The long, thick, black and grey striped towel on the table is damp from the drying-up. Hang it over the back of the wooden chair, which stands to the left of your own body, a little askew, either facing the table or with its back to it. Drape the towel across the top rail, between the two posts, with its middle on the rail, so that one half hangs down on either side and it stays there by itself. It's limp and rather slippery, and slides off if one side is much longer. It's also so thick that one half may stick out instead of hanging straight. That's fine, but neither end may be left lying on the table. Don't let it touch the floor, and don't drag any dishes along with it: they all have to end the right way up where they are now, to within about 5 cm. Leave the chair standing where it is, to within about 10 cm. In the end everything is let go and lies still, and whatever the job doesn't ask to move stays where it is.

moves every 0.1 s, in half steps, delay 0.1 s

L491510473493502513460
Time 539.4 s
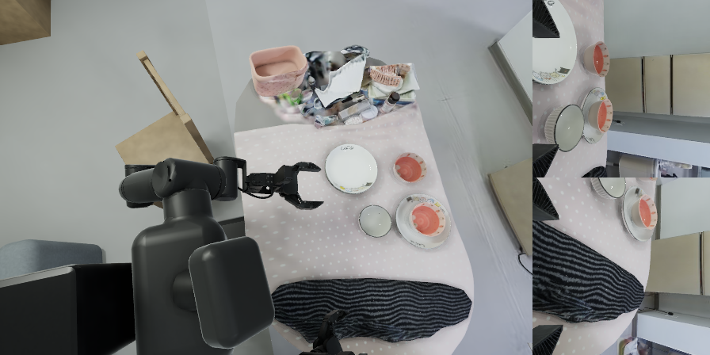C574 R570724202578556528534500406108e456712147 L552726309597524501501498400109e405704303

L479522445486506523460
L484510450488506515462e500492533
L484512452487504517477e504496540
L476522440485508525493
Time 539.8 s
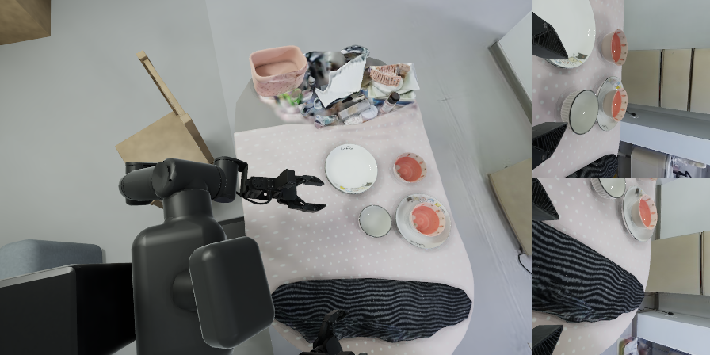C574 R570724202578556528534500406108e456712147 L549730300592538496500489401068e405704304

L484508450487506517500
L487508455490504516500
L480518441486506523500e530524510
L488508451487506517500e529518522
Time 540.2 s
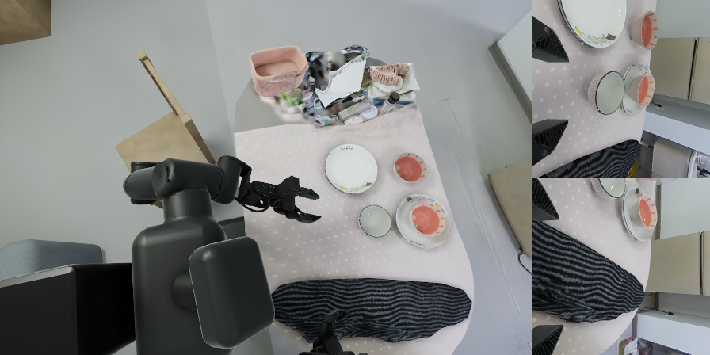C574 R570724202578556528534500406108e456712147 L544734288585552487499478403067e409707304

L488510458490506516500
L481518447486506523500
L488510458487504517500
L494506461488502515500e542528488
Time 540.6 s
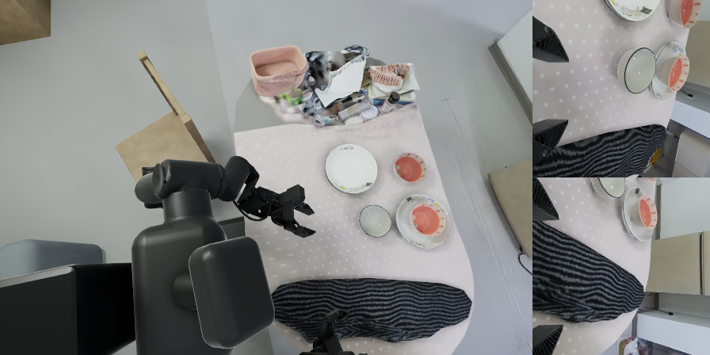C574 R570724202578556528534500406108e456712147 L540737278576561478498469405067e417713302

L481518447486504523500e552530476
L487516462490506516500
L492512461488504515500
L479522447485506525500
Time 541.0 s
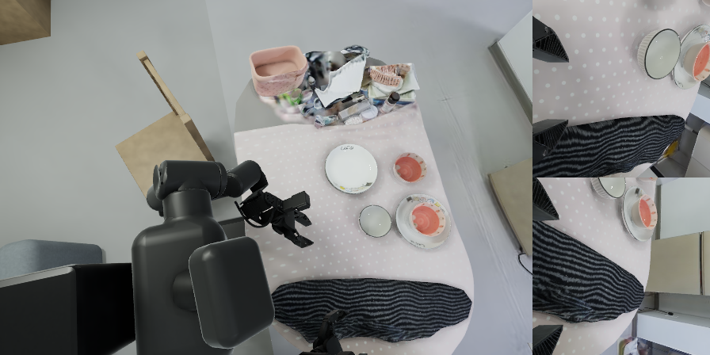C574 R570724202578556528534500406108e456712147 L536741269565570470500461408067e425718297

L493510455487502517500e539516492
L490518458489504518500e523508523
L476522440483508525500
L484518452487506519500
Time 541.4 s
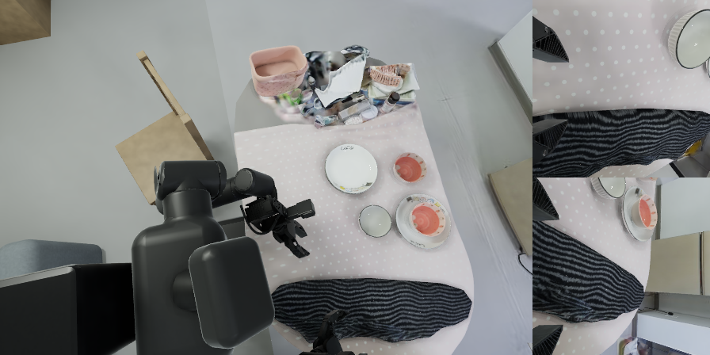C574 R570724202578556528534500406108e456712147 L533744258553575460504451413067e432720295

L484520452489506520500e513502545
L476522440485506525500e516502556
L478520451489508518500
L480516451487508517500
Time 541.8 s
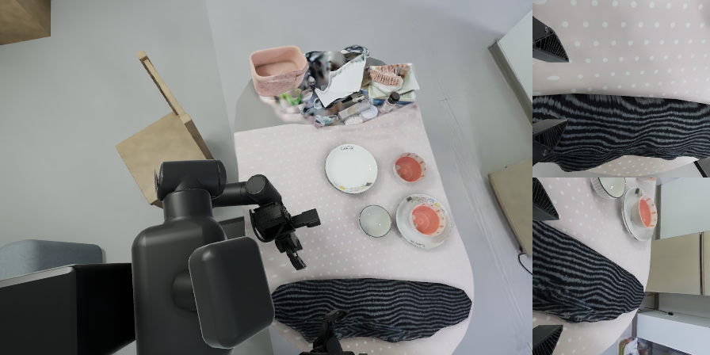C574 R570724202578556528534500406108e456712147 L529748248541578452508445417067e436721302

L482518452486506521500e522502535
L484518452489506520500e524500543
L488512474496504509500
L490508477496504507500
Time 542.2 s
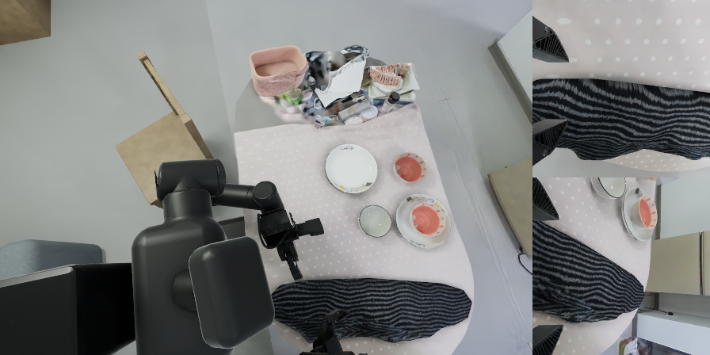C574 R570724202578556528534500406108e456712147 L526750240530578445512440421067e440721307

L490510477493502511500e516496533
L490508475493502511500e519494544
L490510483498504508500
L490504481497504505500
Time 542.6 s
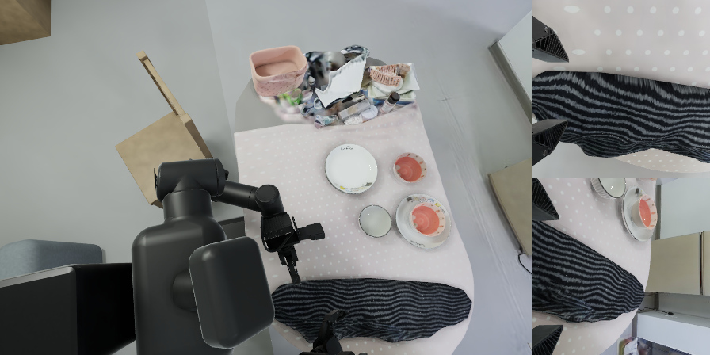C574 R570724202578556528534500406108e456712147 L524752236525577442515438423067e442721312

L493506486497502505500e514496526
L496504484496502507500e517494531
L493506488497502505500
L495504488497502503500
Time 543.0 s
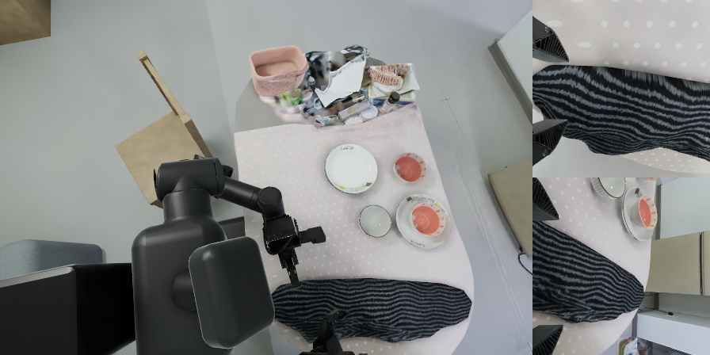C574 R570724202578556528534500406108e456712147 L523752233521577439517436425067e445720315

L495506495e507498512
L497502497e507498512
hold
hold
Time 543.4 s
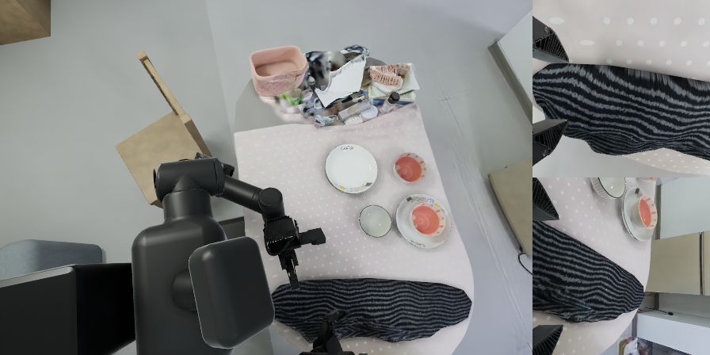C574 R570724202578556528534500406108e456712147 L523753233520577439517436425067e446720316

hold
hold
L511498472500500500460
L523496444499500502460
L524492438498500501460
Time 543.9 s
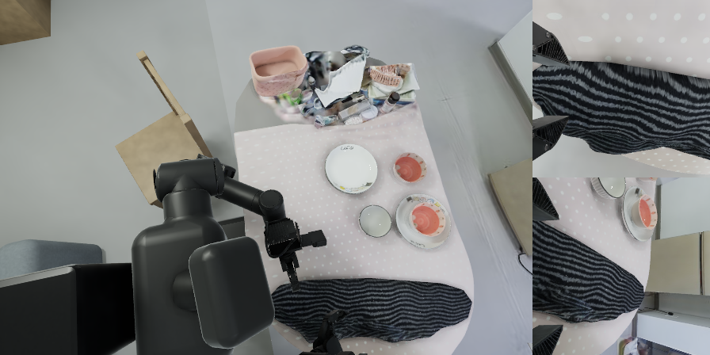C574 R570724202578556528534500406108e456712147 L525753228519577439518436425040e449721314

L524492440498500499460e549506486
L527494437500500500472e558504490
L521496442502502499485
L521498442
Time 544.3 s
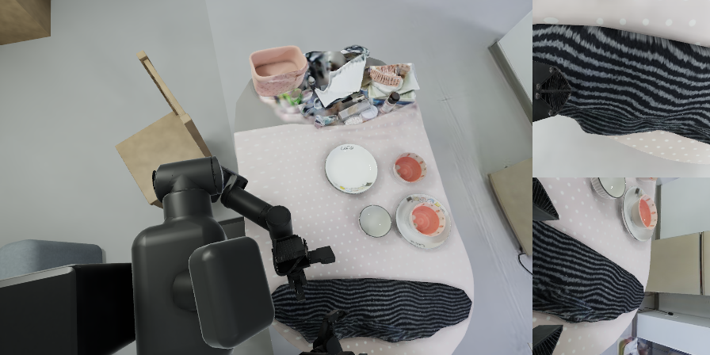C574 R570724202578556528534500406108e456712147 L530752216520577439518436425000e458723309

L521500443e550500484
L519500451e552496499
L513510466
L507518473
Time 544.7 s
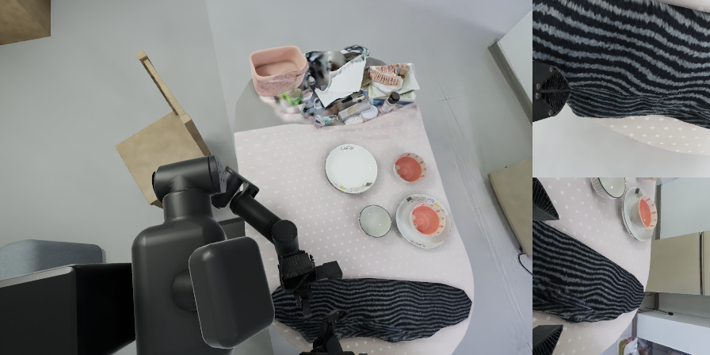C574 R570724202578556528534500406108e456712147 L533753207520577439518436425000e466723306

L505516474e524496504
L504508485e527494515
L502512494
L502514494
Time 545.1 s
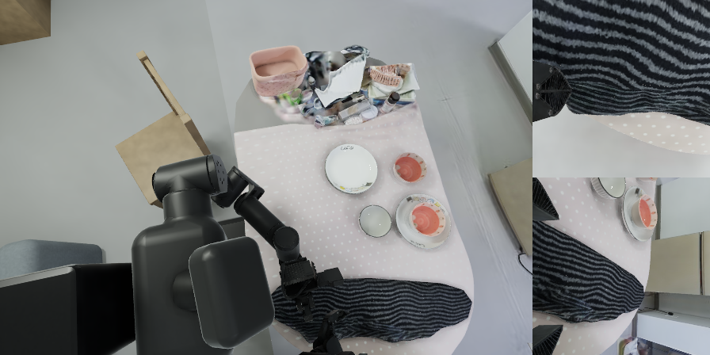C574 R570724202578556528534500406108e456712147 L534755203520577439518436425000e469722306

L502516494
L502512494e517494513
L501512496e518494517
L500516500
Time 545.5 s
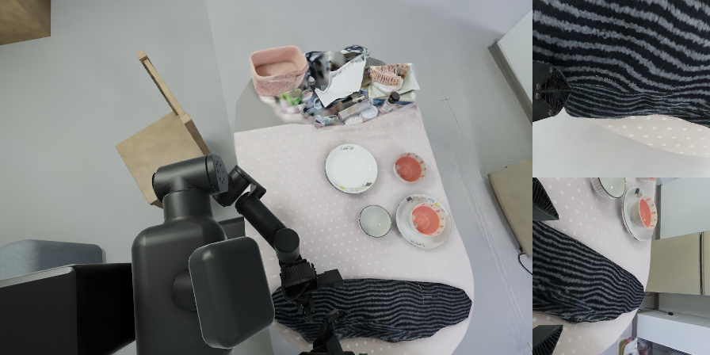C574 R570724202578556528534500406108e456712147 L534757202520576439518436426000e471722307

L500514500
L498512501
L499510504e506498508
L499510504e506498508
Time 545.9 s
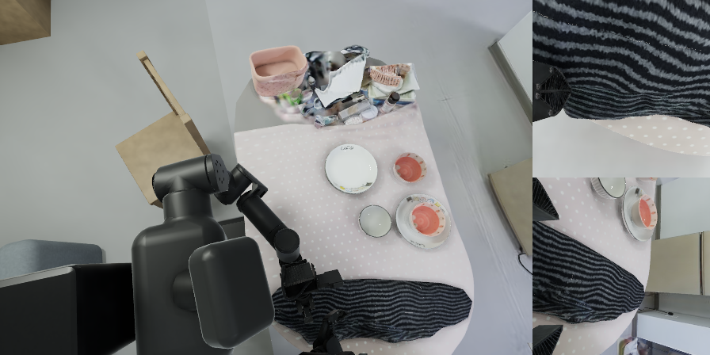C574 R570724202578556528534500406108e456712147 L535758201520576438517435426000e472721308

L497510503
L499510504
L499508504
L499508504
L499508504
L499508504
L499508504
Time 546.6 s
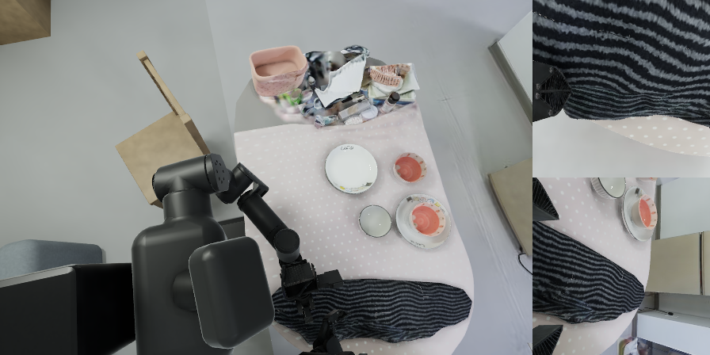C574 R570724202578556528534500406108e456712147 L535758201520576438517435426000e473721309

L499506504
L499506504
L499506504
L499506504
L499506504
L499506504
L499506504
L491508510502504501500
L485510519502506501500
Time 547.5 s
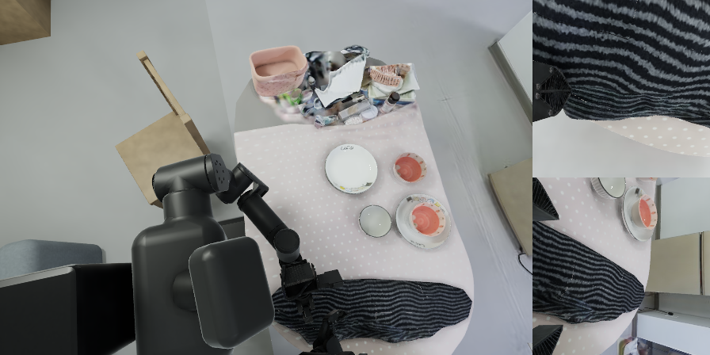C574 R570724202578556528534500406108e456712147 L534758202520576438517435426000e473721310

L472508534502510501500
L467506541502512501500
L477504533502508501500
L483500526500506500500
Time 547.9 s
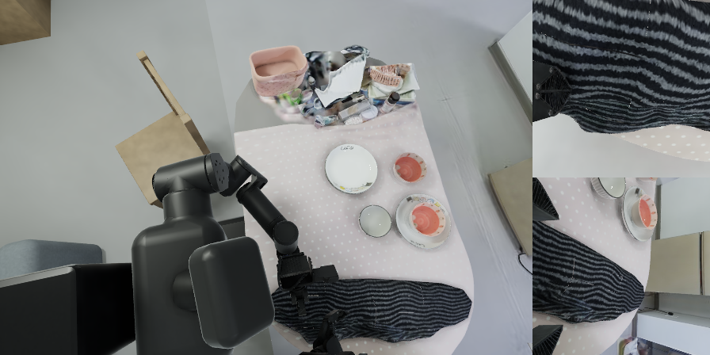C574 R570724202578556528534500406108e456712147 L529760208515577438512436424000e471720316

L484496523498506499500
L484498523498506499500
L485496517500506500500
L491494512
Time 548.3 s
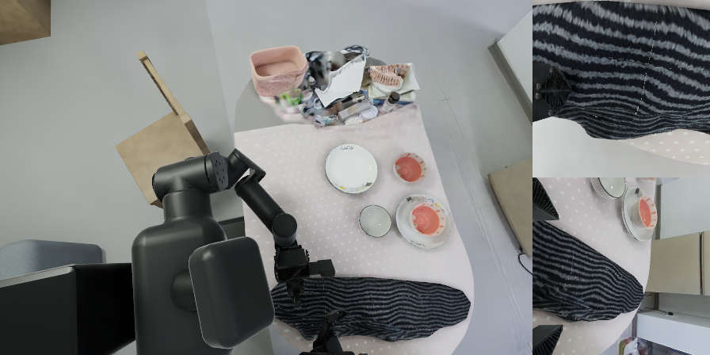C574 R570724202578556528534500406108e456712147 L525761213512577438509437423000e470718320

L494492509498504499500
L494492509
L494492509498504499500
L494490507
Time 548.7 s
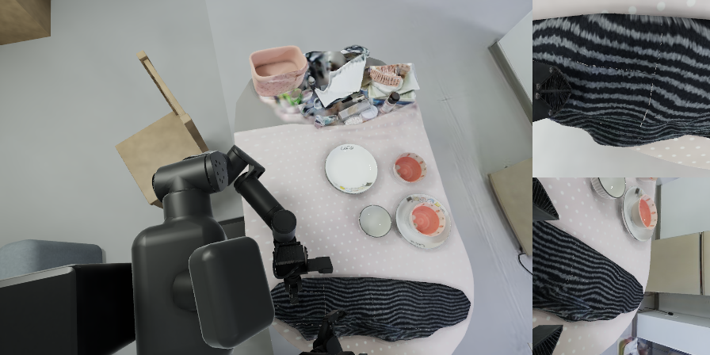C574 R570724202578556528534500406108e456712147 L523761215510578438507437423000e469717323

L498490501
L502490499
L501490496
L501490496
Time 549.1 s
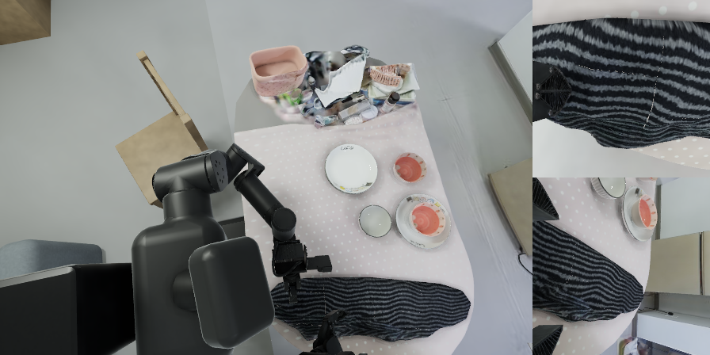C574 R570724202578556528534500406108e456712147 L523761216510578438507437422000e469717324

L501490496
L503492497
L503494497
L502496499
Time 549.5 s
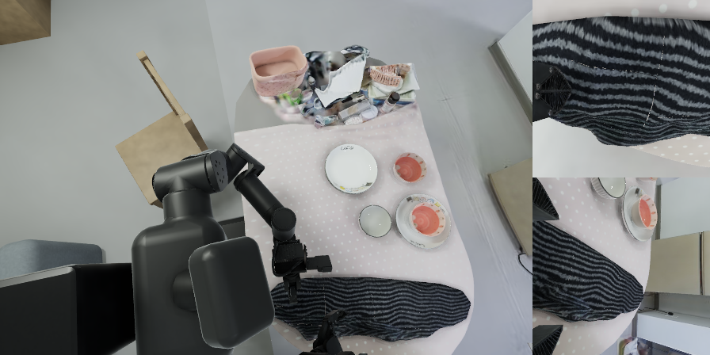C574 R570724202578556528534500406108e456712147 L523760216510577437507437423000e469717324

hold
hold
hold
hold
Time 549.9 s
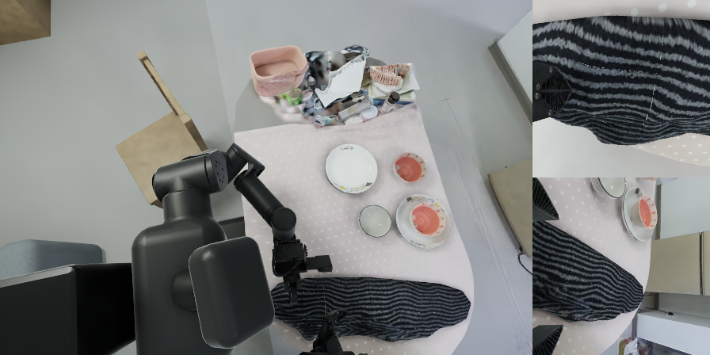C574 R570724202578556528534500406108e456712147 L523760216510577437507436423000e469717324

hold
hold
hold
hold
R512472503503500490500 L495490495505508503500
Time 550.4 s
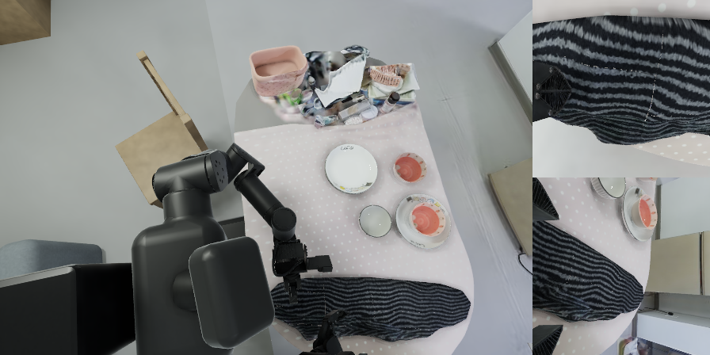C574 R570724202578556528534500406108e456712147 L523760216510577437507436423000e471717323

R523444508507500481500 L492480490508516508500
R524436510508498477500 L494476484508518508500
R515456506506498485500e497482472 L498486491507512506500
R509466506505500489500e501482473 L495492488505508503500
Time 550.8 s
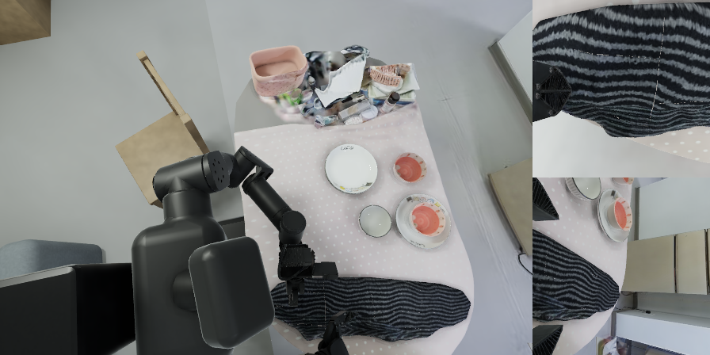C574 R574713203585543531534500406108e456710144 L522756214499580440502440420000e477716320

R514466504503500488500 L493496486505506503500
R511470505503500488500 L492494483505506505500e533490494
R509476504503500490500 L495496488503506503500e535486501
R505482505502498494500 L498500493504506501500
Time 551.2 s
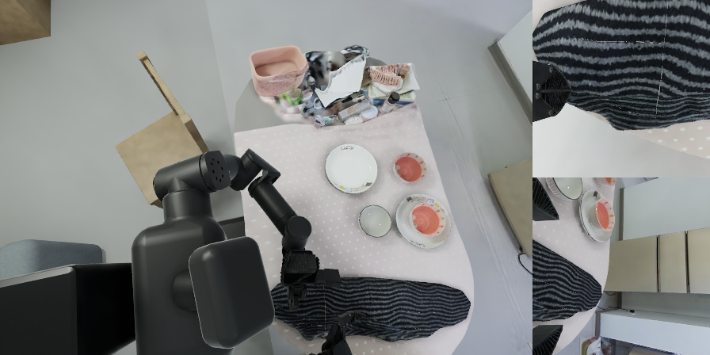C574 R577707203588536531533500406108e456708141 L521754211495582443500443418000e482716318

R505484505502498494500e507488481 L495502495
R505482503502500494500e507486479 L495500495
R503492503501500496500 L495500495501502502500e525486507
R505490503 L495498495503504503500e531482508
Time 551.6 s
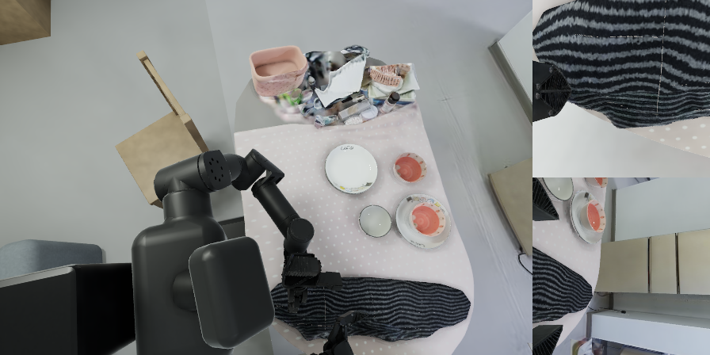C574 R578703204589532532534499406108e457706139 L520754209493582443500443418000e486714318

R503490503503500497500 L498500499504504501500
R504488499e504488485 L497502497
R502498501e505488483 L497504497
L496504499e509494504
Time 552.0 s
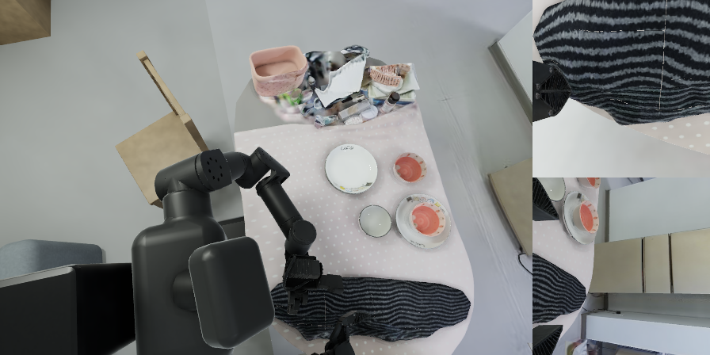C574 R578701204590530532534500406108e457706138 L520753209492583444499444417000e489712319

L498502501e509492504
L497504503
L498504501
hold
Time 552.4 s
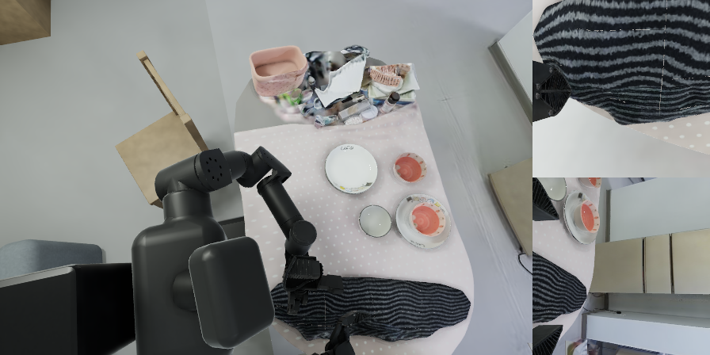C574 R579701204590530532534500406108e457705137 L520753209492583444499444417000e490712318

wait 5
L495502472
L488504441501498498500
L482502433
L478508434e517502457
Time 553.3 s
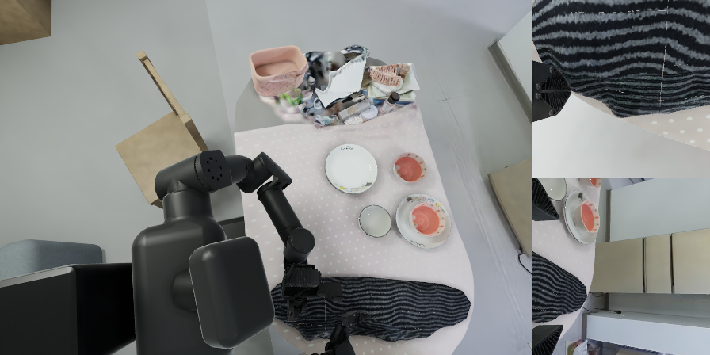C574 R579701204590530532534500406108e457705137 L518754201493583445499444417000e491713313

L485512432501500498500e522500454
L488508443
L488524458
L494546467
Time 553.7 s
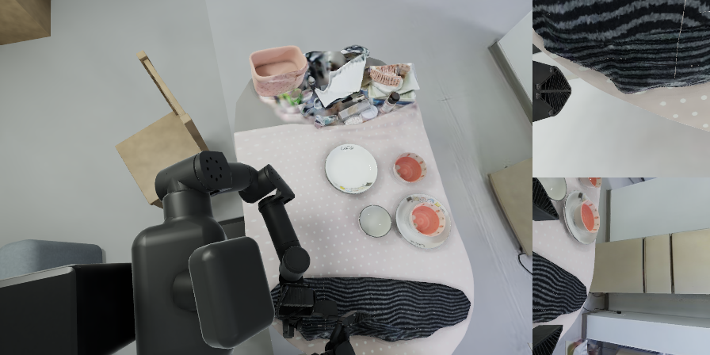C574 R579701204590530532534500406108e457705137 L517757190494583445499445417000e493714305

L493554480
L494552492e505498497
L495540511e507494514
L497528528502504499500
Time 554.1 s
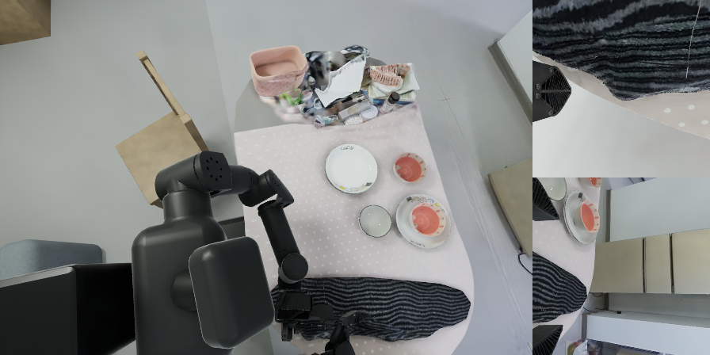C574 R579701204590530532534500406108e457705137 L515767188494583444499444417000e493714305

L496514547502508499500
L493504558500512500500
L492502570500514500500
L495500575501516498500
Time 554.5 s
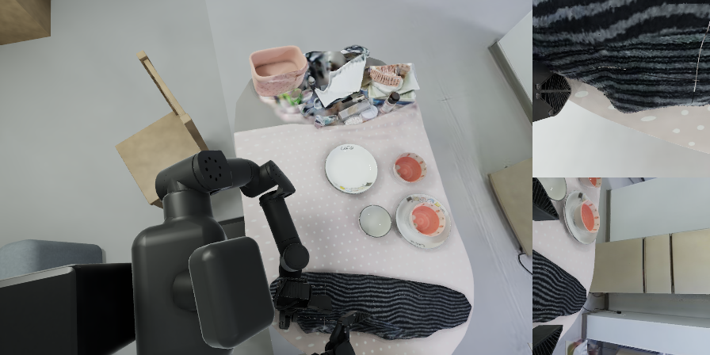C574 R579701204590530532534500406108e457705137 L513769199489583446492445417000e494711312

L499498551501512498500
L503498552500512500500
L498496562500518500500
L506500557501512498500
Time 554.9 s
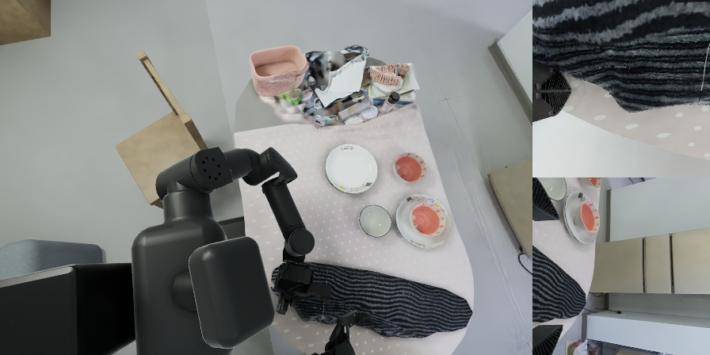C574 R579701204590530532534500406108e457705137 L511769211483583447483445419000e495707321

L509500554501512498500
L504500565500516500500
L509500554502512499500
L510500556502512499500e500486523
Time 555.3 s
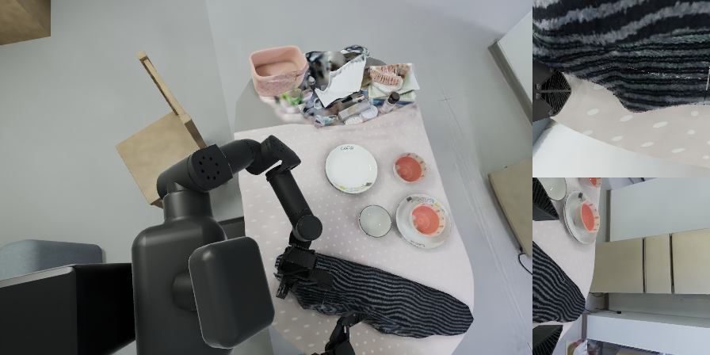C574 R579701204590530532534500406108e457705137 L512769222479583449475445420000e497703328

L506498564500516500500e502482523
L513502553500510500500
L517500554501512498500
L514498564501516498500
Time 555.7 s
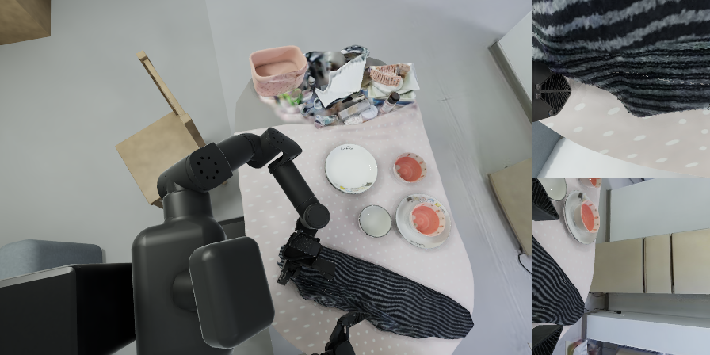C574 R579701204590530532534500406108e457705137 L512769232472583451467444424000e498699332

L521500555501512498500
L521500553501512498500
L521500563501516498500
L523500554502510499500
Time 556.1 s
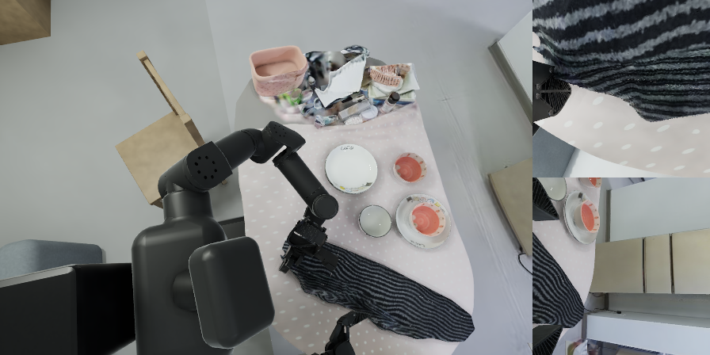C574 R579701204590530532534500406108e457705137 L515769245467583454458444428000e500695334

L524500550502510499500
L520500551500514500500
L524498550501512498500e522466510
L516498525501506498500e520466511
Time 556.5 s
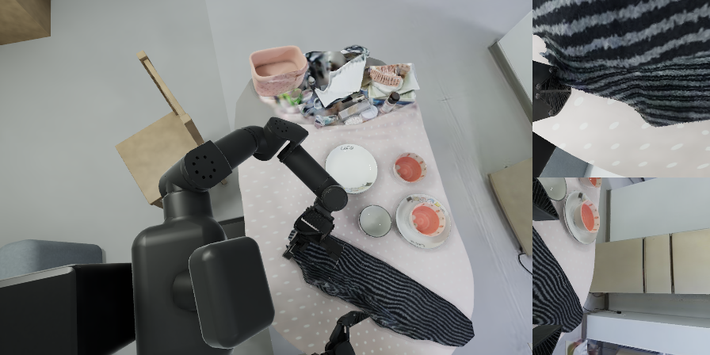C574 R579701204590530532534500406108e457705137 L518769254463582457453444432000e503692335

L514500526503506497500
L510500525500508500500
L512500526500506500500
L515500521501504498500e518466509
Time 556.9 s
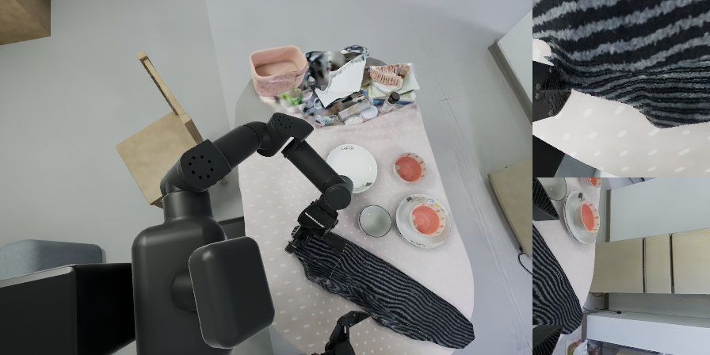C574 R579701204590530532534500406108e457705137 L520769259462583459450444434000e506687337

L511500515e520460509
L511500521503506497500
L508500519502506499500
L506502516
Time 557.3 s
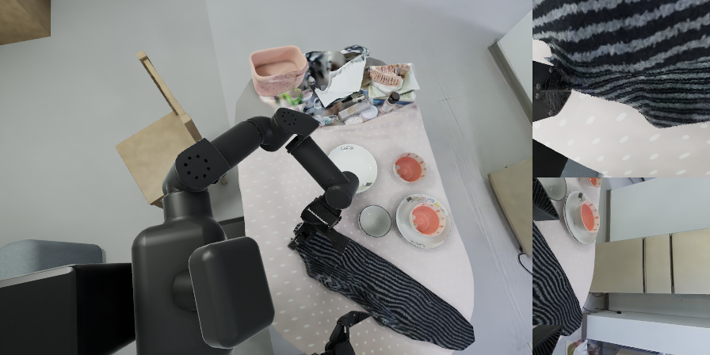C574 R579701204590530532534500406108e457705137 L522769262461583460448445435000e508682338

L505502512500504500500e515470504
L502500507e514472504
L504500509
hold
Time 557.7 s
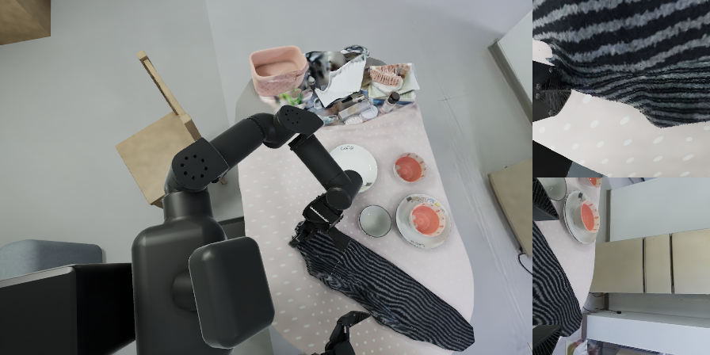C574 R579701204590530532534500406108e457705137 L523769263461583460447444436000e510679338

hold
hold
hold
hold
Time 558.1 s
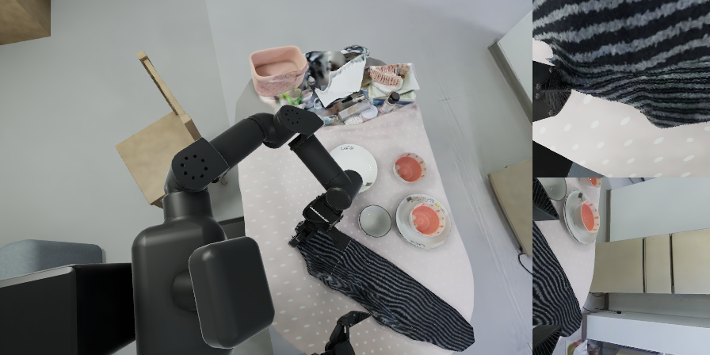C574 R579701204590530532534500406108e457705137 L523769263461583460447444436000e510679338

hold
L512502518500504500500
L524502535500510500500
L529500541502510499500
L526500534502508499500e519462497
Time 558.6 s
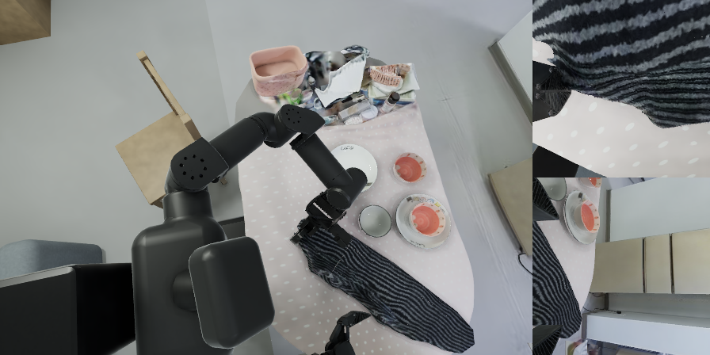C574 R579701204590530532534500406108e457705137 L526769269459583462443444439000e510676339

L504478501502500486500e496468524
L488460476503494472500
L483452461500492469500
L490462458498492467500
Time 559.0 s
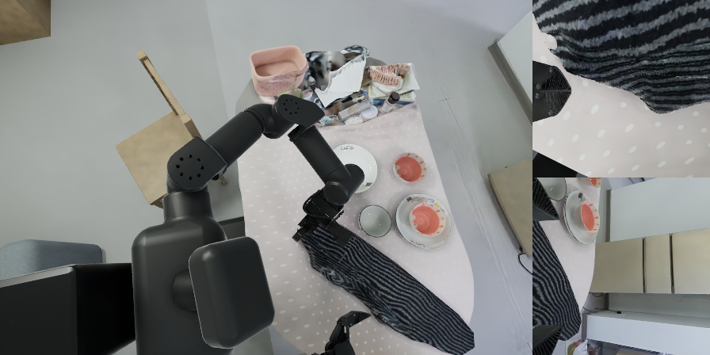C574 R579701204590530532534500406108e457705137 L526763267474590464437456436000e507672344

L500470461499492465500
L503476464499494465500
L508478463499496465540
L509478465499496465540
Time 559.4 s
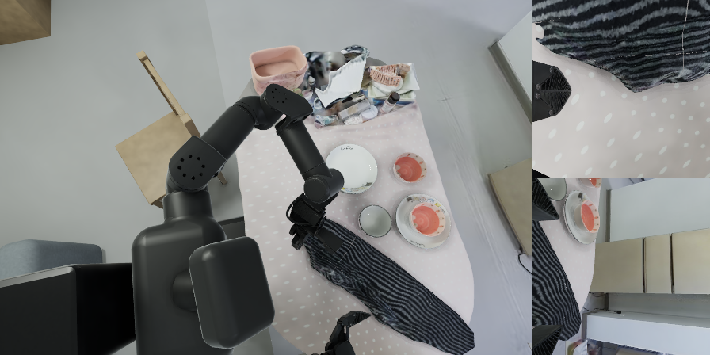C574 R579701204590530532534500406108e457705137 L528759260501593464431475432006e500673350

L509478465499496465540
L507480465499496465540
L508482463499498465528
L510486463500500467518
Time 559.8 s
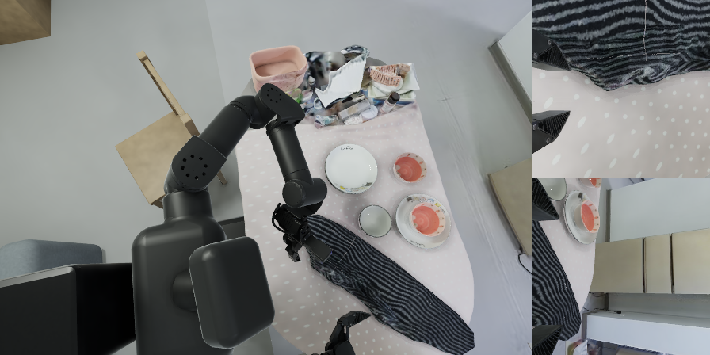C574 R579701204590530532534500406108e457705137 L533754254528590465429495430060e498676351

L519490459506502469507
L531492454510502470500
L542496449514500471500
L550502451515498473500e544544427
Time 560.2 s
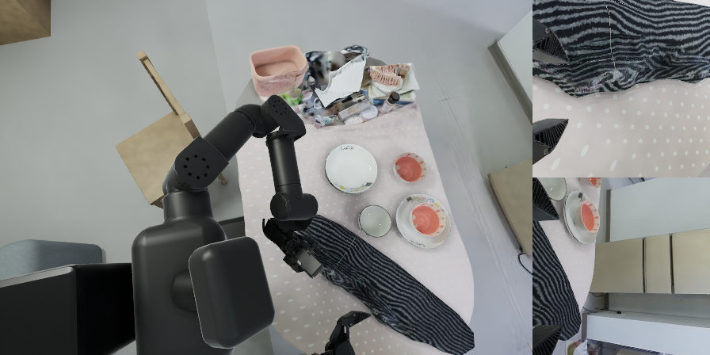C574 R579701204590530532534500406108e457705137 L540752247549583473431518430066e502682344

L532504463510500484500e526532447
L533504467512500487500
L553502464518498478500
L539502463513500483500
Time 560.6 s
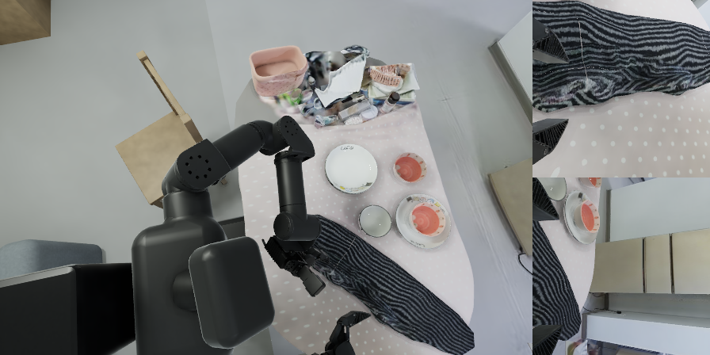C574 R579701204590530532534500406108e457705137 L550753240561577483436536432066e509687332

L536504466512500485500
L543504470515498483500
L540502465515498483500
L523502481509500490500
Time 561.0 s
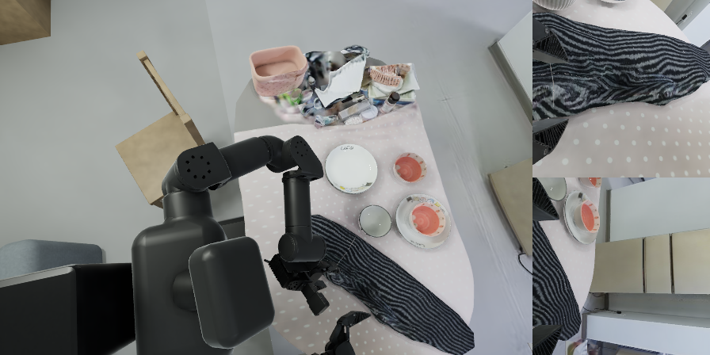C574 R579701204590530532534500406108e457705137 L558753235571570491442549435066e514690320

L517502484506500493500
L521502485508500494500
L520500480508500492500
L518500486506500493500
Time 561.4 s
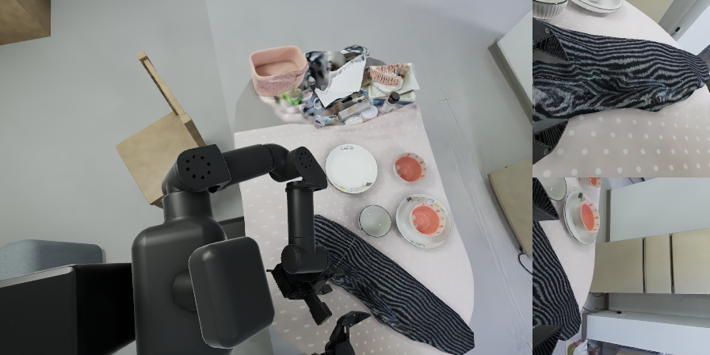C574 R579701204590530532534500406108e457705137 L562753232574567495445556438066e516690314

L512502487503500495500
L511502488503500495500
L509502488505500495500
L511502488505500497500
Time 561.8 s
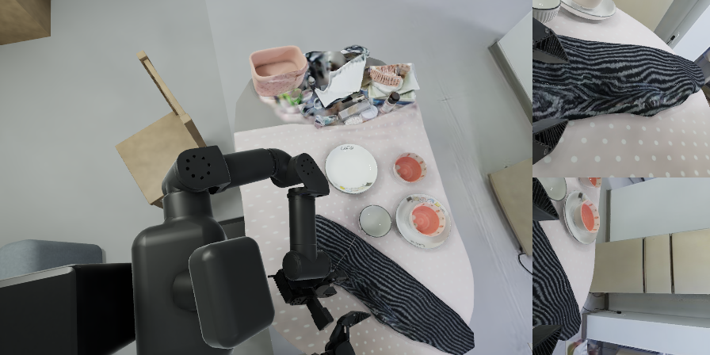C574 R579701204590530532534500406108e457705137 L565753230577563497448560440066e517690310

L509502490503500497500
L504500493
L499502496
L499502496
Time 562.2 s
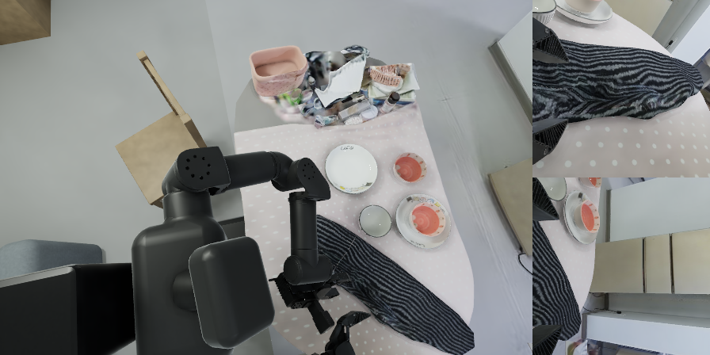C574 R579701204590530532534500406108e457705137 L566753229578562498449562440066e518691306

hold
L497500497
L497500497
L514522493503496503500
L527538493507492506500
L526538494507490506500
L518532496507492504500
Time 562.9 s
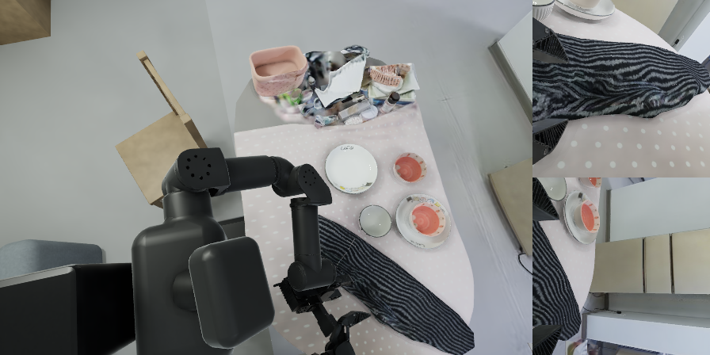C574 R579701204590530532534500406108e457705137 L570759228577564503450563440066e518691302

L512530495505494503500
L507526496505496503500e488520474
L507520498504496501500e487520480
L503516495
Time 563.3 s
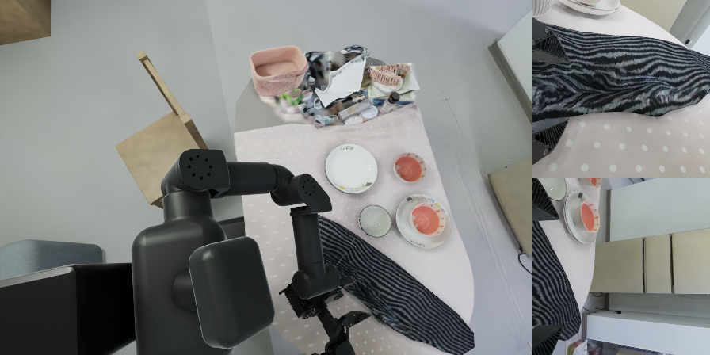C574 R579701204590530532534500406108e457705137 L572764227575565508451564441066e517694297

L504512501501498502488
L502510507502498501488e487518501
L502508507500498500481e486518505
L498510508498500501486
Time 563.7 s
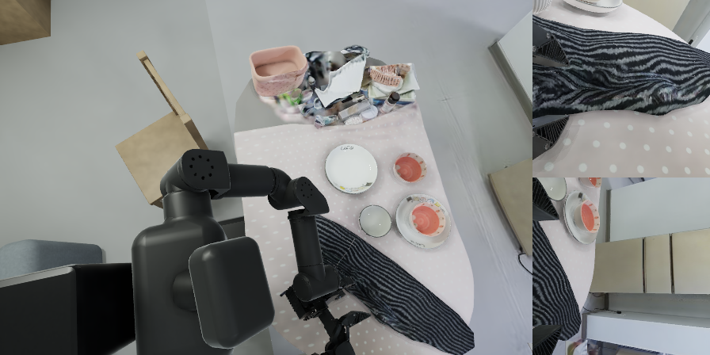C574 R579701204590530532534500406108e457705137 L572766227575565509451564441053e515696295

L503506511500500500485
L503504511502498501490
L504504509502498501460
L502504509502500501460
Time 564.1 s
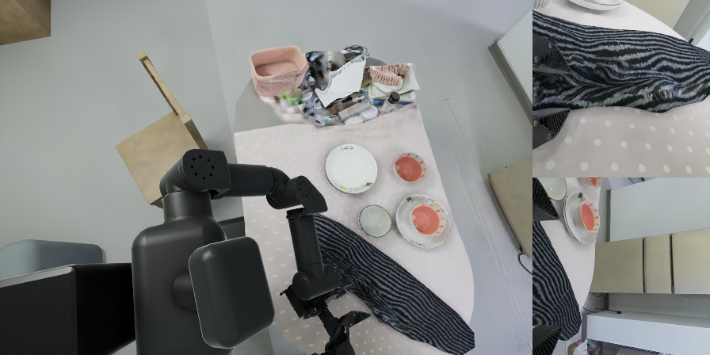C574 R579701204590530532534500406108e457705137 L573766227575565509451564440033e515697296

L502504509500500500468
L498508508499500502484
L498508508501498502485
L498506506501500502485
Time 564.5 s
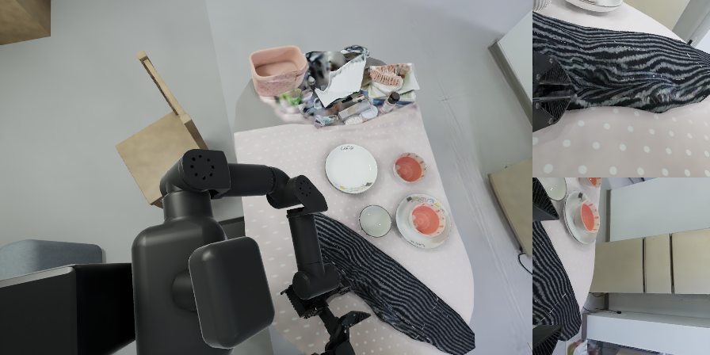C574 R579701204590530532534500406108e457705137 L573766228576565508452564440016e515697296

L498506506
L498506506e493508502
L497506505e494508500
L497506505
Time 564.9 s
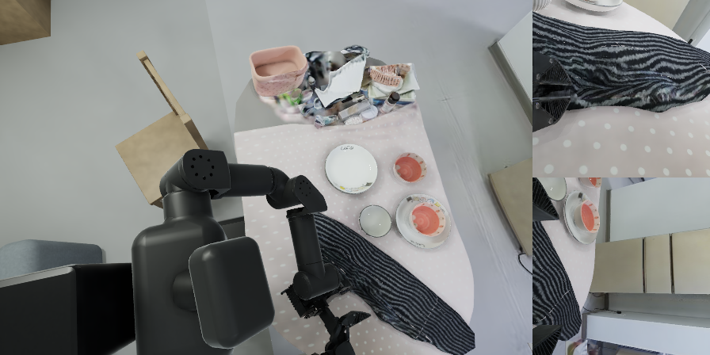C574 R579701204590530532534500406108e457705137 L573766228575565508451564441016e515697296

L497506505
L497506505
L497506505
L497506505
L497506505
L499506504
L499506504
L497506505
L497504505
L497504503
L481500510
L463494515504504501490
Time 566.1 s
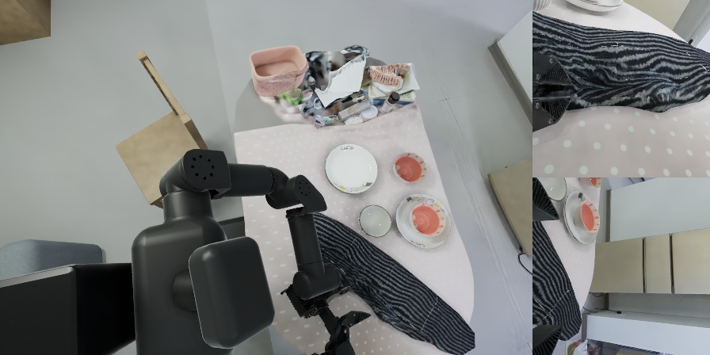C574 R579701204590530532534500406108e457705137 L573765229575565509452564441016e514698298

L442492518502508501490
L431490517500510500490
L449492512499508502490e473524530
L451492512500510500490e455538532
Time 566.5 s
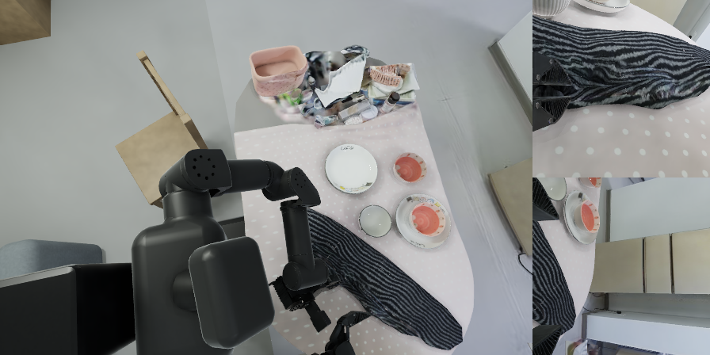C574 R579701204590530532534500406108e457705137 L561765233575566506447565445015e508702304

L444490518499510498490
L437498521498508501490
L436498523495508503490
L442492530498510499490
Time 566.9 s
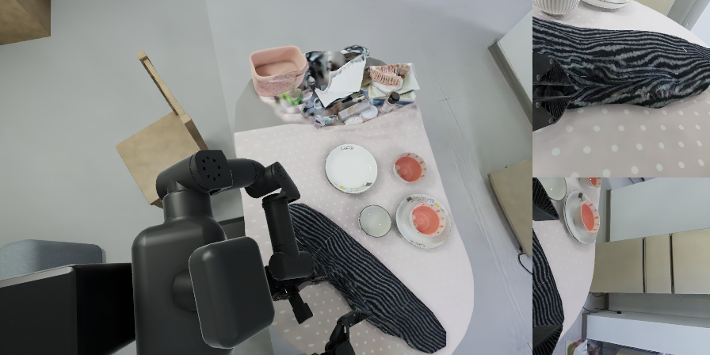C574 R579701204590530532534500406108e457705137 L549764237575566500444564448015e496710311

L449494530501510498490
L447496530498510499490
L449494538499510498490
L453496539500510500490
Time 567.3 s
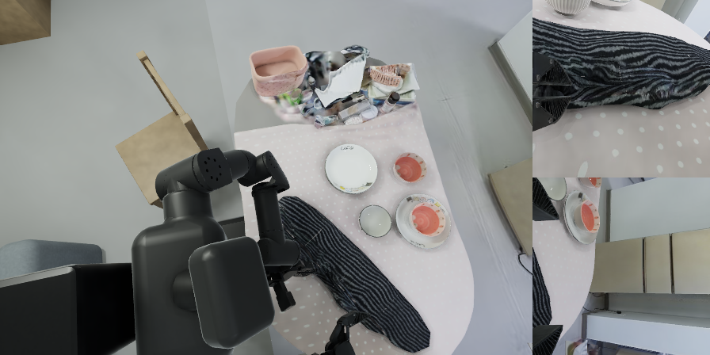C574 R579702204590530532534500406108e457705137 L539764245575566495440565452015e489711322

L454496540500512500490
L455494546499512498490e462480567
L459494545499510498490e461480562
L457496547500510500490
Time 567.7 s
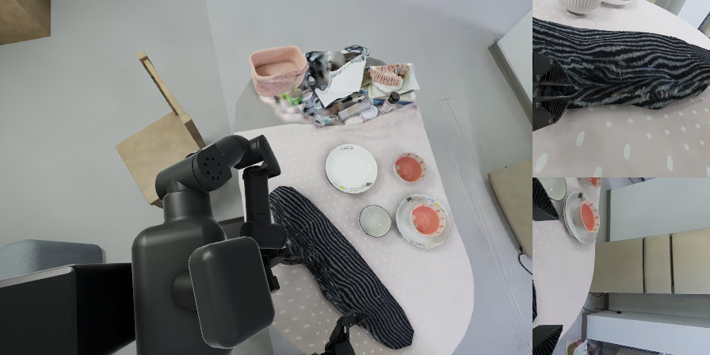C574 R579702204590530532534500406108e457705137 L529764254574566489437564457015e484706335

L458494551500514500490
L466494551501512498490
L469492554501512496490
L468494558499512498490
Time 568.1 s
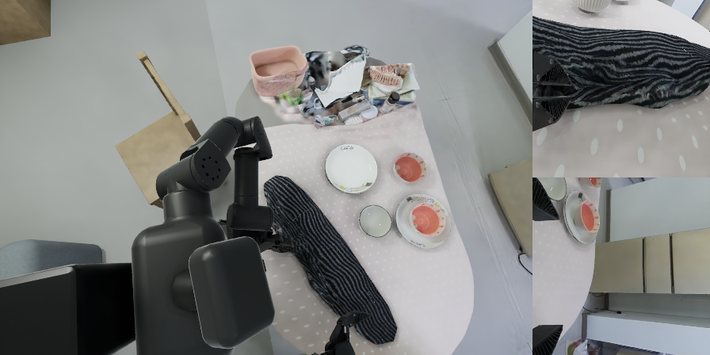C574 R579702204590530532534500406108e457705137 L521764263573566483433564462015e478696348

L471496556500512500490
L475494557502512499490
L478492562501512498490e446420558
L478496562501510498490e439424550
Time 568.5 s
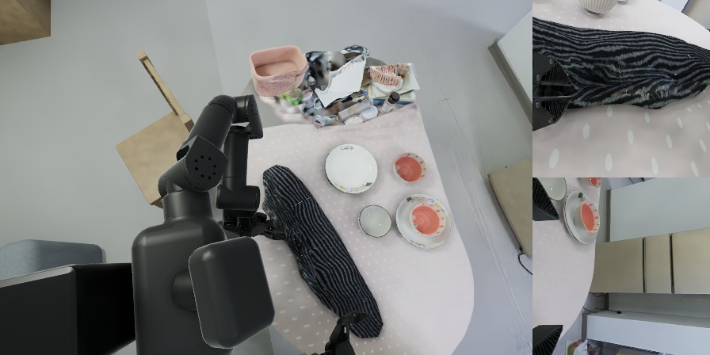C574 R579702204590530532534500406108e457705137 L516764275571566476430564469015e471681360

L477498564502510499490
L480498561500512500490
L483498564502508501490
L493498542
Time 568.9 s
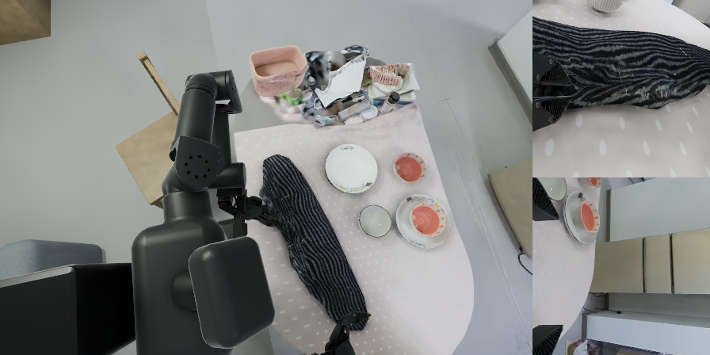C574 R579702204590530532534500406108e457705137 L510764287568566470427563474014e457667367

L498496532501504496490
L497494526499508496490
L495498534
L499496527502502499490
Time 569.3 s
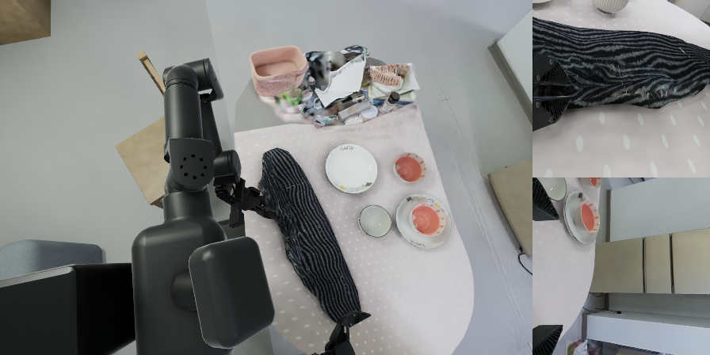C574 R579702204590530532534500406108e457705137 L508764292568566468427564477014e446660368

L503496521
L504496518501502498490
L504494518501504496490
L506494518
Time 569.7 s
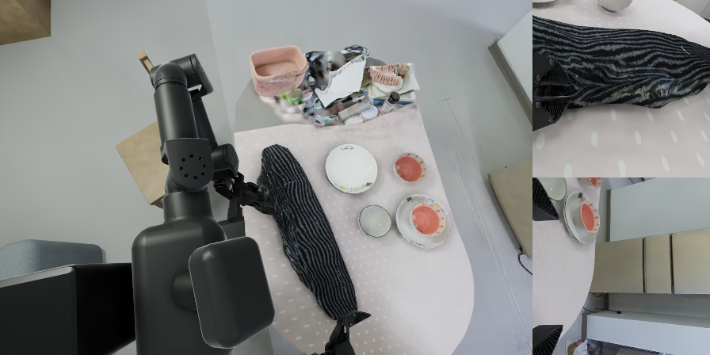C574 R579702204590530532534500406108e457705137 L507764295567566466426564478014e439657367

L504496518501502498490
L505496512
L506496508
L508494502
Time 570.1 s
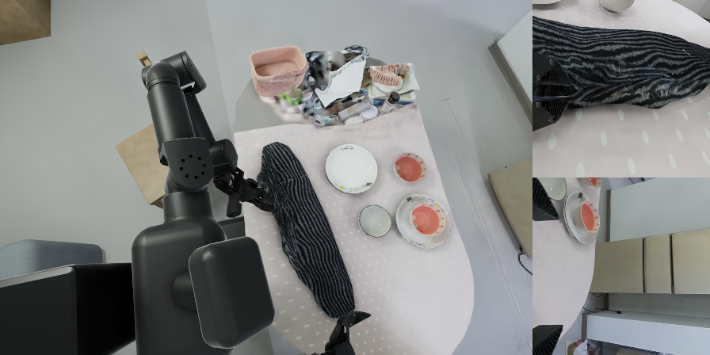C574 R579702204590530532534500406108e457705137 L507764298566567466426563479014e436655366

L508494502
L508494500
L506496500
L504498499
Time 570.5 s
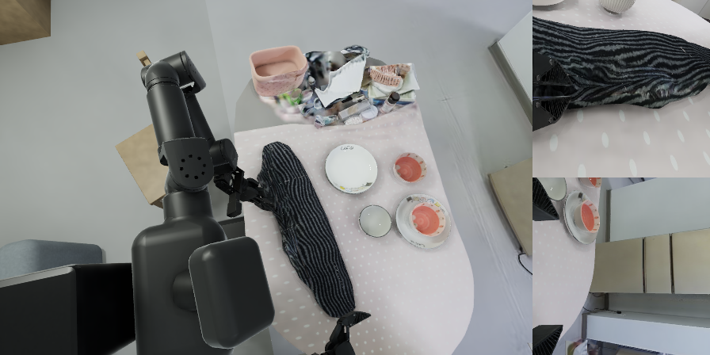C574 R579702204590530532534500406108e457705137 L507764298567566466426564479014e436655366

hold
hold
hold
hold
L500506500501506498514
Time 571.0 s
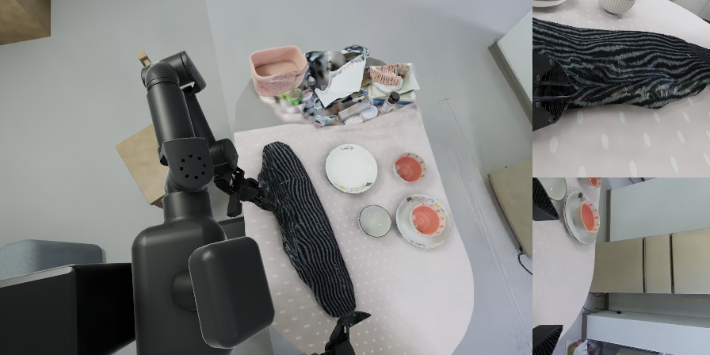C574 R579702204590530532534500406108e457705137 L507764298567566466426564479014e436656366

L500512500501510498510
L498516499502508501509
L499514502501516502509
L499512504501526502507
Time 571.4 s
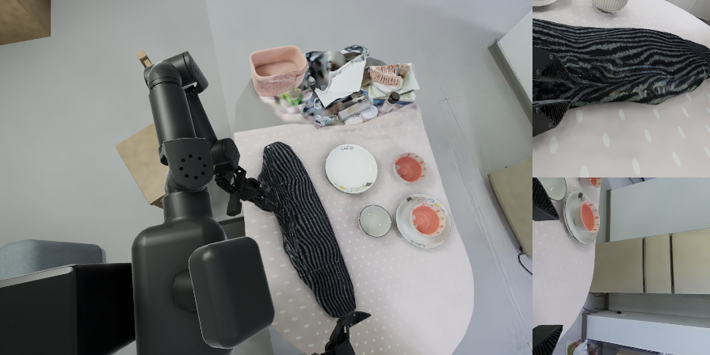C574 R579702204590530532534500406108e457705137 L507765296564565460425565486025e437656367

L505510514502518501505
L507510514502510499500
L503508511502504501471
L501508511501502502471
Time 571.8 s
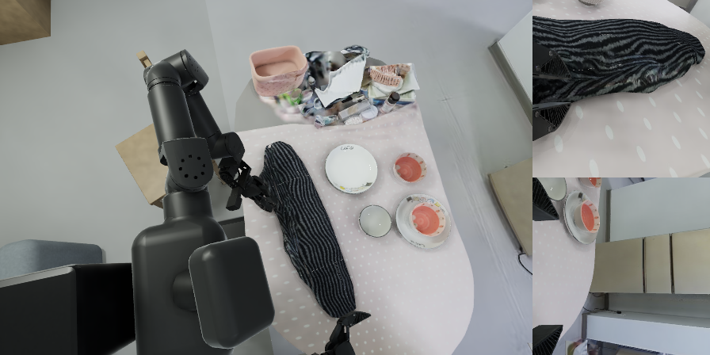C574 R579702204590530532534500406108e457705137 L509766297560565453425566493025e437656367

L497508510501500502476
L493512511503498503484
L493510511503498503484
L494510509503498503484
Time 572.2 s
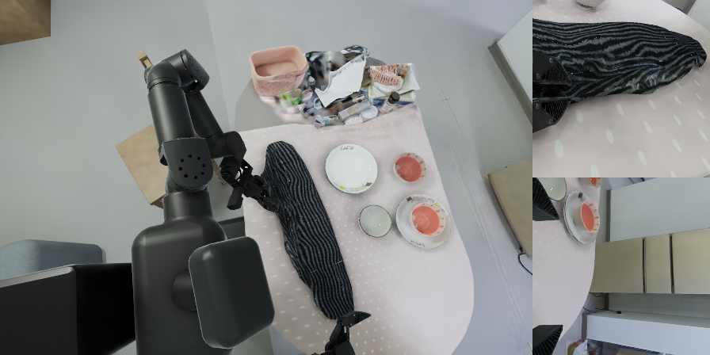C574 R579702204590530532534500406108e457705137 L509766297561564453425566494017e437656367

L494510509
L492510508
L492510508
L492510506
L492510506
L492508508
L492508508
L492510506
L492510506
L492510506
L492508508
L492508508
L492510506
L496488509505498505490
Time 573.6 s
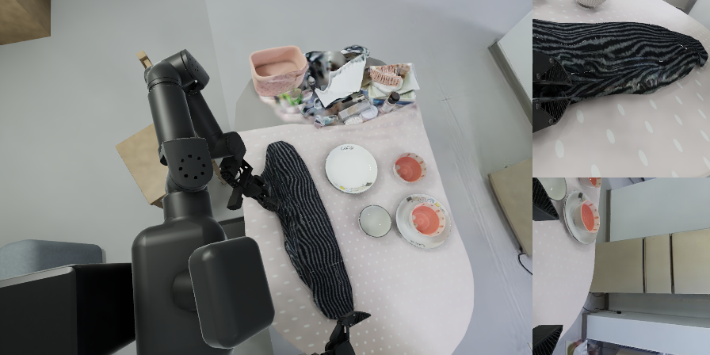C574 R579702204590530532534500406108e457705137 L509766297561564454425566494017e435655366

L497466510506496508490
L500450515507494506490
L505442514507494504490
L504438526509496504490
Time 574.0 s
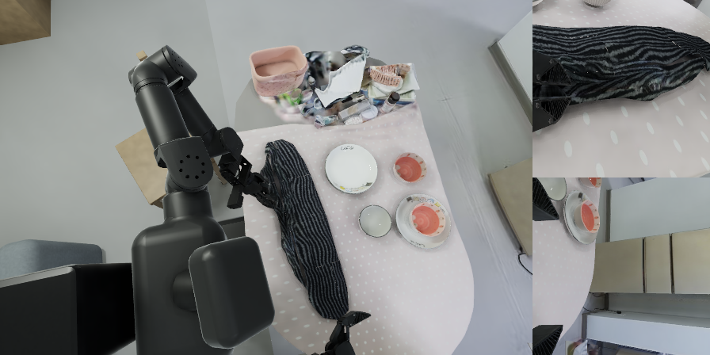C574 R579702204590530532534500406108e457705137 L508759301558571460421561495014e426649363

L503432530511496507487
L504424540513496507487
L504420540513498507487e447442459
L506448526508498502490e475462477
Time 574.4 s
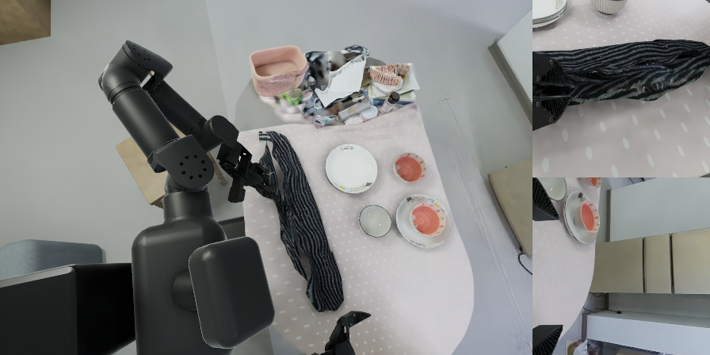C574 R579702204590530532534500406108e457705137 L508745309553578467417556498014e415642357

L505478505
L501496496
L503496497
L501496496
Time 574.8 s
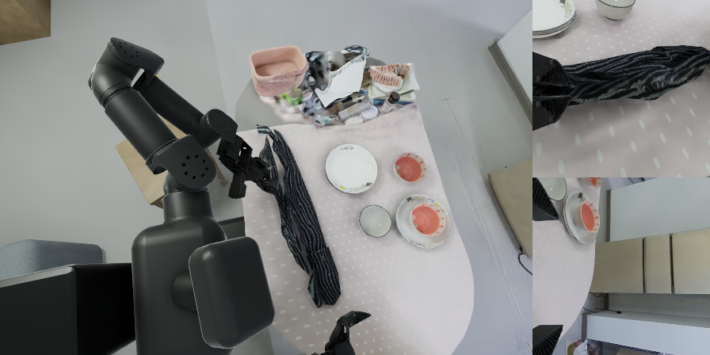C574 R579702204590530532534500406108e457705137 L508743310554578468417556499014e412638354

L501498496
L501498496
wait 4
L507482504499502504490
L512466509
L522456518501500502490
L520456520501500504490
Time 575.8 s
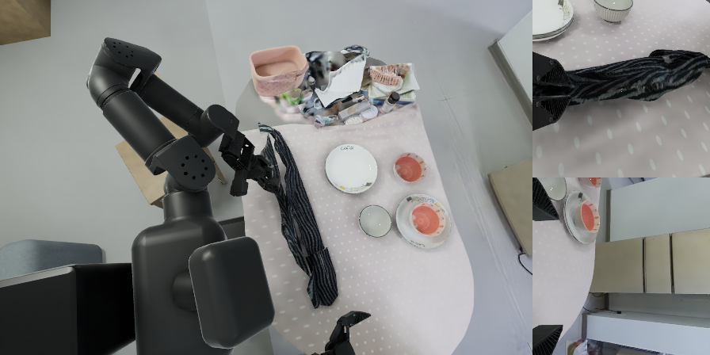C574 R579702204590530532534500406108e457705137 L509738311550580467415553498014e411637353

L522454520503502505490
L523456524503500503490
L521456524505500503490
L518456527507500506490
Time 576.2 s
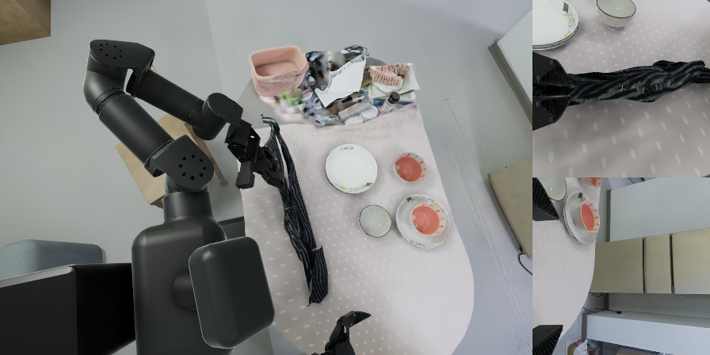C574 R579702204590530532534500406108e457705137 L512730314546583468413548499014e409636351

L513450530509500504490e494484492
L507446537513500505490e489478487
L496446540516498508490
L495442542517498506490
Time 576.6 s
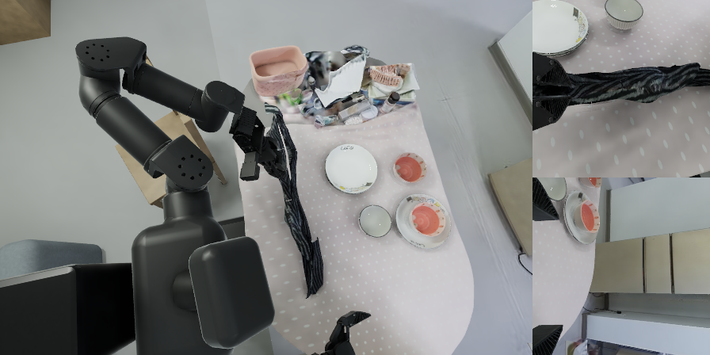C574 R579702204590530532534500406108e457705137 L512720320540588474410543503014e407634349

L499462529510498503490
L505484514
L501498504
L501498504
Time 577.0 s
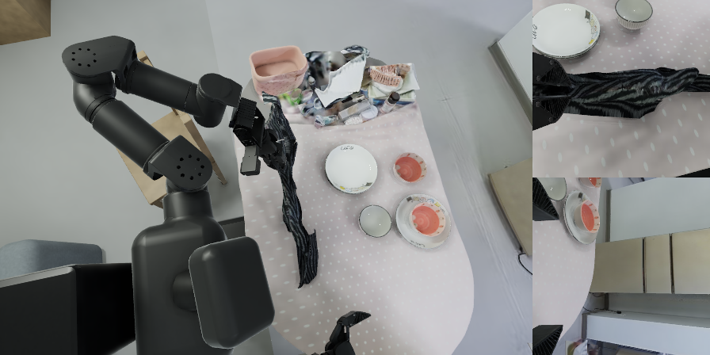C574 R579702204590530532534500406108e457705137 L512716323539589477409541504013e405633347

L501498504
L503498505
hold
hold
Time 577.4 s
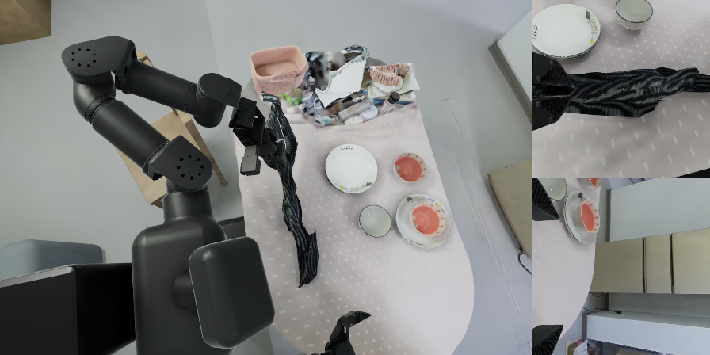C574 R579702204590530532534500406108e457705137 L512716323540589478409541504013e404633347

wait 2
L493474521510498503490
L483448541517496506490
L482432553519494507490
L481432555519492507490
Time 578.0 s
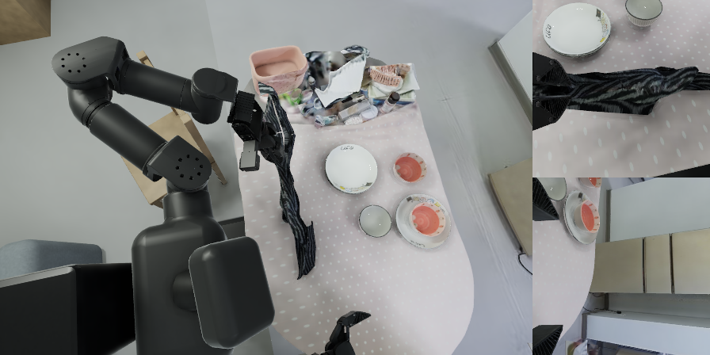C574 R579702204590530532534500406108e457705137 L509708330535593486407536505013e402631343

L479430563519490507490e485474471
L476430568518488509490e489468472
L470432575517486513490
L466432576517484513490
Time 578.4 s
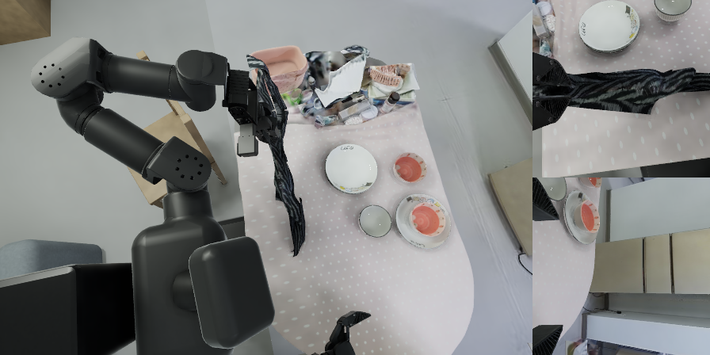C574 R579702204590530532534500406108e457705137 L503694342528596500404528501013e399627338

L463432577517482513490
L463432577515480514490
L461434577513478514490e505460483
L459436578513478514490e507458481
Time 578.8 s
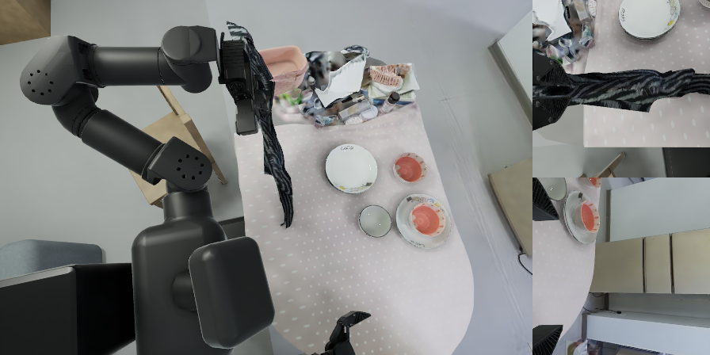C574 R579702204590530532534500406108e457705137 L495681357518598512402519490013e399622336

L455440577512478516490
L456442575511478513490
L454442575509478513490
L451444576509476515490e520444478
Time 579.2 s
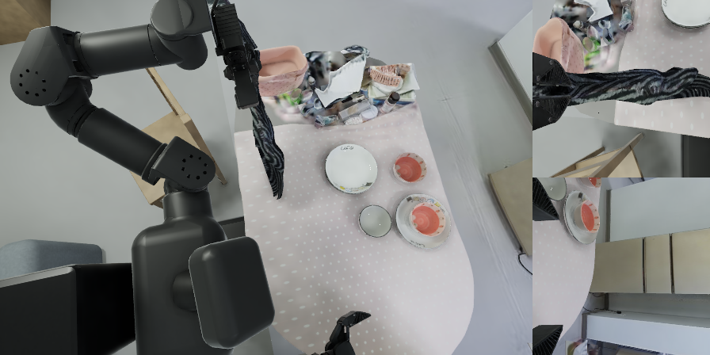C574 R579702204590530532534500406108e457705137 L486669372505598521403510476013e401615333

L451444576509476515490e527434474
L449444576508476517490
L469466546506486510490
L492488516503496503490e510482492
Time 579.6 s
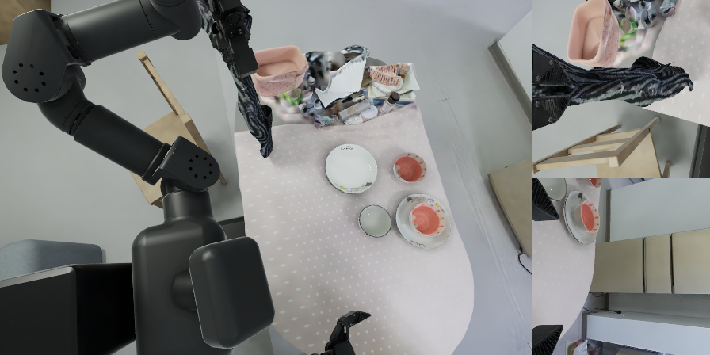C574 R579702204590530532534500406108e457705137 L477660385493596525407503463013e405607330

Le504488493
hold
hold
L497500503
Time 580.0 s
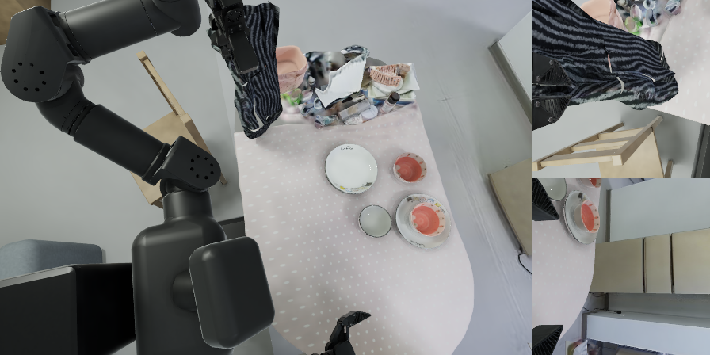C574 R579702204590530532534500406108e457705137 L477660385493596525407503463013e406605330

hold
hold
hold
hold
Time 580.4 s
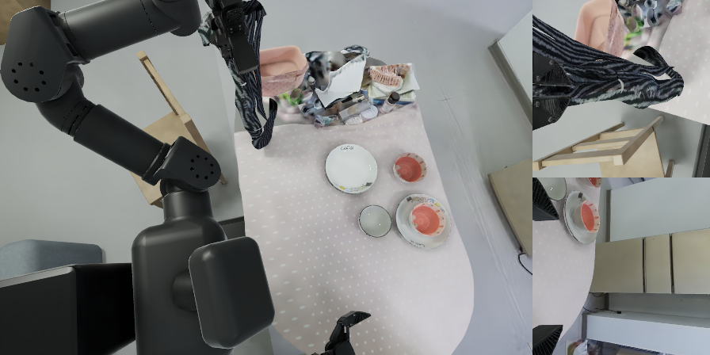C574 R579702204590530532534500406108e457705137 L477660385493596526407503463013e406605330

hold
hold
hold
hold
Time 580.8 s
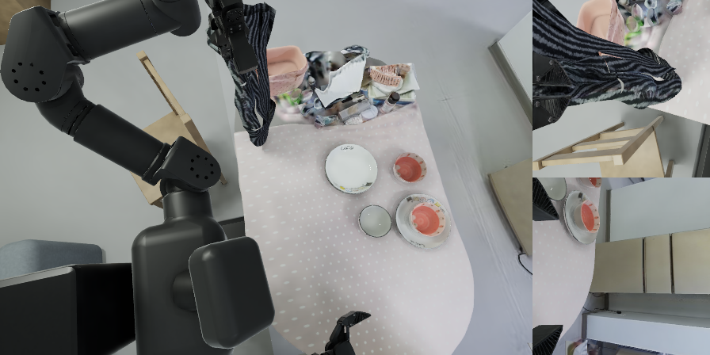C574 R579702204590530532534500406108e457705137 L477660385493596526407503463013e406605330

hold
hold
hold
hold
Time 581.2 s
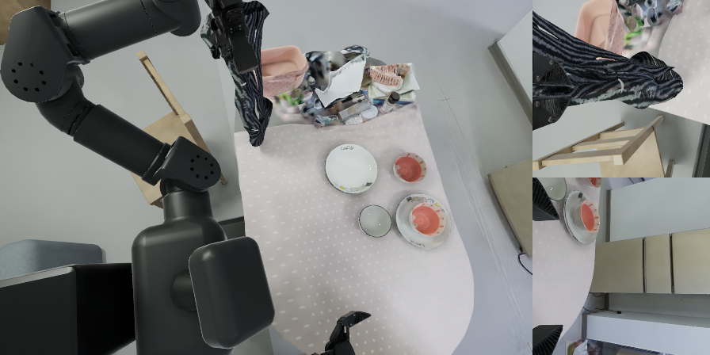C574 R579702204590530532534500406108e457705137 L477660385493596526407503463013e406605330

hold
hold
hold
hold
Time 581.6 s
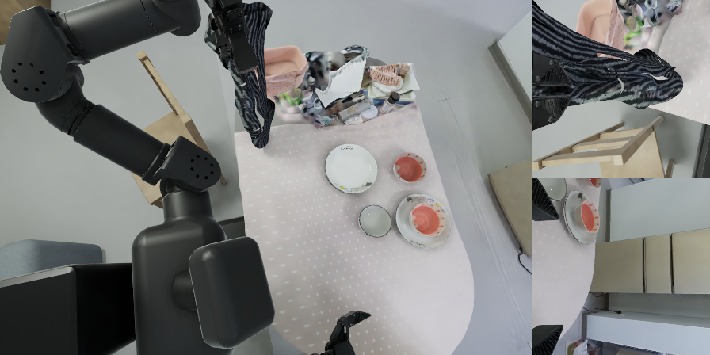C574 R579702204590530532534500406108e457705137 L477660385493596526407503463013e406605330

hold
hold
hold
hold
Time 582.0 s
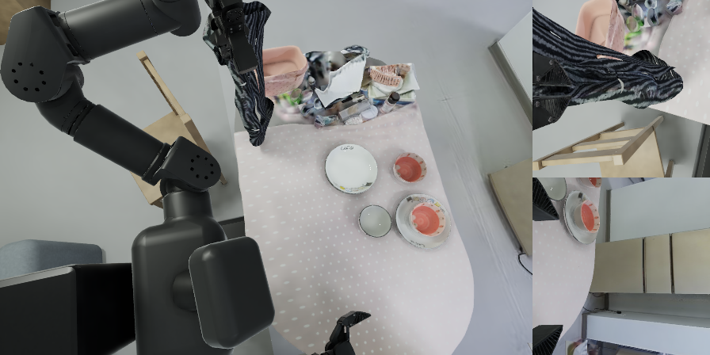C574 R579702204590530532534500406108e457705137 L477660385493596526407503463013e406605330

hold
hold
hold
hold
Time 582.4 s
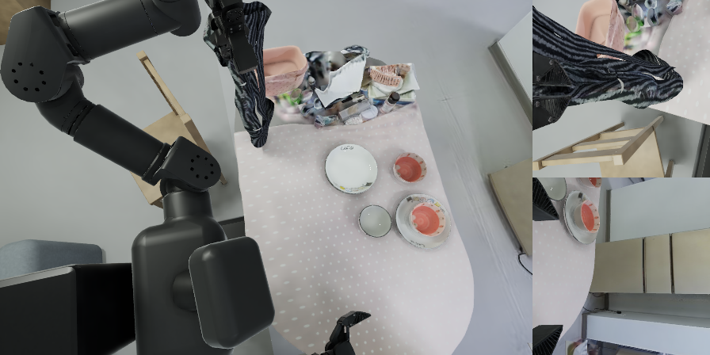C574 R579702204590530532534500406108e457705137 L477660385493596526407503463013e406605330

hold
hold
hold
L475500516499490502490
L450498534500482506490
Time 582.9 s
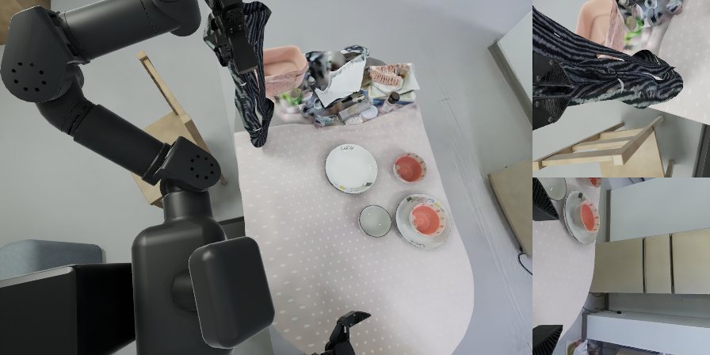C574 R579702204590530532534500406108e457705137 L476660386492596525408503461013e406604329

L445498537502480507490e509472473
L447500538500480506490e513466472
L438500540500480508490
L445500537500482506490
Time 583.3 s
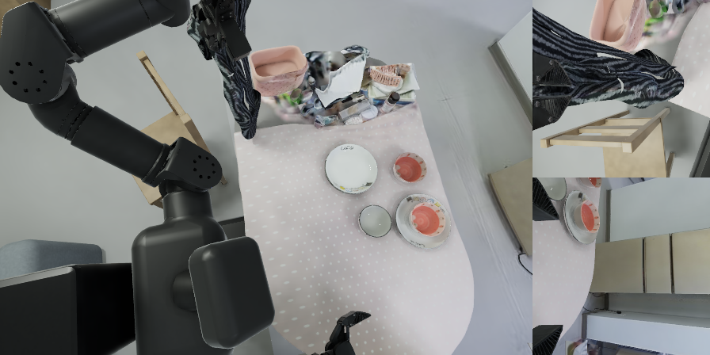C574 R579702204590530532534500406108e457705137 L464659394484596525414499449013e407600325

L445500535501480504490e513480489
L442500539500478506490e520474489
L443500537500480508490
L445502537500482506490
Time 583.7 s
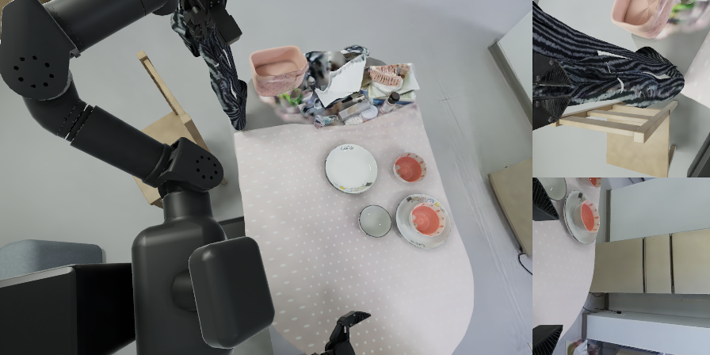C574 R579702204590530532534500406108e457705137 L453659402477595523422496437013e410598325

L442504539500482506490
L450506532498484506490e521486506
L452514533498484506490e525484509
L443518537500480508490
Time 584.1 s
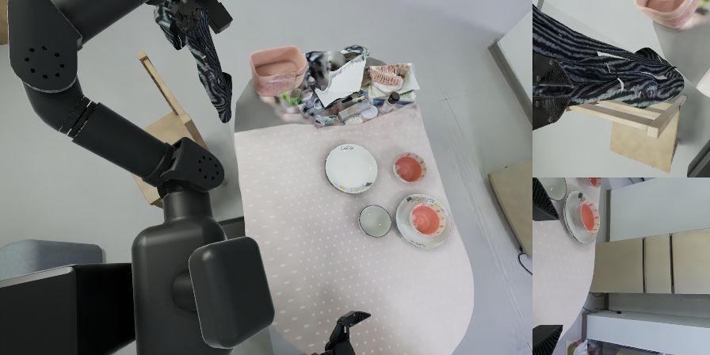C574 R579702204590530532534500406108e457705137 L443660409471594520430493429013e412597326

L453516529500484506490
L460528527499488504490
L455538530499488504490
L463534523497490503490e511504520
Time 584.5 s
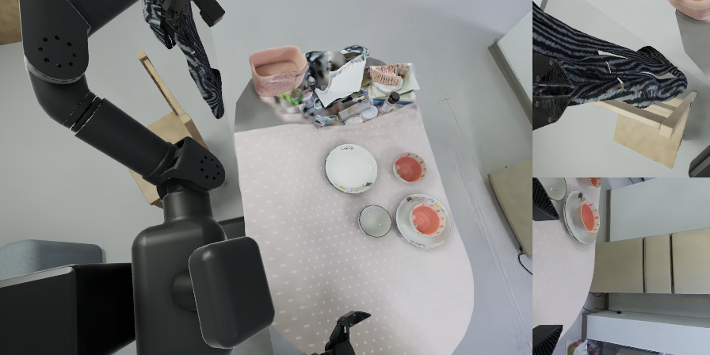C574 R579702204590530532534500406108e457705137 L433665415466592517438491422013e414597330

L468536521497490503490e513504520
L463546523498490506490
L468544519499492504490
L471546515499492504490
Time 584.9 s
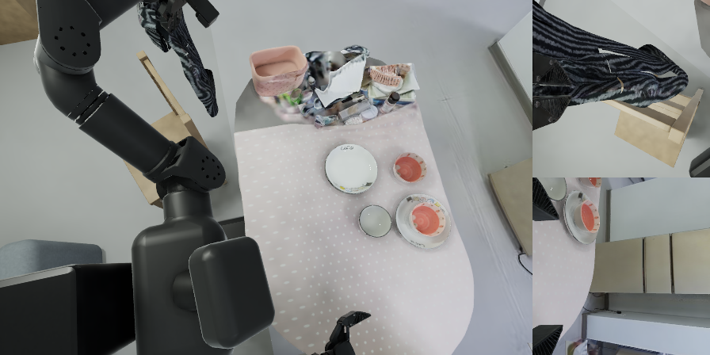C574 R579702204590530532534500406108e457705137 L427673420463592514443489419013e416599334

L468554521499490504490
L476546514497494503490
L483542510499494504490
L487544511501494502490
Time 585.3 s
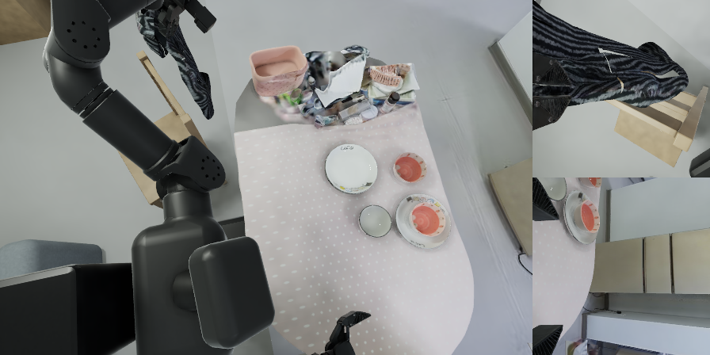C574 R579702204590530532534500406108e457705137 L422681423460591512447488416013e417602338

L488548507499496504490
L494530500
L496522501
L497524503499498502490
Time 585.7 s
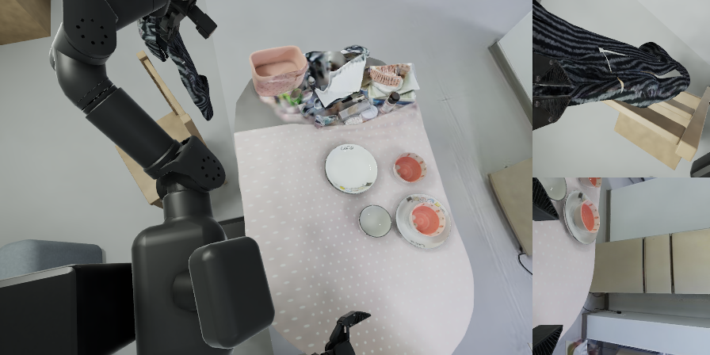C574 R579702204590530532534500406108e457705137 L421688424459590511449487415013e417604341

L498526501
L498522499
L496516501
L498518499498498501490
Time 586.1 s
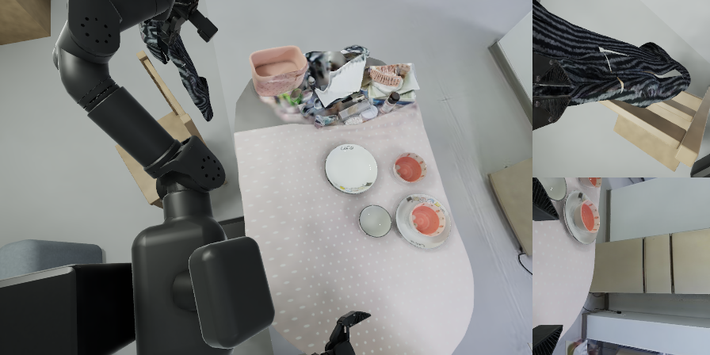C574 R579702204590530532534500406108e457705137 L420692425458590510450486415013e418606343

L500518500
L498516501
L498510501
L498504499
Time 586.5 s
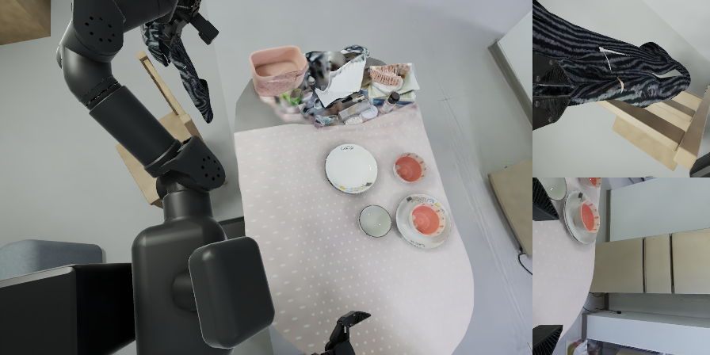C574 R579702204590530532534500406108e457705137 L420695425457590509451485414013e418607344

hold
hold
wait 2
L481504478508490492490
L462508455515482481490
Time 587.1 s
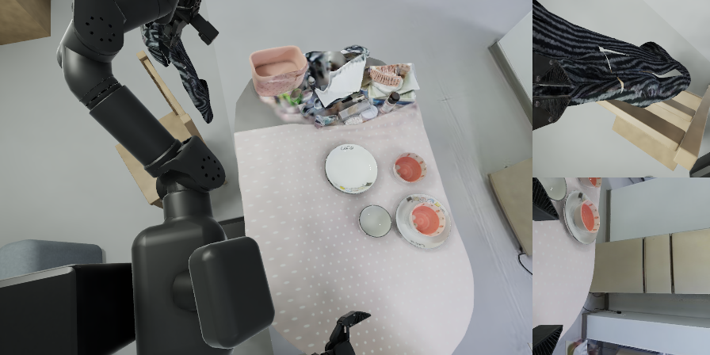C574 R579702204590530532534500406108e457705137 L419696424459591511452489413013e416606341

L469506461508486486490
L471508459508488486490
L467512452514484479490
L468506463510486486490
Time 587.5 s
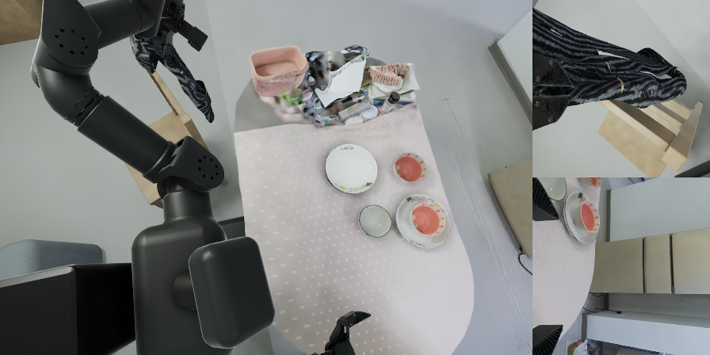C574 R579702204590530532534500406108e457705137 L412697415469594515462502408013e408604331

L479514463512488485490
L481522456518486480490
L471532445519482476490
L482540450519484476490
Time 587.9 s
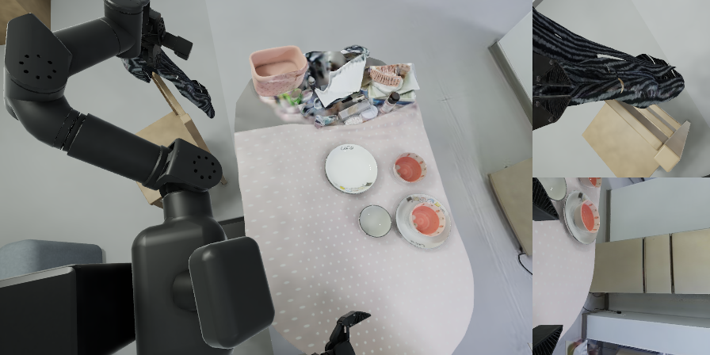C574 R579702204590530532534500406108e457705137 L406700408479595524472518406013e399605317

L490546452519484474490e461522426
L493548455521486475490e468524425
L492548459521488475490
L494550461520490472490
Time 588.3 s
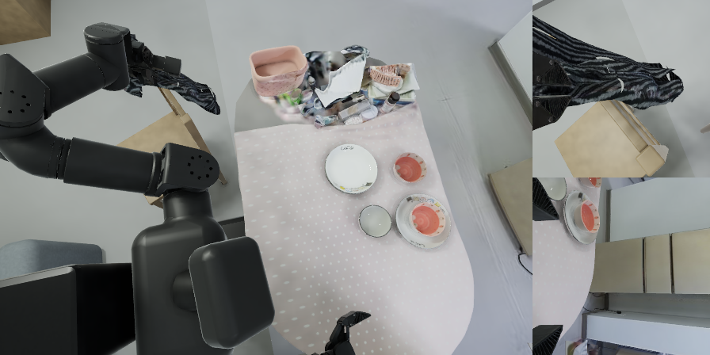C574 R579702204590530532534500406108e457705137 L404709400492592537486536408013e392610302

L496550466522492471490
L498548468522492471490e507488467
L502550469520492472490e518466494
L490548468517492475490
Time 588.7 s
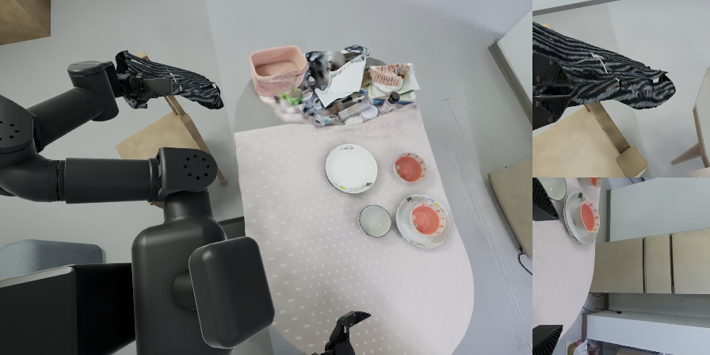C574 R579702204590530532534500406108e457705137 L404718395509584553500553415013e389614292

L491532479508494486490
L496528484508496486490e498504506
L502526492515498483490e496508509
L495532486510496484490
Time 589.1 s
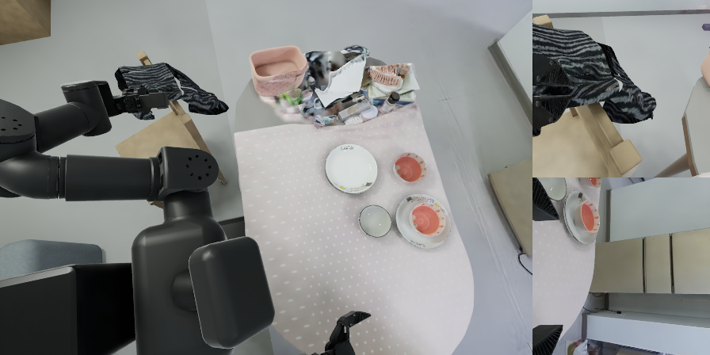C574 R579702204590530532534500406108e457705137 L403724391517577561509560421013e389614292

L498518493507498489490
L503512497506498491490e501498521
L501512496508498492490e505490530
L500516492506500493490
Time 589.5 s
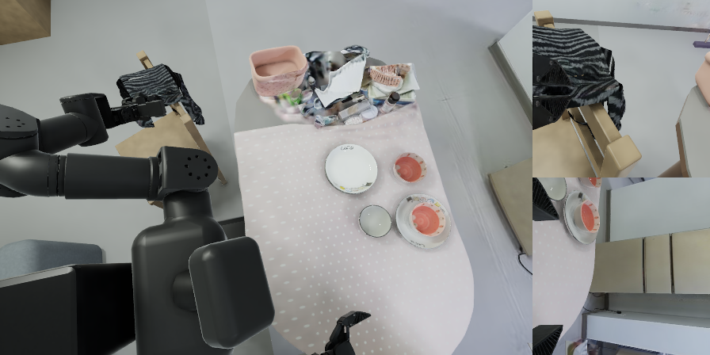C574 R579702204590530532534500406108e457705137 L403727391521572566515564425013e388616293

L498518491506500491490
L500516494506498491490e498506524
L502516494506498491490e503498536
L500514494
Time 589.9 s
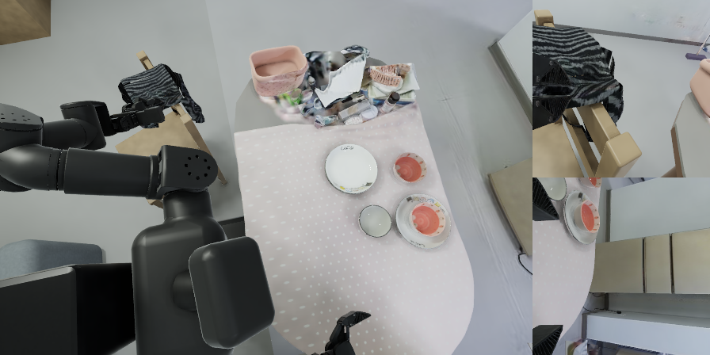C574 R579702204590530532534500406108e457705137 L403729390525567570519567429012e388617296

L500508494
Le505494514
Le505494514
hold
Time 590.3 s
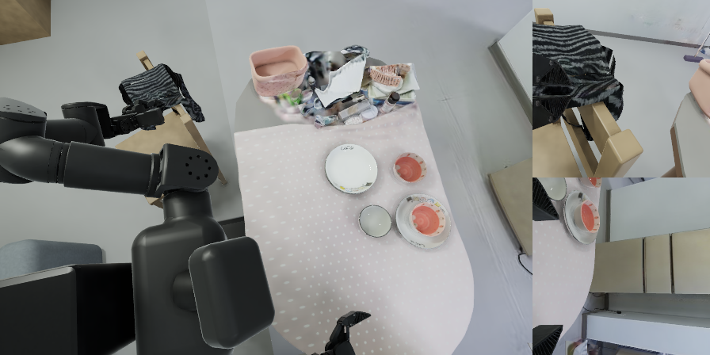C574 R579702204590530532534500406108e457705137 L403730389525567570519567429012e388616299

hold
hold
hold
hold
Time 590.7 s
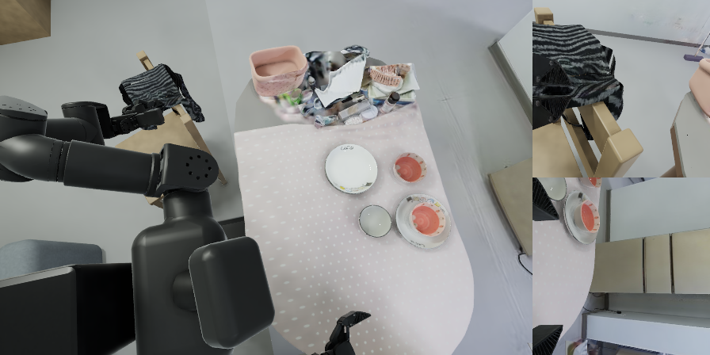C574 R579702204590530532534500406108e457705137 L403731389525567570519567428012e388616300

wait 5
L499500502500500500534
L499500502500500500534
L500500500500500500529
L500500500500500500512
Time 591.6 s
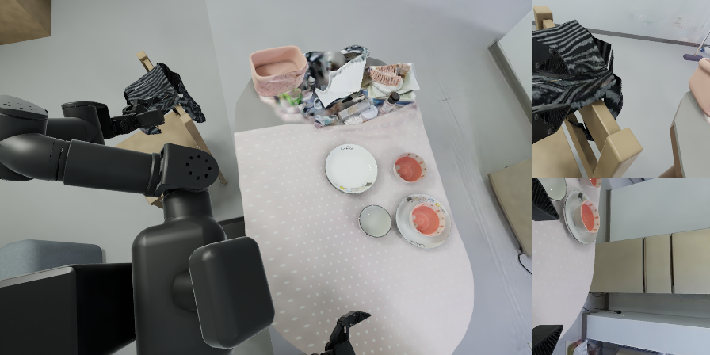C574 R579702204590530532534500406108e457705137 L403731389525567569519567428042e388616300

hold
hold
hold
hold
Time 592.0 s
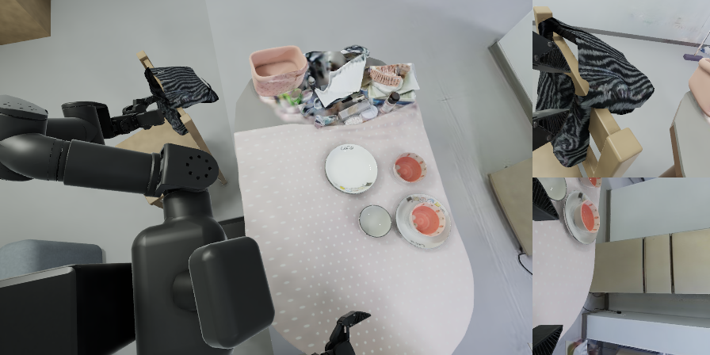C574 R579702204590530532534500406108e457705137 L403731389525567569519567428044e389615300

L507482487
L513466472
L522438454e548420498
L530422442e570398502
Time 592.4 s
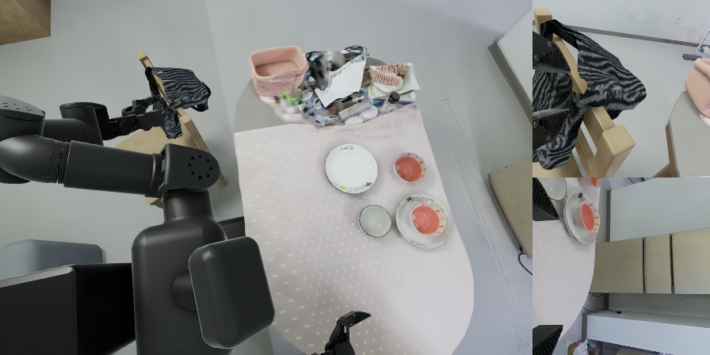C574 R579702204590530532534500406108e457705137 L406723385526566571520568429044e393608297

L529420429
L529418429
L515450458e558444492
L504484485e528474518
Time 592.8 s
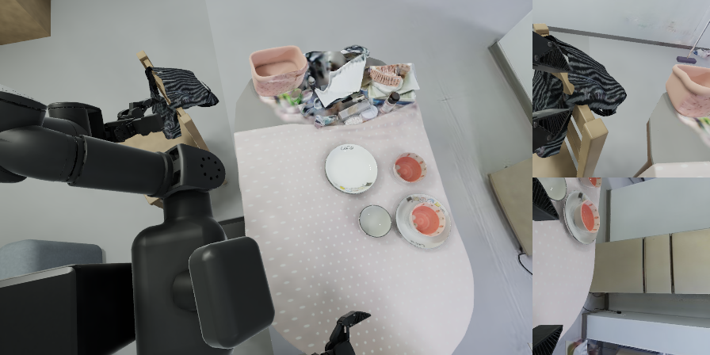C574 R579702204590530532534500406108e457705137 L412709373525566570519568429044e405593294

L500504494
hold
hold
hold
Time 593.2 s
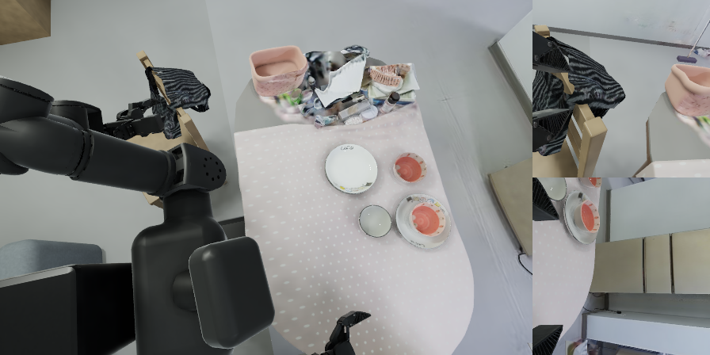C574 R579702204590530532534500406108e457705137 L412709373525567570519567428044e407591295

hold
hold
hold
hold
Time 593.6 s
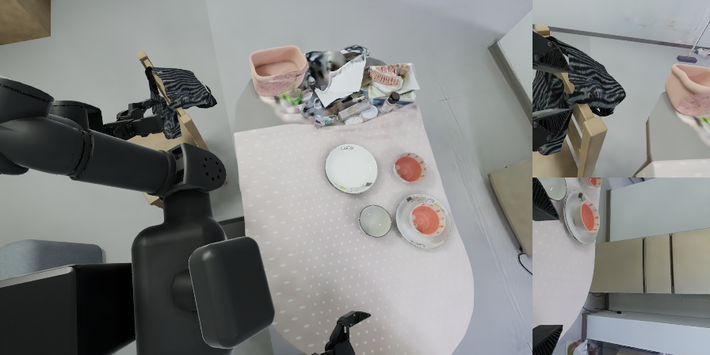C574 R579702204590530532534500406108e457705137 L412709372525567570519567428044e407591295

hold
hold
hold
hold
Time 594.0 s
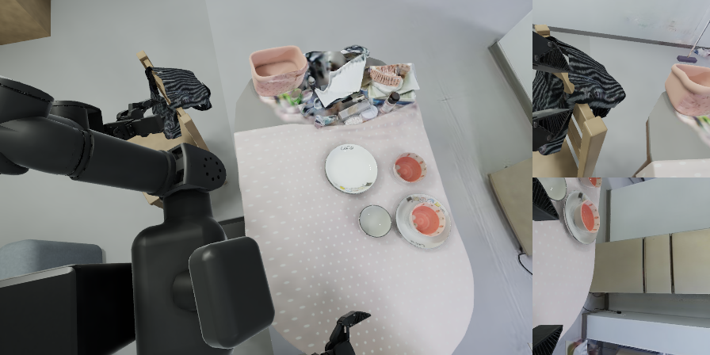C574 R579702204590530532534500406108e457705137 L412709372525567570519567428044e407591295

hold
hold
hold
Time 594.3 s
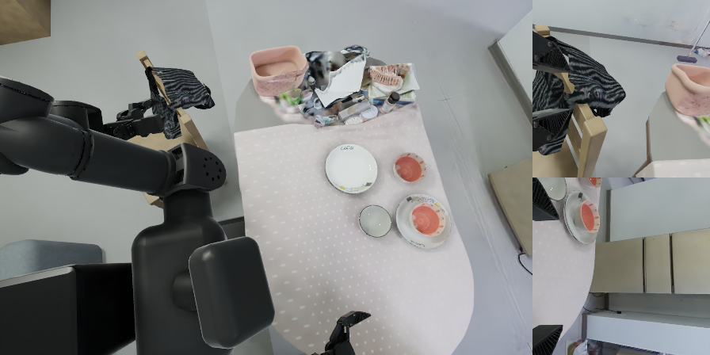C574 R579702204590530532534500406108e457705137 L412709372525567570519567428044e407591295

hold
hold
hold
hold
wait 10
done
